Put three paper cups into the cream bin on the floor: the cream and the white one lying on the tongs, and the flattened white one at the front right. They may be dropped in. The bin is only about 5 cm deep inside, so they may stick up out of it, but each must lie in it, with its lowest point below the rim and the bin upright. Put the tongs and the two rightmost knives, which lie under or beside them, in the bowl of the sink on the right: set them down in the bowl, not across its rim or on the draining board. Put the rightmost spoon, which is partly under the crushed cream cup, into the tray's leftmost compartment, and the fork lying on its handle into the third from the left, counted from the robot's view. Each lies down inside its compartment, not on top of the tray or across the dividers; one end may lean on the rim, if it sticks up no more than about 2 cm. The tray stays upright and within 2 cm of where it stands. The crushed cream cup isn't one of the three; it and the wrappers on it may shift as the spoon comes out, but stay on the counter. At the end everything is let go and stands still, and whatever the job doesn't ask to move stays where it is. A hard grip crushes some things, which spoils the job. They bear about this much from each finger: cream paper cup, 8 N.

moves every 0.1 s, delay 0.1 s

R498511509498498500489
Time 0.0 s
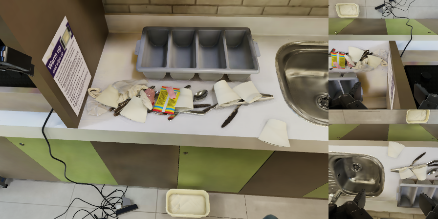C556 R601584323507587549400503509087 L418588337503588547400499507087

R496521517496496500489
R492540532492493499490
R490549539491491499500
R487558547489489499500
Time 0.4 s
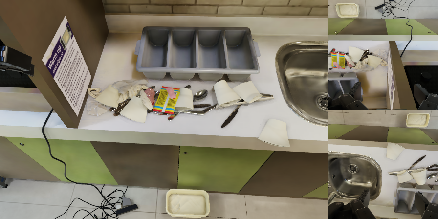C556 R599593330505590544400504503076 L418588337503588547400499507087

R488558548489489499500
R487560549488489499500
R488560548489489499500
R488559548489489499500
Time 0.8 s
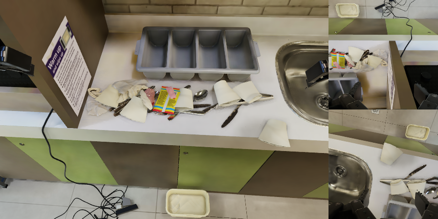C556 R594614348501595531401505488077 L418588337503588547400499507087

R488558549489488498500
R487559549489488498500
R487559549489488499500
R488559548489489499500
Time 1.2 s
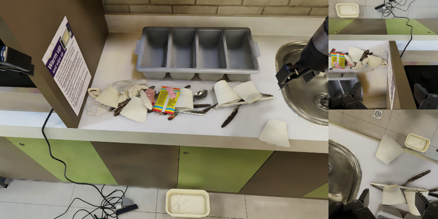C556 R590636365499598517404504473077 L418588337503588547400499507087

R488559549488489499500
R489560545490490498500
R490561541490491499500
R494552524494494499500
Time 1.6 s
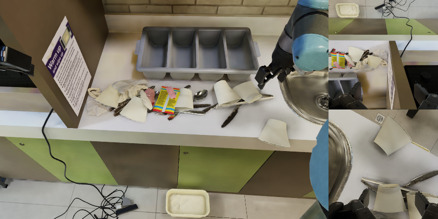C556 R585657382500600504408501460077 L418588337503588547400499507087

R497542512497497500500
R499522501
R499510501
hold
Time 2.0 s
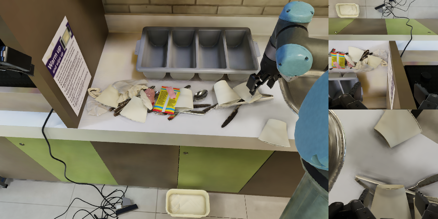C556 R584670386500600500410500457077 L418588337503588547400499507087

hold
R500510501
R499520502
R499529502
R499530501
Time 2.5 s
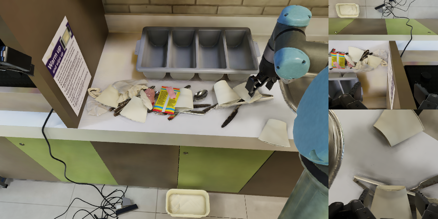C556 R584676387500600500410500457077 L418588337503588547400499507087

R499528500
R499525500
R500519500
R500515500
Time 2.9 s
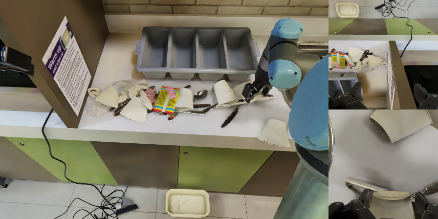C556 R584684387500600500410500457077 L418588337503588547400499507087

R500509500
R500505500
R500502500500501500460
R500502500500501500460
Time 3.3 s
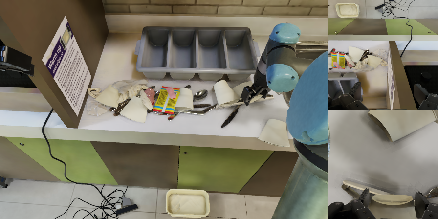C556 R584687387500600500410500457076 L418588337503588547400499507087

R500502500500500500460
R500502499500500500460
R500501499500500500460
R500501499500500500460
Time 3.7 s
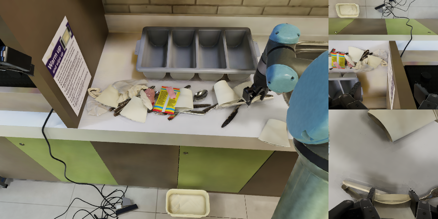C556 R584688387500600500410500457057 L418588337503588547400499507087

R500500500500500500460
hold
R505489495
R510478491
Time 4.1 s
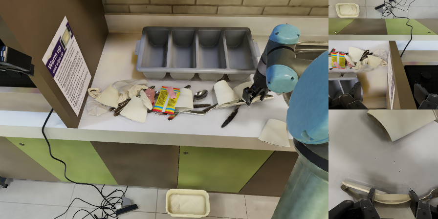C556 R584688387500600500410500457057 L418588337503588547400499507087

R520469480
R527468472
R516470455502502499490
R500473446503504498490
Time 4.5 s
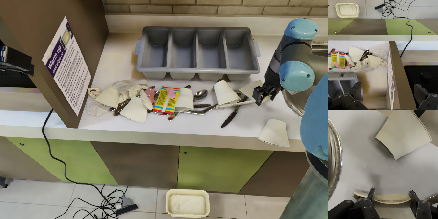C556 R590678379500600500409500457057 L418588337503588547400499507087

R476479437504507497490
R466483435505508497490
R456486433505508496490
R456487433505508496490
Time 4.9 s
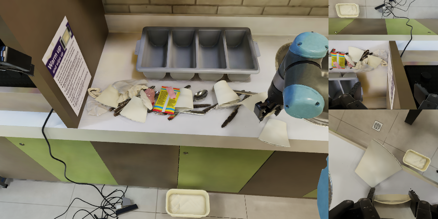C556 R582671356503600504406504465057 L418588337503588547400499507087

R454496435505509496490
R452504436506510496490
R452524445506509496490
R453538453506509495490
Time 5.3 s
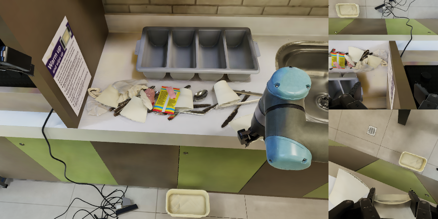C556 R566671332509599510403511476057 L418588337503588547400499507087

R459559470505508496490
R463568481505508496490
R470576494504507498490
R473577498503506498490
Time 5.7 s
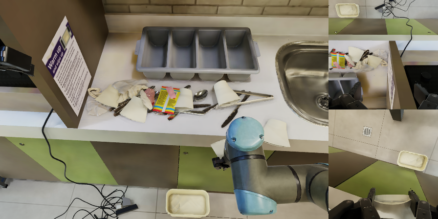C556 R551691322515598515402517487057 L418588337503588547400499507087

R476578502503505498490
R475579502503505497490
R475579502503505497490
R475579502503505498490
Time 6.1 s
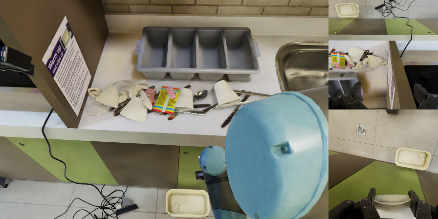C556 R542720322519597518402520495057 L418588337503588547400499507087

R476579502503505498490
R477579503503505498490
R479579503502505498490
R480580502502504498490
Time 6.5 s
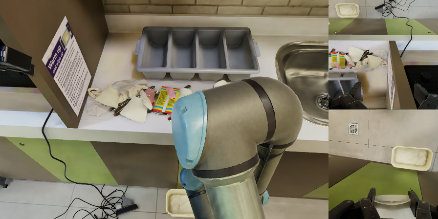C556 R533748322523595520403523502057 L418588337503588547400499507087

R481580501502503498490
R482581501502503499490
R483581501502503499490
R484581502
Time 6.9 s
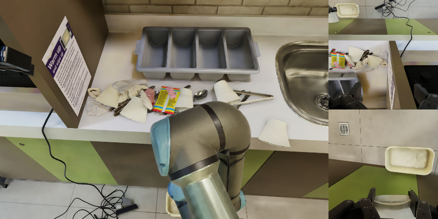C556 R527778323525594521403524506057 L418588337503588547400499507087

R485581502
R487581501501501499490
R487581501
R487581501501502499490
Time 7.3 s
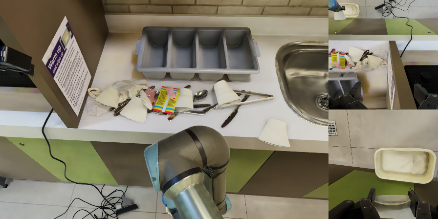C556 R521807324526594522404525508056 L418588337503588547400499507087

R487582501
R487582500501502499490
R488580500
R488578500
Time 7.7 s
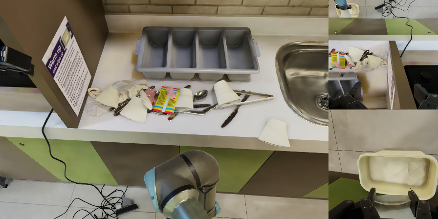C556 R516836324528593523404526511056 L418588337503588547400499507087

R491563500
R492549500501501500490
R496524500
R498511500
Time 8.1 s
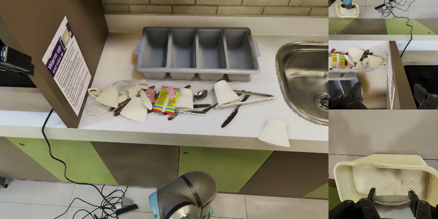C556 R513858324528593523404526512056 L418588337503588547400499507087

hold
hold
hold
hold
R500499501500500500531
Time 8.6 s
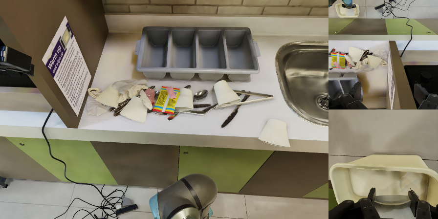C556 R513859324528593523404526512056 L418588337503588547400499507087

R500499500500500500531
R500499500500500500531
R499498501500500500523
R499498502500500500510
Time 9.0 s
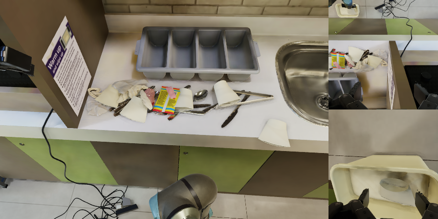C556 R513859324528593523404526512082 L418588337503588547400499507087

hold
hold
hold
R502486501499500500500
R504471501498499500500
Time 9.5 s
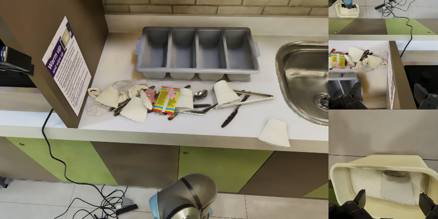C556 R513859324528593523404526512087 L418588337503588547400499507087

R508447502496498501500
R510433504496497501500
R512422505495498502500
R512421505495498502500
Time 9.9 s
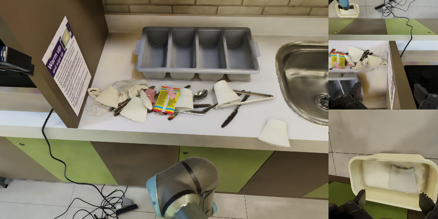C556 R516840325527594519404526508087 L418588337503588547400499507087

R512420504494498502500
R511420505495497501500
R512420504495497501500
R512421503495497501500
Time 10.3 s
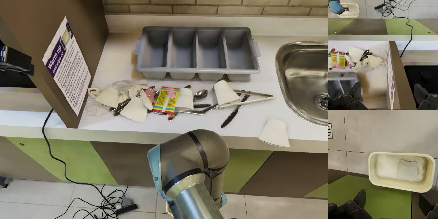C556 R520811326525596514403525504087 L418588337503588547400499507087

R512420503494497502500
R511420503494497502500
R512420503494497502500
R512420502494497502500
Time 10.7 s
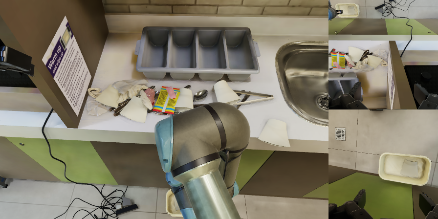C556 R524782327523597507403523498087 L418588337503588547400499507087

R512420502494497502500
R512419502494497503500
R511420501493496503500
R512420500493496503500
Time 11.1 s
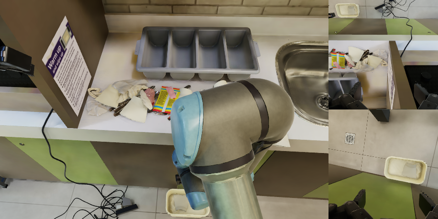C556 R528753328520598501402520493087 L418588337503588547400499507087

R511420500493496503500
R512420500493496503500
R511420500493496503500
R511420499493496503500
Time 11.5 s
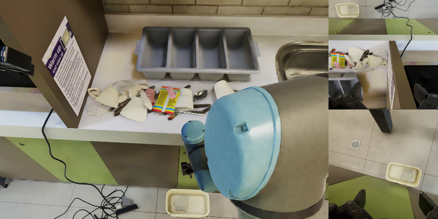C556 R533724328517598492402515486087 L418588337503588547400499507087

R511420500493496503500
R512419501492495504500
R513421509492495504500
R514423517492496504500
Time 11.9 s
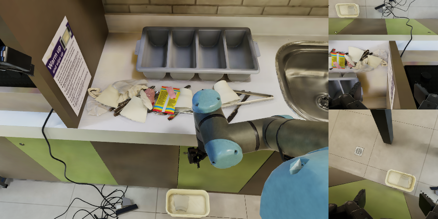C556 R537695328513598484403510479087 L418588337503588547400499507087

R516431534492496503500
R518438545493496503500
R518454561494496503500
R518467567494497503500
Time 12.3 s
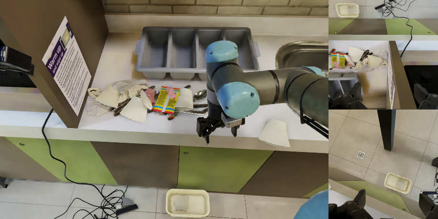C556 R542670340511596475404504473087 L418588337503588547400499507087

R517483575495498503500
R517491577496498502500
R516497579497498502500
R516497579497498502500
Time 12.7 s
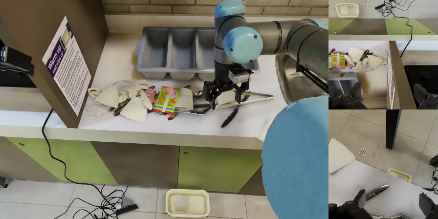C556 R548663367508595470405499470087 L418588337503588547400499507087

R517502576497499502500
R517506574497499502500
R512520544
R508529517
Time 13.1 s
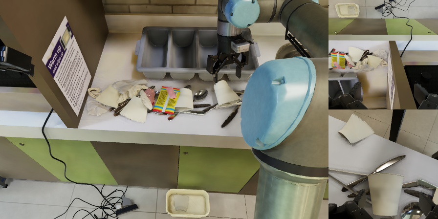C556 R553663394507594467405496469087 L418588337503588547400499507087

R503524496
R502511499
R500503499
R500502499
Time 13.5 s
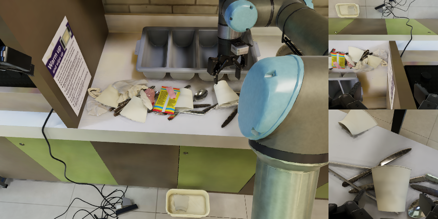C556 R555669396507594467405495468087 L418588337503588547400499507087

hold
hold
hold
R501511497
R501521494
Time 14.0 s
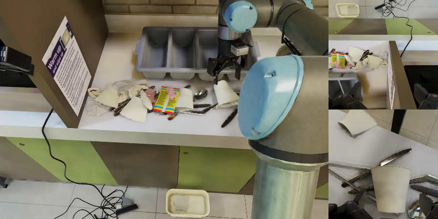C556 R555670396507594466405495468087 L418588337503588547400499507087

R502529490
R502529490500499500500
R502526490
R502523492
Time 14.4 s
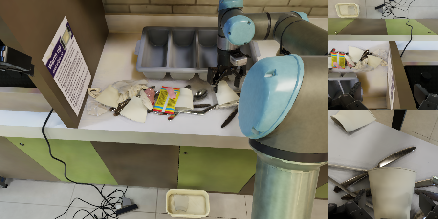C556 R555680392507594466405495468087 L418588337503588547400499507087

R501518493
R501515495
R500508497
R501503499
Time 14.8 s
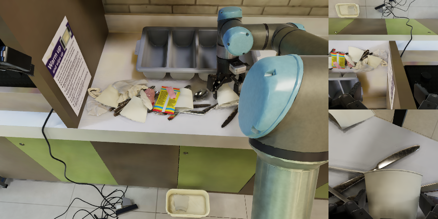C556 R556686390507594467405495468087 L418588337503588547400499507087

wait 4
R499500499
hold
R499500499500500500486
R499500500500500500486
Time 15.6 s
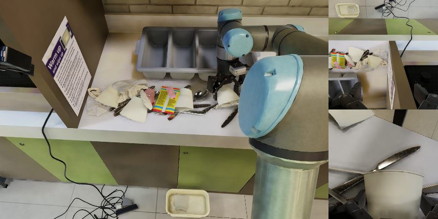C556 R556686390507594466405495468087 L418588337503588547400499507087

R499500500500500500486
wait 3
R500493499
R501485499
R502476496498500499500
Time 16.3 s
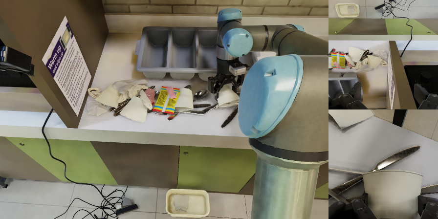C556 R556685390507594466405495468073 L418588337503588547400499507087

R503473494497500498500
R506466484489500494500
R508460476482499491500
R509462474479499490500
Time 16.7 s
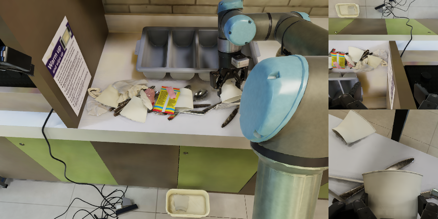C556 R557675386511590459405497468073 L418588337503588547400499507087

R508469477481499491500
R505484487489500495500
R502494495495500498500
R500502499
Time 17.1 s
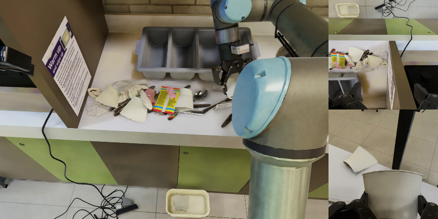C556 R559664379520579442405500467073 L418588337503588547400499507087

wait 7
R498500486500495499500
R495500471500489499500
R489498447500479499500
R485496435501474500500
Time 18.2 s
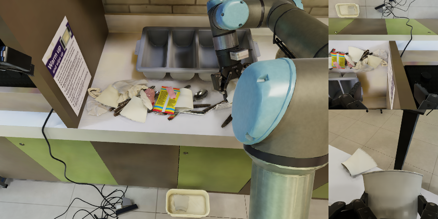C556 R559665372525578443409500460073 L418588337503588547400499507087

R483498424500470500500
R483500423501469499500
R483516428500467499500
R482531433501466499500
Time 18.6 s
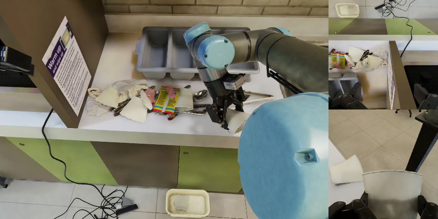C556 R553667342547578458433500426073 L418588337503588547400499507087

R484553451500469500500
R486565465500472499500
R490576484500477500500
R492579491500479499500
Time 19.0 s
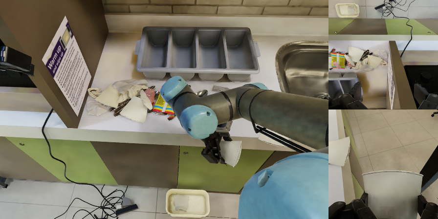C556 R548685328558578475460500408073 L418588337503588547400499507087

R493581499500482500500
R493581500500482499500
R493582502500483500500
R494581501500483499500
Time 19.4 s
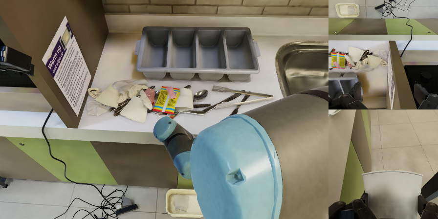C556 R546715327562577490483500401073 L418588337503588547400499507087

R494582502500484500500
R494581501500485499500
R494581503500486500500
R493581503500487499500
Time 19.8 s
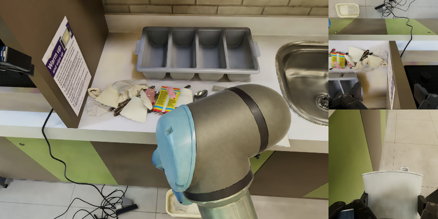C556 R544744327564577502503500400073 L418588337503588547400499507087

R494581504500489500500
R494582504500490500500
R496582505500492500500
R496582505500492499500
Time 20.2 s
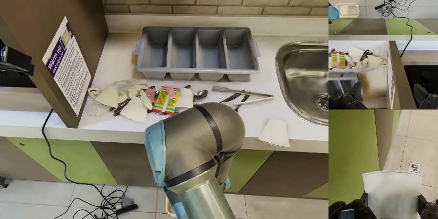C556 R542774328563577510516500401073 L418588337503588547400499507087

R496581505500494499500
R495581506500494500500
R496581505500496500500
R496581506500496500500
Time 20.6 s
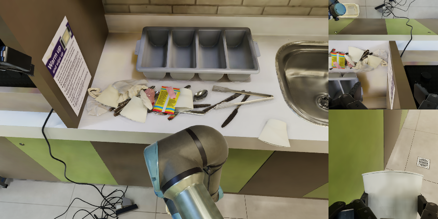C556 R541804330562577515524500403073 L418588337503588547400499507087

R496581506500496500500
R497582505500495500500
R496580506500496500500
R497579505500496500500
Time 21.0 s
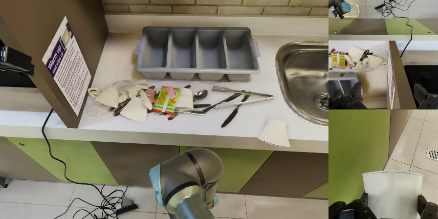C556 R540833332562577518529500404073 L418588337503588547400499507087

R497562505
R498549502500497500500
R499524501
R499510501
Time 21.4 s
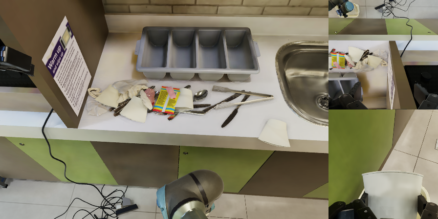C556 R539855334561577520532499405073 L418588337503588547400499507087

hold
R498498503
R498498504
R498498503
R498499502
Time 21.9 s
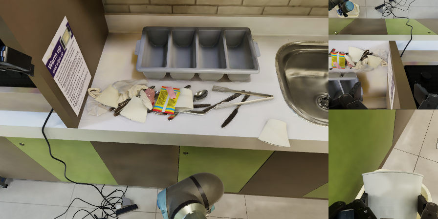C556 R539856333561577520532499405073 L418588337503588547400499507087

R499499502
hold
hold
hold
R500500500500500500515
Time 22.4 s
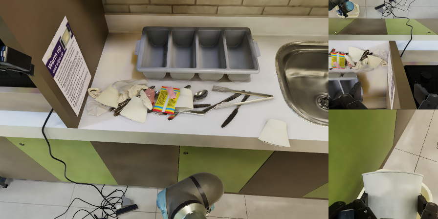C556 R539856334561577521533500405073 L418588337503588547400499507087

R500499500500500500515
R500499500500500500514
hold
hold
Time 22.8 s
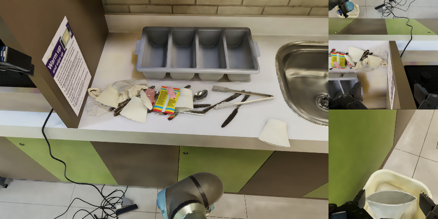C556 R539856334561577521533500405087 L418588337503588547400499507087

hold
R501486499
R503472498500501502500
R505446496499501504500
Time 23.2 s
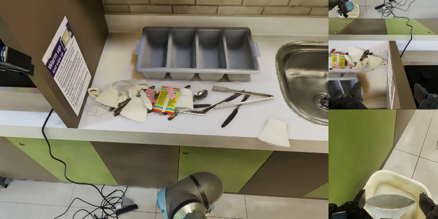C556 R539853333561577521533500405087 L418588337503588547400499507087

R507433496499501505500
R508422495499501505500
R508421496499501506500
R507420495499501506500
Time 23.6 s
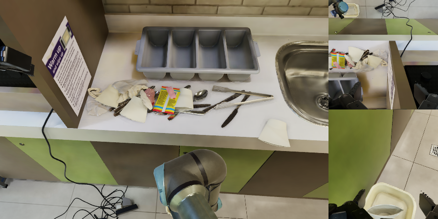C556 R542830332556580519531500405087 L418588337503588547400499507087

R507419495499501506500
R507420496499501506500
R508420495499501506500
R508420496499501506500
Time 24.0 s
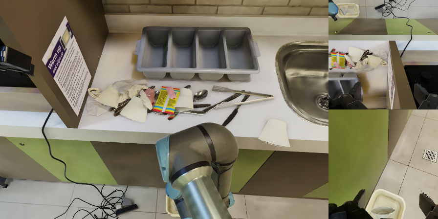C556 R545797330549585517530501405087 L418588337503588547400499507087

R508420496499501506500
R508420497498501507500
R507420496498501507500
R507420496498501507500
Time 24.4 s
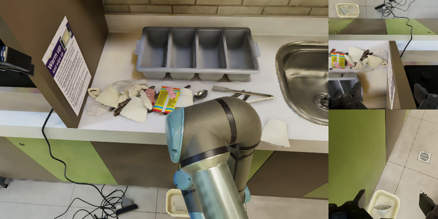C556 R547772328544589515529502404087 L418588337503588547400499507087

R507420496499501507500
R508420497499502507500
R508420498498502507500
R508420498498502507500
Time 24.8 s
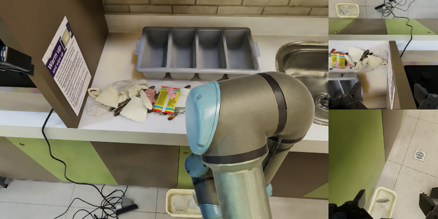C556 R550743327536593512527502404087 L418588337503588547400499507087

R507420498498501508500
R507420498498501508460
R508420498498501509460
R508420500498502509460
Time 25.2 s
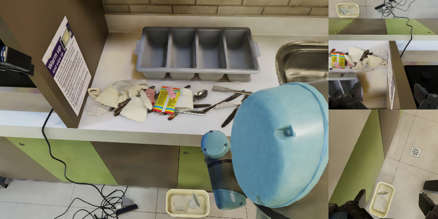C556 R553714327527596509525502403078 L418588337503588547400499507087

R508420502498502509462
R509422512497502508479
R511424520498502509484
R514434538498502509500
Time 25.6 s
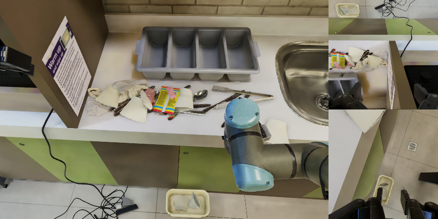C556 R556685329517598505522501403032 L418588337503588547400499507087

R515442549498501509500
R516462565498501507500
R515476570498501506500
R515491576498501504500
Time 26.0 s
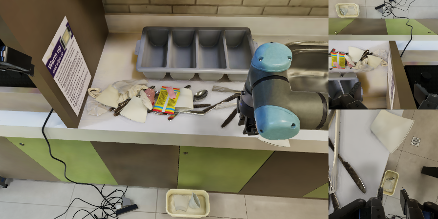C556 R561666348507600503520501402031 L418588337503588547400499507087

R515494578498501504500
R515504576498501504500
R514508574498501504500
R509522547
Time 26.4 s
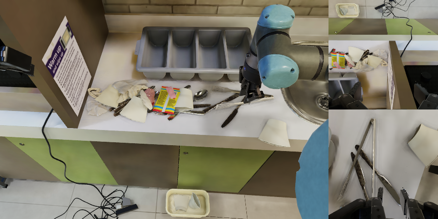C556 R566664376502600501519500402031 L418588337503588547400499507087

R504530524
R500525502
R500512501
R500502499
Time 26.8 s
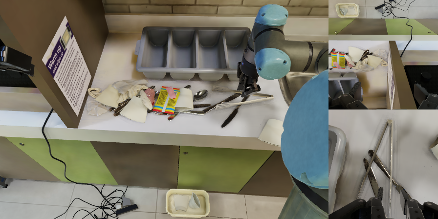C556 R568672385500600500519500402031 L418588337503588547400499507087

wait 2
R500511499
R500521498500499500500
R500530498
R500530499
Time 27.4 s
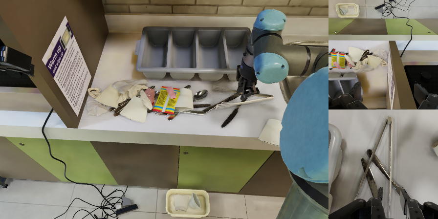C556 R568676385500600500519500402031 L418588337503588547400499507087

R501528499
R501526499
R500520499
R500516500
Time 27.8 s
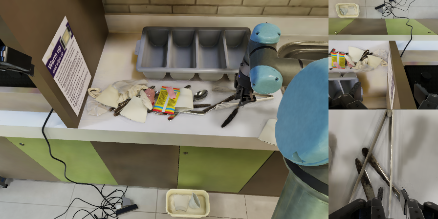C556 R568686385500600500520500402031 L418588337503588547400499507087

R500509500
R500506500
R500503500500500500469
R500502500500500500469
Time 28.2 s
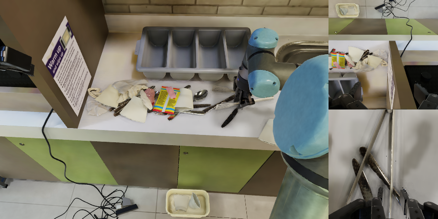C556 R568689385500600500520500402030 L418588337503588547400499507087

R500501500500500500471
R500501500500500500487
hold
hold
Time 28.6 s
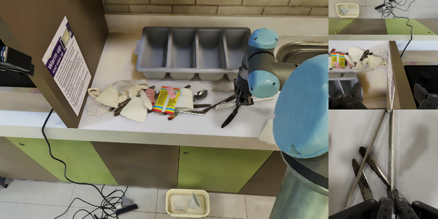C556 R568689385500600500520500402003 L418588337503588547400499507087

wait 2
R501486498
R502472496
R515459489
R526457484
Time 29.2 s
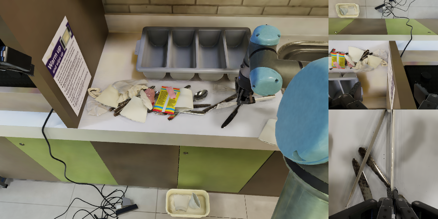C556 R569684383500600499520499402003 L418588337503588547400499507087

R550469483501501500497
R564480488501502500497
R579492493500504500497
R581493495500504500497
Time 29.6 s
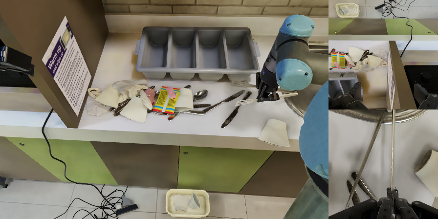C556 R587675378500600500518500402003 L418588337503588547400499507087

R583496501500503500497
R583497505500503500497
R582498512
R582498515500503500497
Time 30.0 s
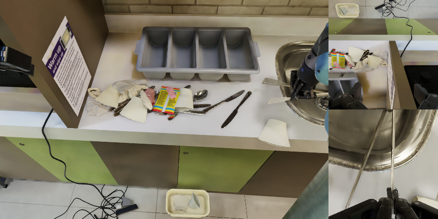C556 R617674379500600499514499401003 L418588337503588547400499507087

R580499520
R580499523501502500497
R577508525501502500497
R576517525
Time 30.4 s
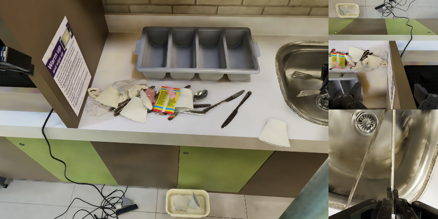C556 R646674386500600500511500401003 L418588337503588547400499507087

R560540521
R548556516500501500497
R525574509
R514578505
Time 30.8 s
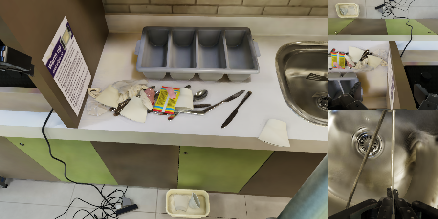C556 R666689393500600500510500400003 L418588337503588547400499507087

R502576501
R501570500
R500551500
R501537500
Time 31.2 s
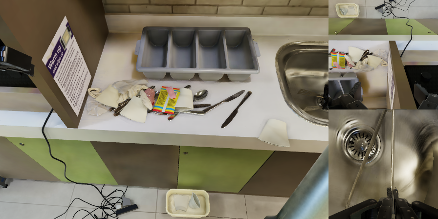C556 R668716394500600500509500400003 L418588337503588547400499507087

R501523501
R501522501
R501512501
R500505501
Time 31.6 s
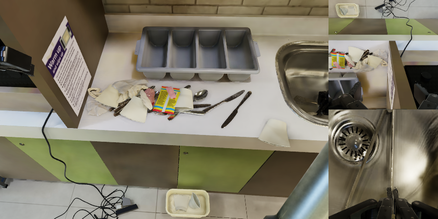C556 R668725394500600500509500400003 L418588337503588547400499507087

R501498501
R501498501
R501498501
R501498501
R501498501
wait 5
R500500500500500500528
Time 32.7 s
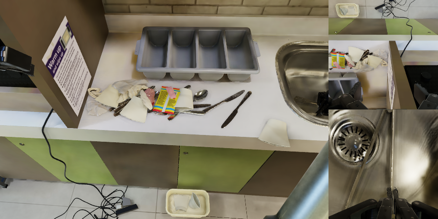C556 R668726394500600500509500400003 L418588337503588547400499507087

R500499500500500500528
R500499500500500500528
R500499500500500500514
hold
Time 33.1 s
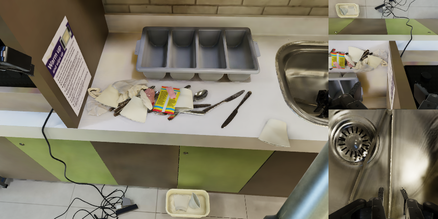C556 R668726394500600500509500400030 L418588337503588547400499507087

hold
hold
R496487498500503500500
R493474497500506500500
R487450494500511500500
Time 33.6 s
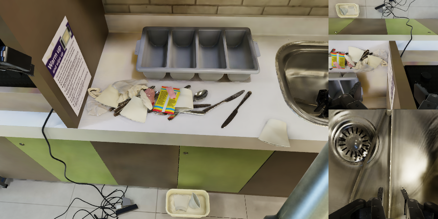C556 R668723394500600500507500400031 L418588337503588547400499507087

R483438493500513500500
R480426492500516500500
R479426492500516500500
R473427489500521500500
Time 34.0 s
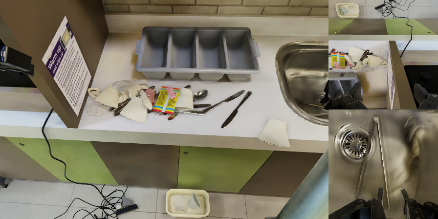C556 R662697391500600500488500401031 L418588337503588547400499507087

R468431486499526500500
R459443482499534500500
R454453480500538500500
R450469477500541500500
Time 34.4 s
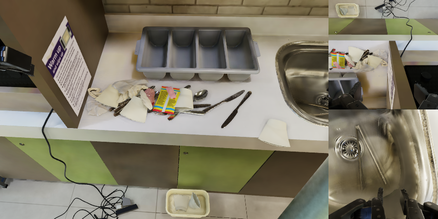C556 R648675385500600500451500413031 L418588337503588547400499507087

R450477478500542500500
R450489478500542500540
R450493478500542500540
R450496478500542500540
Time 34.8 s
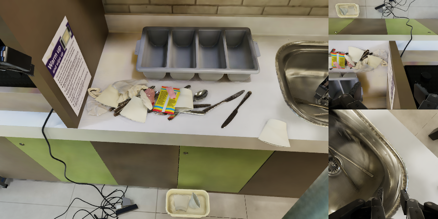C556 R633669378500600500417500444038 L418588337503588547400499507087

R450496478500542500534
R450497478500542500521
R450498477500541500508
R451502478500540500500
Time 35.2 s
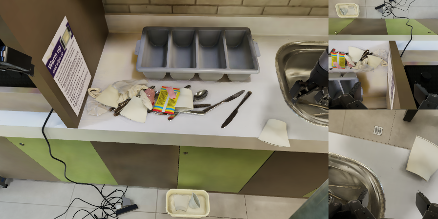C556 R615668369500600500400500494079 L418588337503588547400499507087

R452507479500540500500
R468519486500527500500
R483528493500514500500
R496522498
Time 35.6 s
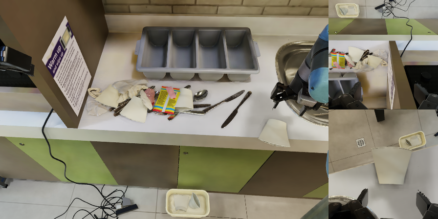C556 R601671363500600500407500536080 L418588337503588547400499507087

R498512499
R499502499
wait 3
R499512500
R499522500
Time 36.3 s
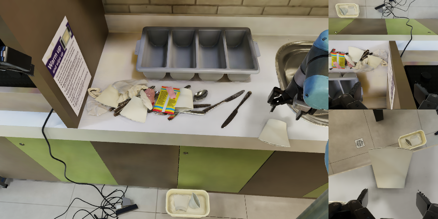C556 R600675363500600500407500537080 L418588337503588547400499507087

R499530500
R499529500
R499528500
R500526500
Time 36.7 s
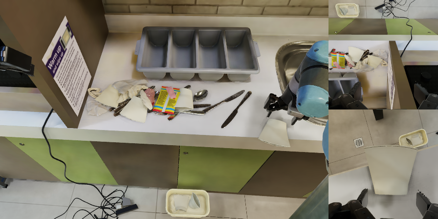C556 R600685363500600500407500537080 L418588337503588547400499507087

R500520500
R500515499
R500509499
R500506499
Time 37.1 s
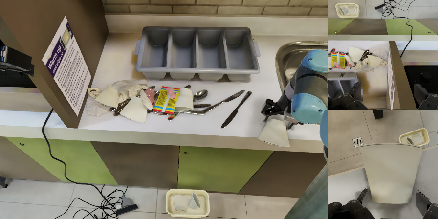C556 R600692363500600500407500537080 L418588337503588547400499507087

R500503500500500500460
R500502500500500500460
R500501500500500500460
R500501500500500500460
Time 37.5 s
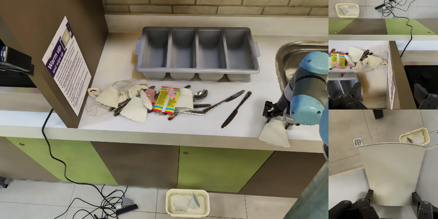C556 R600693363500600500407500537060 L418588337503588547400499507087

R500501500500500500460
R500501500500500500460
R500500500500500500460
hold
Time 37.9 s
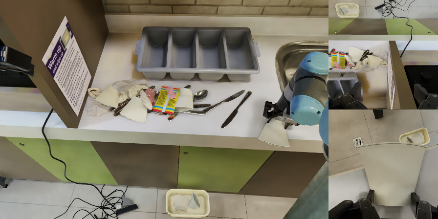C556 R600693363500600500407500537058 L418588337503588547400499507087

R500486498
R500473496
R496455490
R492450486501499499490
R474455472502497497490
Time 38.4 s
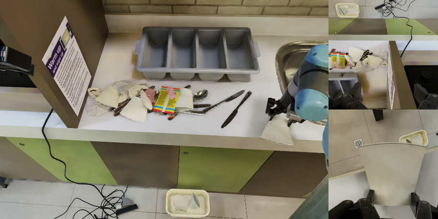C556 R599683360500600500407500537058 L418588337503588547400499507087

R459466461503496495490
R446477451504495494490
R444480450504494493490
R441494451504494493490
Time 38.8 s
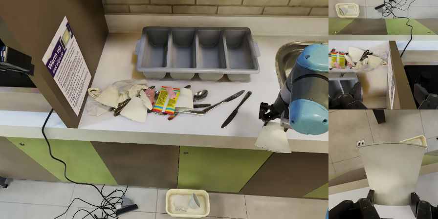C556 R582671343507600504405505531058 L418588337503588547400499507087

R440506454504494493490
R444530464504494494490
R448545472504494494490
R457562485503496495490
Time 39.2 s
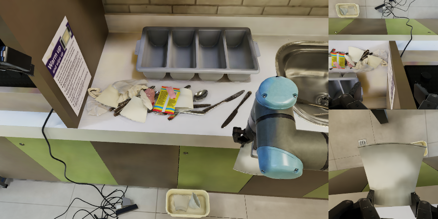C556 R564676330514599509404511525058 L418588337503588547400499507087

R463568492503497495490
R471574499502497496490
R473575500502497497490
R474576502502497497490
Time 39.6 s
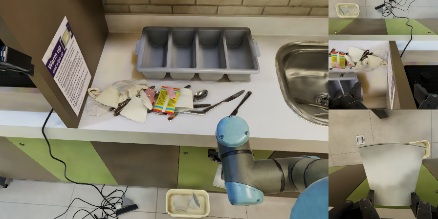C556 R551700327519597514404516521058 L418588337503588547400499507087

R474575502502497497490
R474575503502497497490
R475575503501497497490
R475576503501497497490
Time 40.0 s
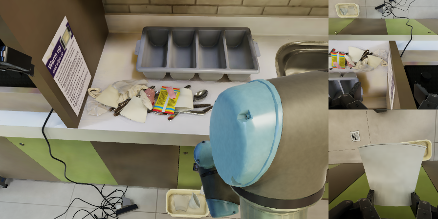C556 R542728328522596517403519518058 L418588337503588547400499507087

R476576504502497497490
R477576506502498497490
R478577507502498498490
R480577508501499498490
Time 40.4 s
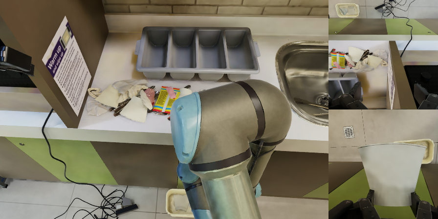C556 R533755330525595519404522515059 L418588337503588547400499507087

R481577508501499498490
R482577510
R483577510501498499490
R485578511
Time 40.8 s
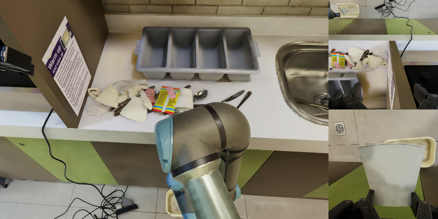C556 R527783333527594521404524514059 L418588337503588547400499507087

R486578511500499499490
R486578513500500499490
R486577513
R486577513501499499490
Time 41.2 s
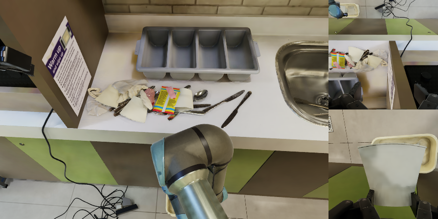C556 R521812337527594522404525513059 L418588337503588547400499507087

R487577513
R487576512
R487574512500499499490
R489559510
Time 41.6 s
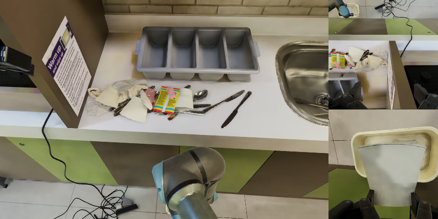C556 R516839342528593522404525513059 L418588337503588547400499507087

R492546508
R497523503
R498510501
hold
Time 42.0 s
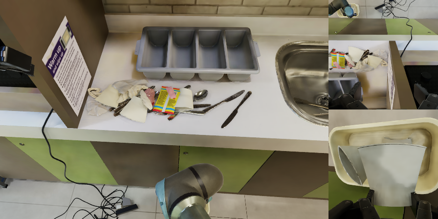C556 R514854344528593523404526512059 L418588337503588547400499507087

hold
hold
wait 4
R500499501500500500529
R500499501500500500529
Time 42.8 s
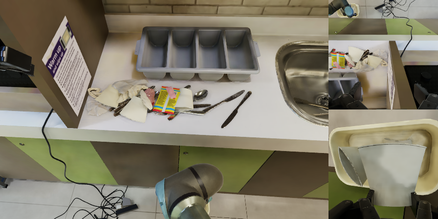C556 R514854344528593523404526512059 L418588337503588547400499507087

R500499501500500500529
R500500500500500500522
R500500500500500500508
hold
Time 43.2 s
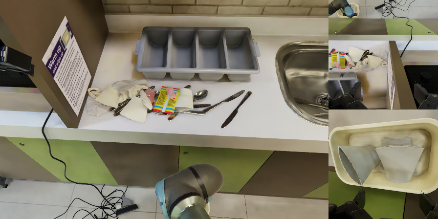C556 R514854344528593523404526512087 L418588337503588547400499507087

hold
hold
R502486497500501501500
R504472495500503501500
R507447491500505502500
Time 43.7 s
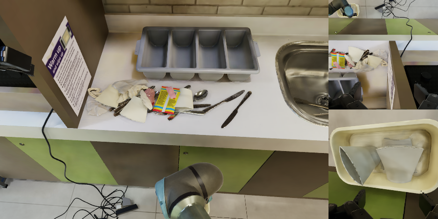C556 R514851344528593523404526513087 L418588337503588547400499507087

R508434491500507503500
R509422489500508504500
R509422489500508505500
R510421488501508504500
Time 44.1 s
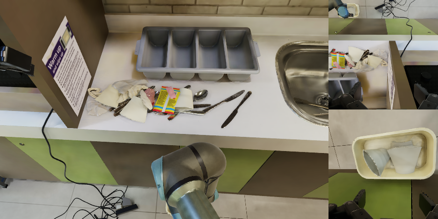C556 R517828340526594520405522520087 L418588337503588547400499507087

R510420488501508504500
R510420488500508504500
R509420489500508505500
R509421490500509504500
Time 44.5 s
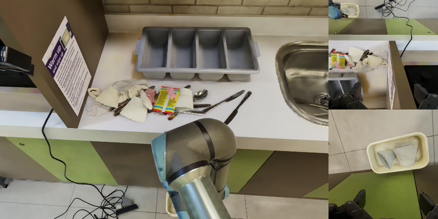C556 R521799335523596518406517530087 L418588337503588547400499507087

R510421490500509504500
R510421492500509504500
R510421492500509505500
R509420493500510504500
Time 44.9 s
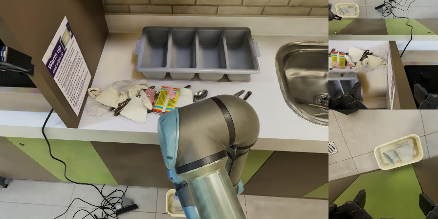C556 R524770332520597515409513540087 L418588337503588547400499507087

R510420493499510504500
R510420494499511504500
R510420495499511505500
R510420496499511505500
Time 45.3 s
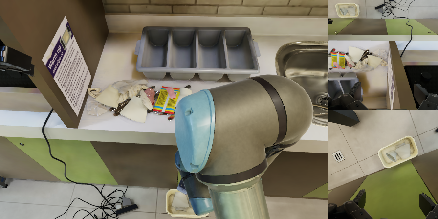C556 R528741329517598512415509551087 L418588337503588547400499507087

R510420497499511505500
R510420498499512505471
R510420499499513505471
R511420501499513505472
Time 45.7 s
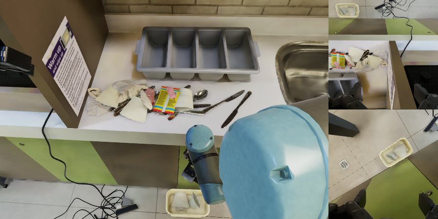C556 R531712328512599508422504563077 L418588337503588547400499507087

R511421503499512505489
R512422515499513505500
R514425524498513505500
R517437542498513505500
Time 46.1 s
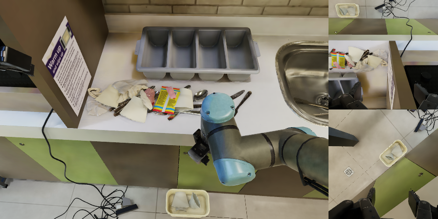C556 R535684331507600505433501574058 L418588337503588547400499507087

R519448553498512504500
R519468568499510503500
R518481574499508503500
R518496578499506503500
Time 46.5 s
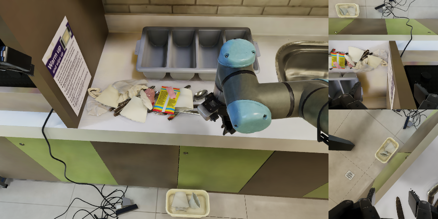C556 R542666351503600503444500583058 L418588337503588547400499507087

R518500578498506502500
R517507576498506501500
R516511574498506502500
R511523547499504502500
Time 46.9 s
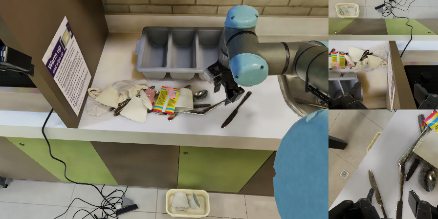C556 R548666379501600501451500587058 L418588337503588547400499507087

R506531523
R501525502
R500512502
hold
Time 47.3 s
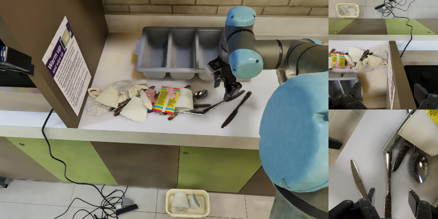C556 R550674388500600500453500588058 L418588337503588547400499507087

hold
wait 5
R502510500500499500500
R505520500500498500500
R506529499
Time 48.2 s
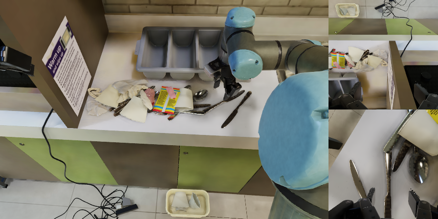C556 R550676389500600500452500588058 L418588337503588547400499507087

R504530499
R502528499
R501525500
R501519499
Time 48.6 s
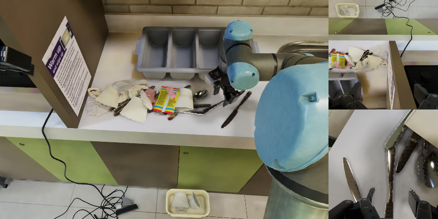C556 R551687389500600500451500587058 L418588337503588547400499507087

R501516499
R501509499
R501506500
R500502500500499500460
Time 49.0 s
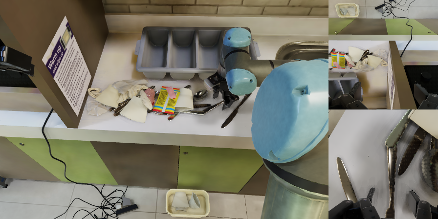C556 R551691388500600500451500587058 L418588337503588547400499507087

R500503500500499500460
R500501500500499500460
R500501499500500500460
R500500499500500500477
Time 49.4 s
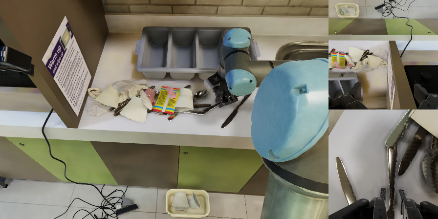C556 R551692389500600500451500587017 L418588337503588547400499507087

R500500499500500500483
R500500500500500500488
R500500500500500500488
R501498500500500500488
R501497500
R511496499
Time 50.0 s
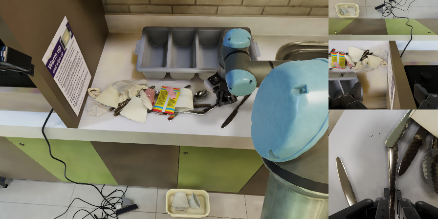C556 R551692388500600500451500587012 L418588337503588547400499507087

R521496499
R529486499
R528477499
R528462499
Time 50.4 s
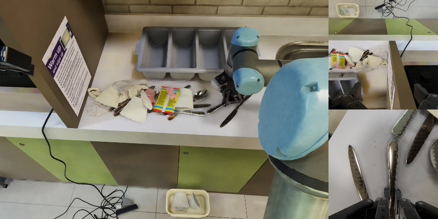C556 R558689388499600500451500587012 L418588337503588547400499507087

R529455500500501500490
R545461503500505499490
R560473504500508499490
R576488505501510500490
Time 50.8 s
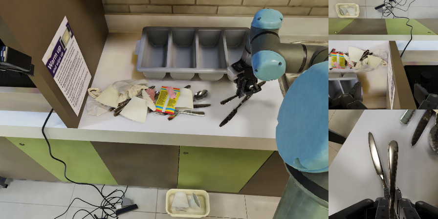C556 R571676388500600499454501589012 L418588337503588547400499507087

R579492506501510500490
R581497510501511500490
R579498514500511500490
R578499522500510500490
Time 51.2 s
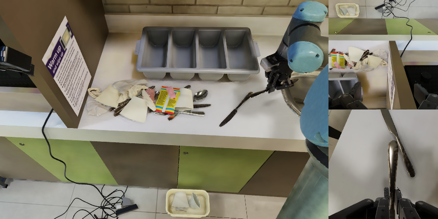C556 R599673391500600500466500594012 L418588337503588547400499507087

R575499528500509500490
R572500537500508500490
R570500541500508500490
R566500547500507500490
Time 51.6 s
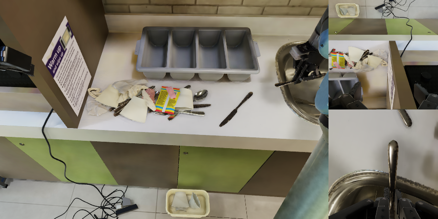C556 R626673402500600500476500597012 L418588337503588547400499507087

R563500550500507500490
R561503553499506500490
R560505554500506500490
R556519551500505500490
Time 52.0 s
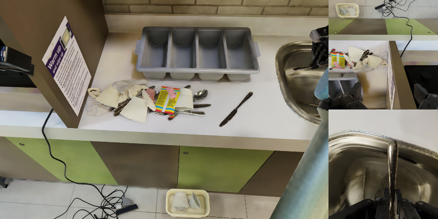C556 R648673420500600500485500599012 L418588337503588547400499507087

R553532548500505500490
R539554535500504500490
R528566525500503500490
R512579510
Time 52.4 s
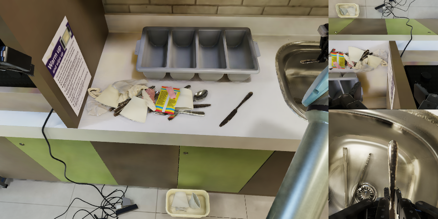C556 R665686436500600500490500600012 L418588337503588547400499507087

R507579506
R501576500
R501568500
R500550499
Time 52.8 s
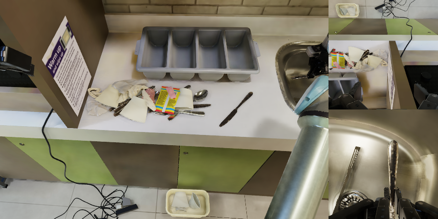C556 R667713439500600500491500600012 L418588337503588547400499507087

R500536499
R500525499
R501523500
R501514501
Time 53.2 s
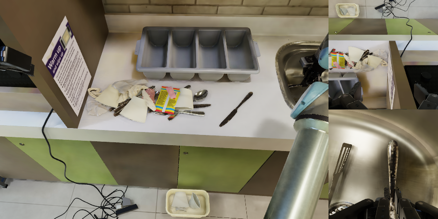C556 R667726438500600500491500600012 L418588337503588547400499507087

R501506500
hold
hold
R502498501
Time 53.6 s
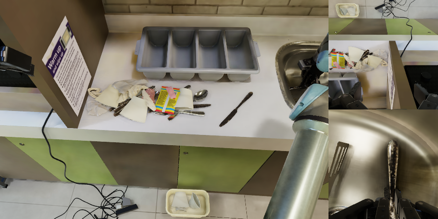C556 R667729438499600500491500600012 L418588337503588547400499507087

R502498501
R501498501
hold
hold
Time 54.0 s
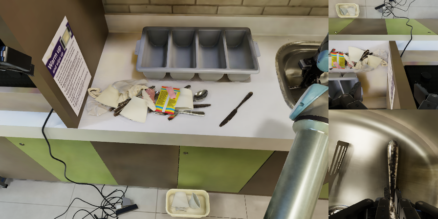C556 R667729438500600500491500600012 L418588337503588547400499507087

R500499500500500500519
R500499500500500500519
R500499500500500500519
R500500500500500500509
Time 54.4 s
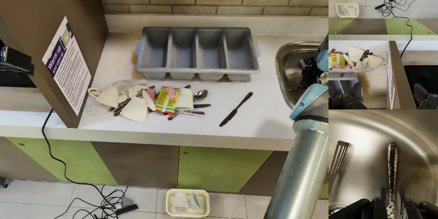C556 R667728438500600500491500600026 L418588337503588547400499507087

hold
hold
R495486498
R490472495500498500500
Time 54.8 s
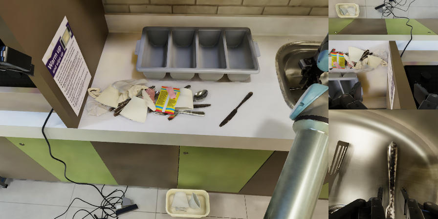C556 R667728438500600500491500600031 L418588337503588547400499507087

R482447491500496500500
R477434490500494500500
R474423488500494500500
R474422488500494500500
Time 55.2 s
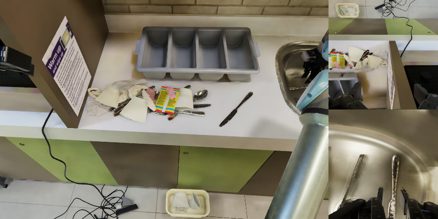C556 R661709435500600500486500599031 L418588337503588547400499507087

R469424485500494500500
R465427482500493500500
R453437476500490500500
R446446473500488500500
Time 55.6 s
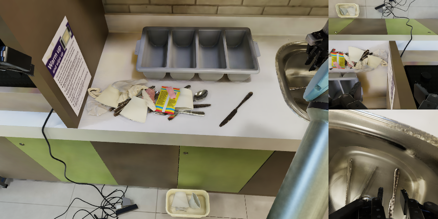C556 R650683429500600500478500598031 L418588337503588547400499507087

R435464467500486500527
R431474466501485500527
R427488462500484500526
R426491463500484500512
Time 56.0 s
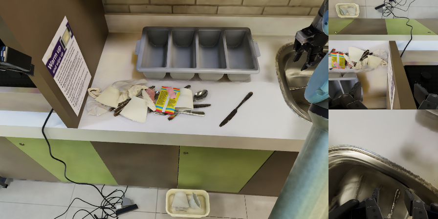C556 R627670417499600500462500592051 L418588337503588547400499507087

R426496462500484500500
R426495463501484500500
R426495463500484500500
R425495463500484500500
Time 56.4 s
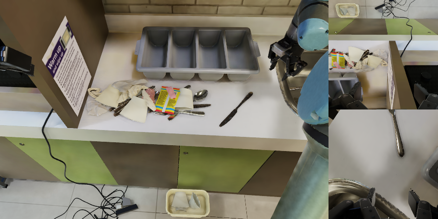C556 R601668402499600500444500583058 L418588337503588547400499507087

R427500463500484499500
R429504463501484500500
R454518476500490500500
R476528488500495500500
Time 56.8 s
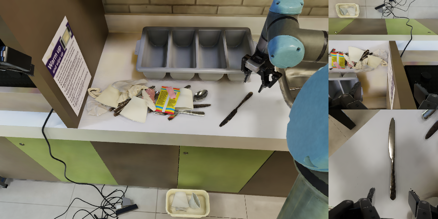C556 R576668389500600500429500571058 L418588337503588547400499507087

R495524499
R497512499
hold
hold
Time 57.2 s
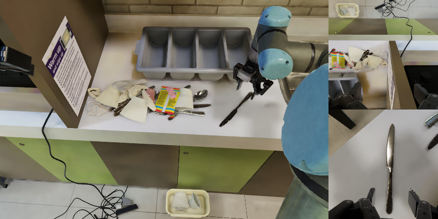C556 R572674387500600500428500569058 L418588337503588547400499507087

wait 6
R499511498
R497521497
R497529497
R498529498
R499528499
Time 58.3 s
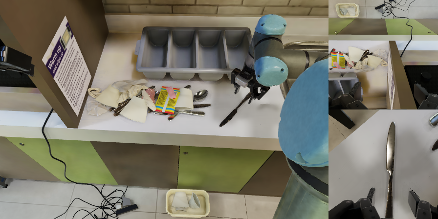C556 R571681387500600500428500569058 L418588337503588547400499507087

R499526499
R500520499
R500516499
R500509499
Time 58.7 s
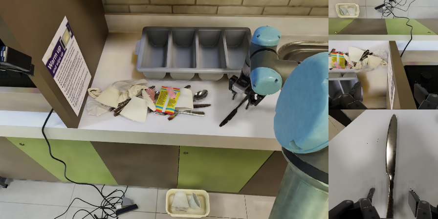C556 R571690387500600500428500569058 L418588337503588547400499507087

R500506500
R500503499500500500460
R500503499500500500460
R500501499500500500460
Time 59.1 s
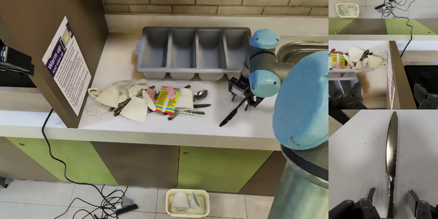C556 R571692386500600500428500569048 L418588337503588547400499507087

R500501500500500500461
R500500500500500500477
R500500500500500500483
R500500500500500500488
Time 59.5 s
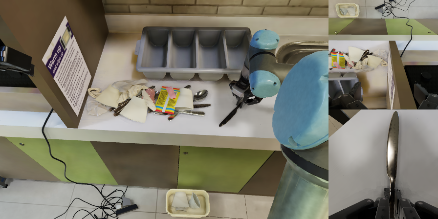C556 R571692386500600500428500569012 L418588337503588547400499507087

R500500500500500500488
R502485500500500500488
R503470500
R514455500500501500490
R525452500500503500490
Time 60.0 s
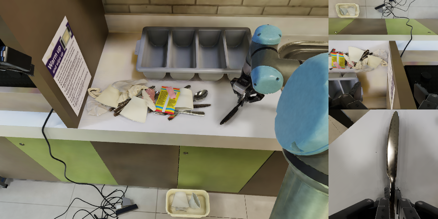C556 R572686386500600499428500569011 L418588337503588547400499507087

R549463503501510500490
R565475506501516500490
R579489509501522500490
R582493511500523500490
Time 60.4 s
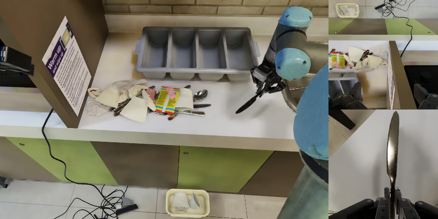C556 R589674387500600500438500578011 L418588337503588547400499507087

R582499517500522500490
R581499523500520500490
R578499531500517500490
R577499534500515500490
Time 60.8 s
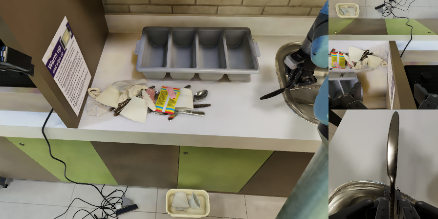C556 R618673395500600500460500592011 L418588337503588547400499507087

R575500539500513500490
R574501541500512500490
R573501544500511500490
R572502544500510501490
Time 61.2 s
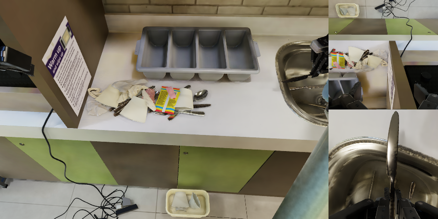C556 R645673409500600500476500597011 L418588337503588547400499507087

R569513543500510501490
R566524542500509500490
R552549533499507500490
R539564524499505500490
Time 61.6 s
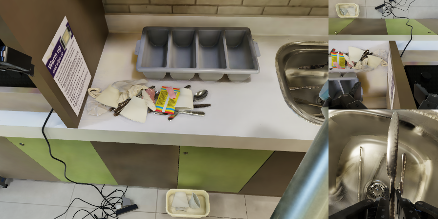C556 R669678425500600501487499599012 L418588337503588547400499507087

R520580511499503501490
R510582505
R502579500
R501575499
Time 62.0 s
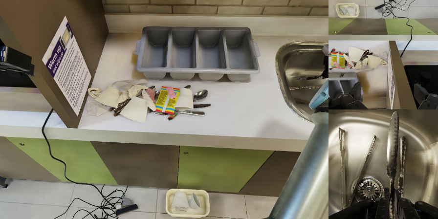C556 R676705430500600500490500600012 L418588337503588547400499507087

R501555499
R501540499
R501526499
R501523500
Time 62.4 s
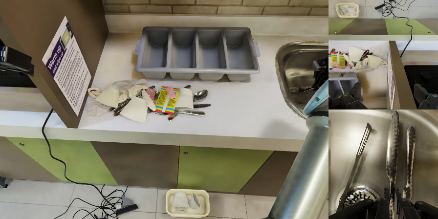C556 R676724430499600500490500600012 L418588337503588547400499507087

R501514500
R501507500
hold
hold
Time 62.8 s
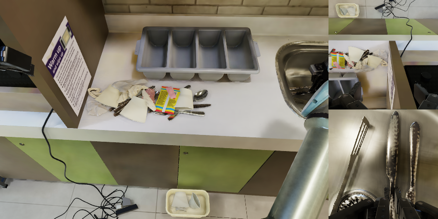C556 R676729430499600500491500600012 L418588337503588547400499507087

hold
R501499500500501500519
R501499500500500500519
R501499500500500500519
R500500499500500500510
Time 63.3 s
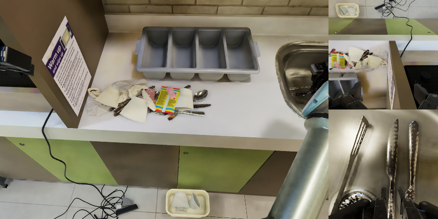C556 R677729430500600500491500600026 L418588337503588547400499507087

hold
hold
R500497501
R500497501
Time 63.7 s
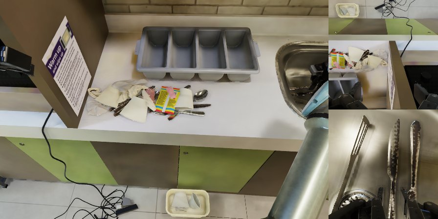C556 R677729430499600500491500600031 L418588337503588547400499507087

R500498501
hold
hold
hold
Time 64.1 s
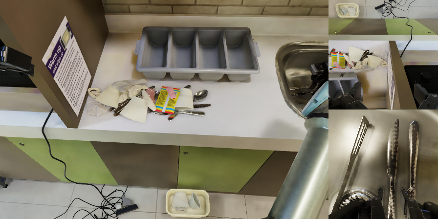C556 R677729430500600500491500600031 L418588337503588547400499507087

hold
R493487497500496500500
R486473495500492500500
R474450491500485500500
R468438490500481500500
R463427488500478500500
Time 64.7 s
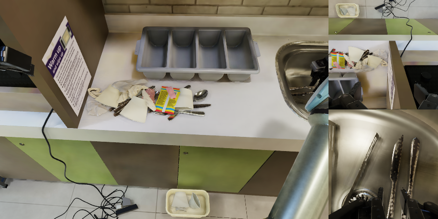C556 R671717428499600500480500598031 L418588337503588547400499507087

R463427488501478500500
R460428486500477500500
R458430486500476500500
R449437483500471499500
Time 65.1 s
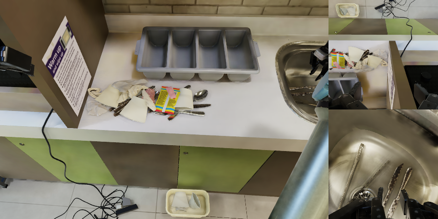C556 R657691423499600500453500588031 L418588337503588547400499507087

R443445480500467500500
R433460476500461500500
R429470476500458500500
R423484474501456500500
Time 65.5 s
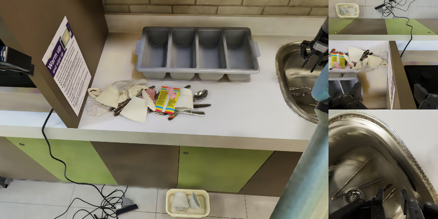C556 R636672415500600500421500561031 L418588337503588547400499507087

R423491474500456500500
R423497473500456500500
R423496474500455500500
R423497473500455500500
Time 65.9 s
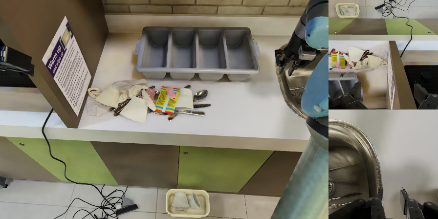C556 R609669405500600500400500510031 L418588337503588547400499507087

R422496474500455500500
R423497474500456500500
R423497474500455500500
R423497473500455500500
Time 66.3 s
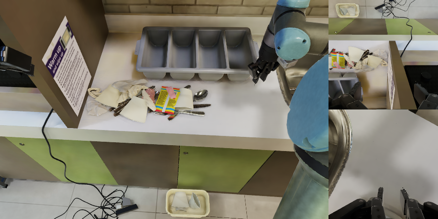C556 R581667396500600499411499455031 L418588337503588547400499507087

R423497473500455500500
R423496473501456500500
R423497474500456500500
R424501474500456500500
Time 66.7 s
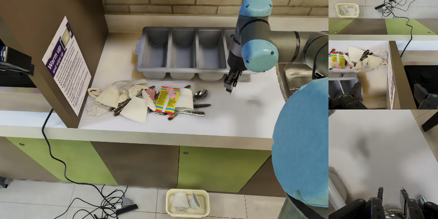C556 R553666385500600500449500414031 L418588337503588547400499507087

R426506474500457500500
R451519482500471500500
R474529491500485500500
R495525499
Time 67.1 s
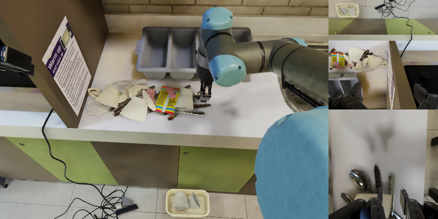C556 R531669378500600500492500400031 L418588337503588547400499507087

R498513498
R500502499
R500502499
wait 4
R498511498500502500500
R497521496500503500500
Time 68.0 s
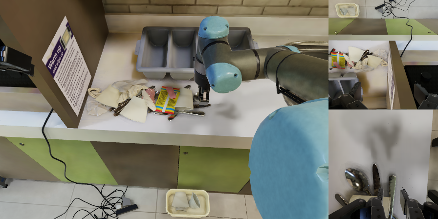C556 R530674377500600500493500400031 L418588337503588547400499507087

R497530495500503500500
R498530496500502500500
R499528498
R499525499
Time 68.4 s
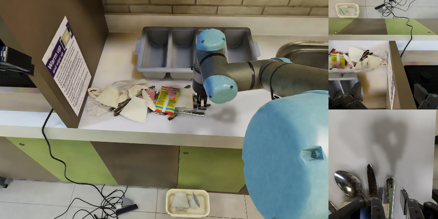C556 R529683376500600500490500400031 L418588337503588547400499507087

R500520500
R500516500
R500509500
R500505500
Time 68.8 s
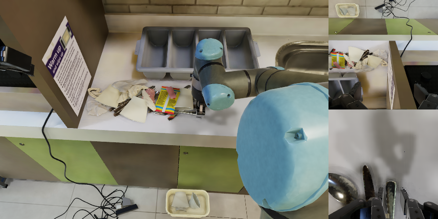C556 R529690376500600500490500400031 L418588337503588547400499507087

R500502500500500500469
R500502500500500500469
R500502500500500500470
R500501499500500500483
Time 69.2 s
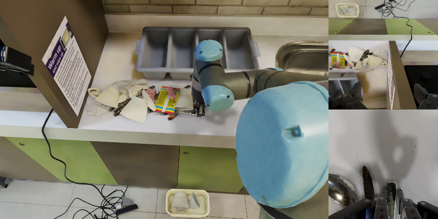C556 R529691376500600500490500400017 L418588337503588547400499507087

R500501499500500500483
R500500499500500500483
hold
hold
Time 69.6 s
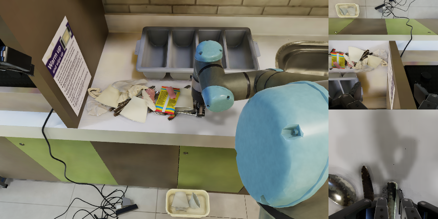C556 R529691376500600500490500400017 L418588337503588547400499507087

R509498494
R517497487
R526489482500502500490
R528482482500503500490
R523457491500510500490
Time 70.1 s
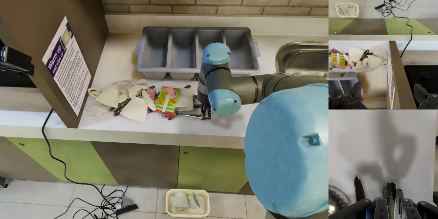C556 R535689371500600500489500401017 L418588337503588547400499507087

R516437500500515500490
R510430522500527500490
R510440537500534499490
R509464554499542499490
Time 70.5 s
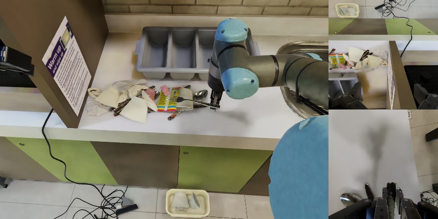C556 R540669373500600500467500406017 L418588337503588547400499507087

R509482559498543499490
R508496563498544499490
R508497564498543499490
R508498564499543499490
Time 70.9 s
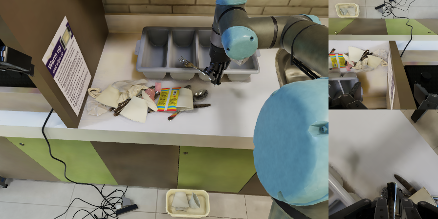C556 R543661394501600498423499436017 L418588337503588547400499507087

R508498564499543499490
R507503561497542499490
R507507560496541499490
R506521543493529499490
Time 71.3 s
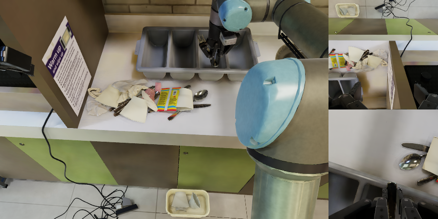C556 R545661417500600495401500484017 L418588337503588547400499507087

R504530527492519500490
R503536509491507501490
R502535504491504501490
R501533499492500500490
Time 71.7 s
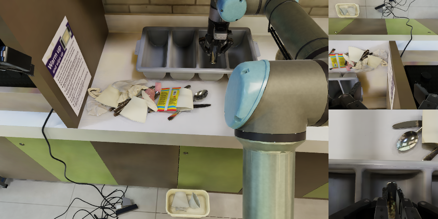C556 R546671427499599485400500507017 L418588337503588547400499507087

R501531500492500500490
R501519499495500500490
R500509500
hold
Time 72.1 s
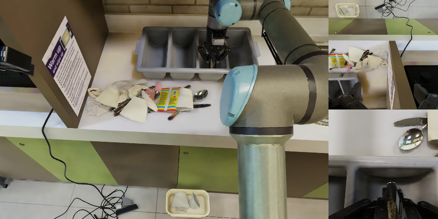C556 R546680427499597477400500507017 L418588337503588547400499507087

hold
hold
R501500500500500500514
R501499500500500500507
R501499500500500500507
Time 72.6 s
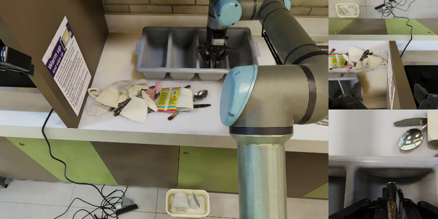C556 R546680427499597477400500507021 L418588337503588547400499507087

hold
hold
hold
hold
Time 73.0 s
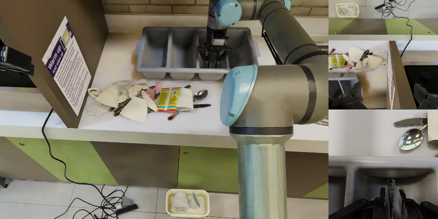C556 R546680426499597477400500507024 L418588337503588547400499507087

R500484501503500500500 L511507505499502500468
R500469501506500500500 L521515511499505501468
R505445497510500499500 L539528520498508501469
R509432494513500499500 L549535525498510502485
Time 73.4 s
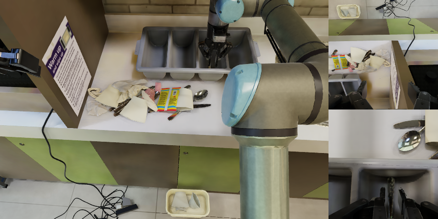C556 R546673427499598481400500507024 L423591340504588546401499511063

R531442478511500499540 L558541529497512501500
R549462465508500500540 L559542530497513502500
R565483453503500500540 L559543530496513501500
R566489452502500500540 L560543530497513502500
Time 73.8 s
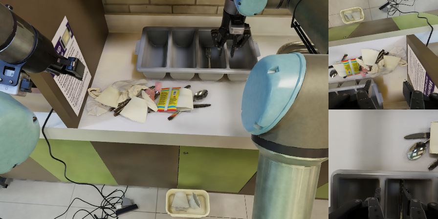C556 R558655418499600493400500507046 L443605350509590542403498525055

R566494451502500500535 L560543530497513502500
R567493451502500499522 L560543530497513502500
R566493451502500499508 L560543530496513502500
R567493451 L560541530497513501500
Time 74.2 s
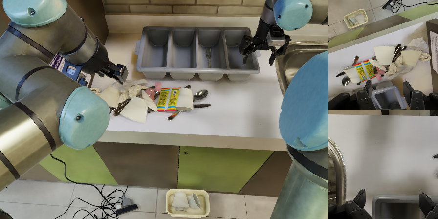C556 R582652401500600496400500507087 L464621361514592537409497541055

R567494451502500500500 L561541530497513501500
R567494451 L560541530497513501500
R566494451 L560541531497513502500
R566494451502500500500 L560542530497513502500
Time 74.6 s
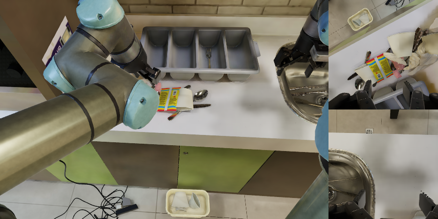C556 R607650383500600497400500506087 L485636373518594530417498555055

R565494452 L561542530497512502500
R563495453 L561542530497512501500
R551495463 L561543531497513501500
R540497470501500500500 L560542530497513501500
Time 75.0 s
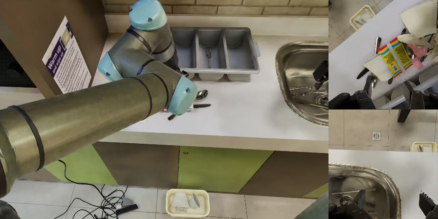C556 R630648366500600499400500507087 L507651384520595524426498567055

R520498485 L556545528497512502500
R508499493 L553546527497511501500
L536544519498507501500
L521537512499503500500
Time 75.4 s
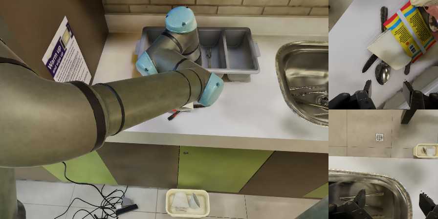C556 R638648361500600500400500507087 L527667394521596518437500578055

L506521504
L503509502
hold
hold
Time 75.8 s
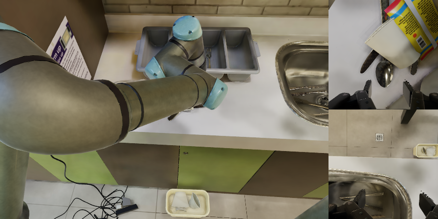C556 R638648361500600500400500506087 L530674396521596517438500578055

hold
L504510501498500502500
L507520503497501505500
L508528504496501505500
L507529504498500504500
L505527503
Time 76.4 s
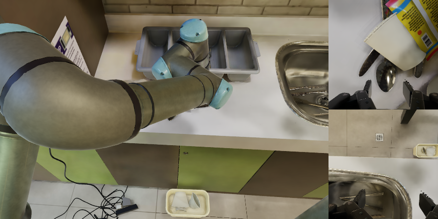C556 R638648361500600500400500506087 L532681397517598513438500579055

L505525503
L503519503
L503516502
L502509502
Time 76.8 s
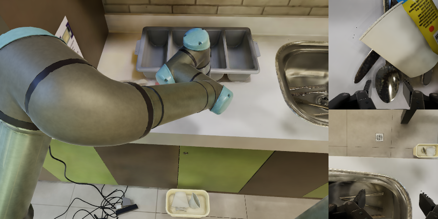C556 R638648361500600500400500506087 L533689398516598513438500578055

L501505501
L500502501500500500460
L500502500500500500460
L500502500500500500460
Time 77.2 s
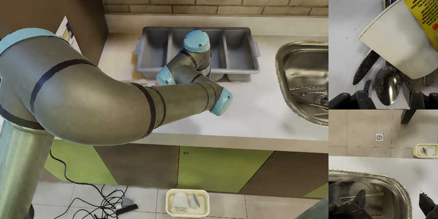C556 R638648361500600500400500506087 L534691398516598513438500578048

L500502500500500500460
L500502500499500500460
L500502500499500500460
hold
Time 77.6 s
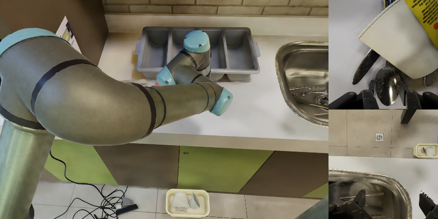C556 R638648361500600500400500506087 L534691398516598513438500578042

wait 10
L499500500
L500499500
L507499499500495500490
L515499499500490500490
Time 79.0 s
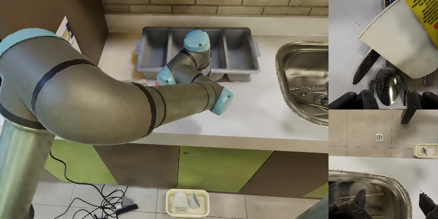C556 R638648361500600500400500506087 L534691398516598512438500578042

L524498498501485500490
L526498499500484500490
L528496498500482500490
L528494498500480500490
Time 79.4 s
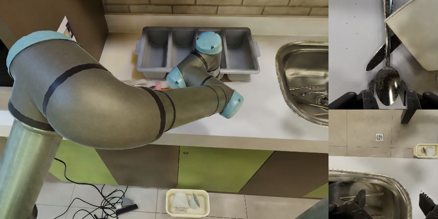C556 R638648361500600500400500506087 L542691398514598515425500566042

L528487495501477500490
L527482494500476500490
L521467494500475500490
L516454495500475500490
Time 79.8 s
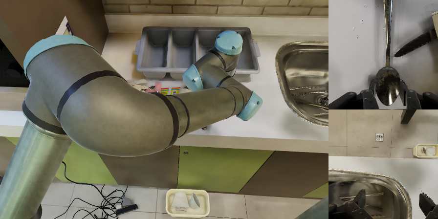C556 R638648361500600500400500506087 L552686396509598518409500542042

L500438500501479500490
L488428506501484500490
L469440526501490500490
L458458543501493499490
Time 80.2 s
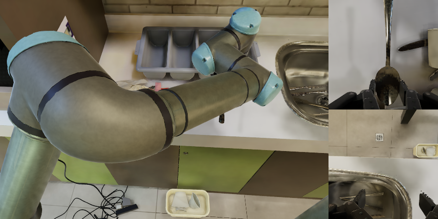C556 R638648361500600500400500506087 L551665397503598520402499519042

L449482557501496499490
L449493559501497499490
L449500561501498500490
L449500562502498500490
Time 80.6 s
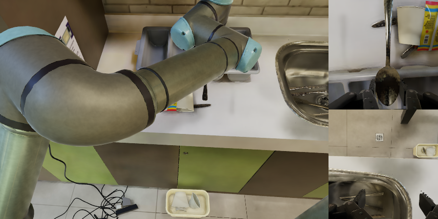C556 R638648361500600500400500506087 L533658416503598521401500513042

L448500562
L448500562502498500490
L449499561
L449499561501497500490
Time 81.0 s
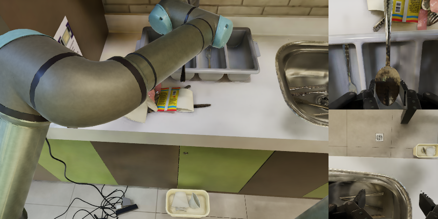C556 R638648361500600500400500506087 L515658438502597523401500511042

L449499561
L448500561501497500490
L456508553505498499490
L463517544508498499490
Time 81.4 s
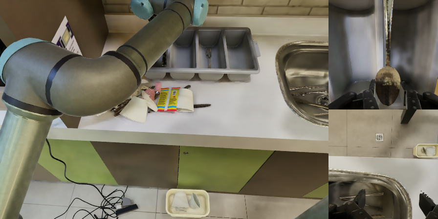C556 R638648361500600500400500506087 L496658459502597525400500508042

L479525525510500499490
L488527514510500500490
L497528503510500499490
L499523502511500499490
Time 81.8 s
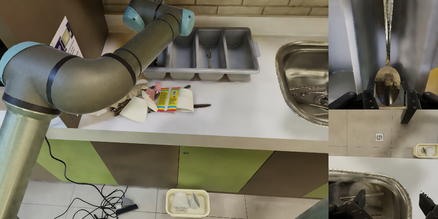C556 R638648361500600500400500506087 L488667468502593536400500507042

L500523500510500499490
L500522501510500500490
L501512501506500500490
L500504500
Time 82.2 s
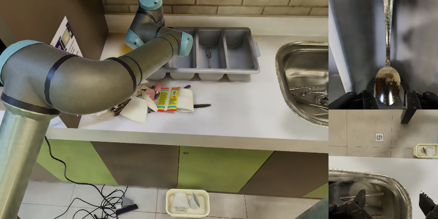C556 R638648361500600500400500506087 L488676469503588547400500507042

hold
hold
hold
L500498500500500499514
L500498500500500499506
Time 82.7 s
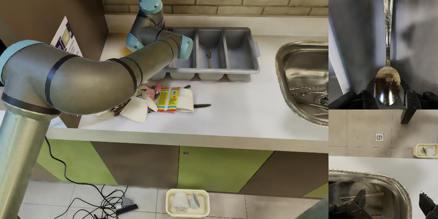C556 R638648361500600500400500506087 L488677469503588548400499507042

L500498501500500500506
L499498501
hold
hold
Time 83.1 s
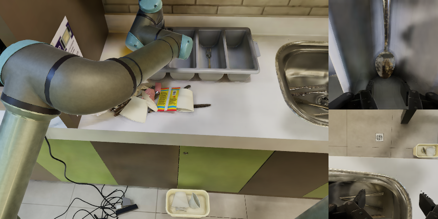C556 R638648361500600500400500506087 L488676469503588548400499507048

hold
L501488495
L500476490
L499462483
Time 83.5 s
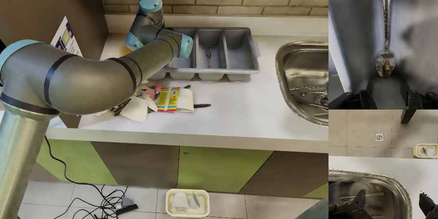C556 R638648361500600500400500506087 L488674468503588548400500507048

L498456481
L497455469
L497458460
L495472442500500500539
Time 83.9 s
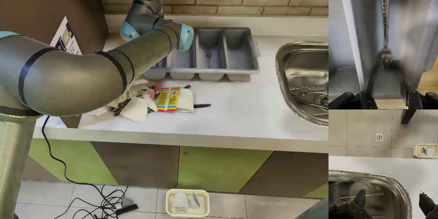C556 R638648361500600500400500506087 L488659459503588548400500507048

L495481433501500500539
L494490425501500500539
L494490425500500500526
L493491425500500500513
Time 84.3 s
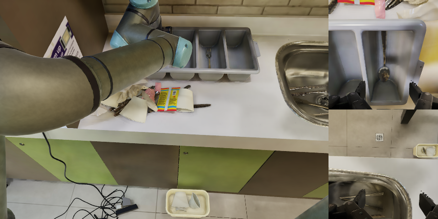C556 R638648361500600500400500506087 L486652435503588548400500507081

L493491425
L494491427
L494492429
L496493443
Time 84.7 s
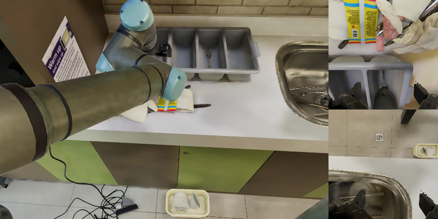C556 R638648361500600500400500506087 L484649408503588548400500507087

L496495457
L498497479
L499498491
hold
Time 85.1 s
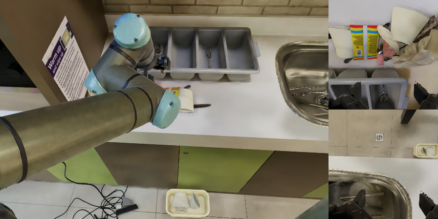C556 R638648361500600500400500506087 L483648394503587548400500507087

hold
hold
hold
hold
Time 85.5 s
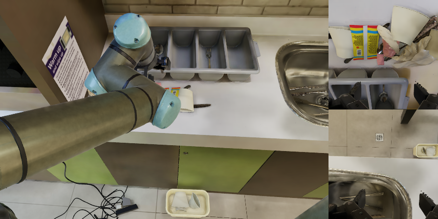C556 R638648361500600500400500506087 L483648394503587548400500507087

hold
hold
hold
hold
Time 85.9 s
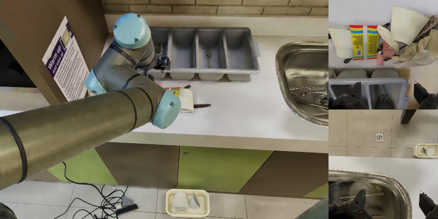C556 R638648361500600500400500506087 L483648394503587548400500507087

hold
hold
hold
hold
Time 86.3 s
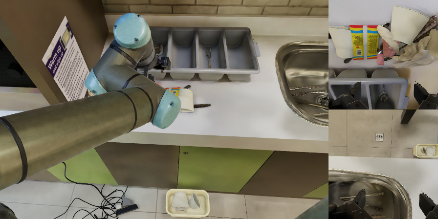C556 R638648361500600500400500506087 L483648394503587548400500507087

done
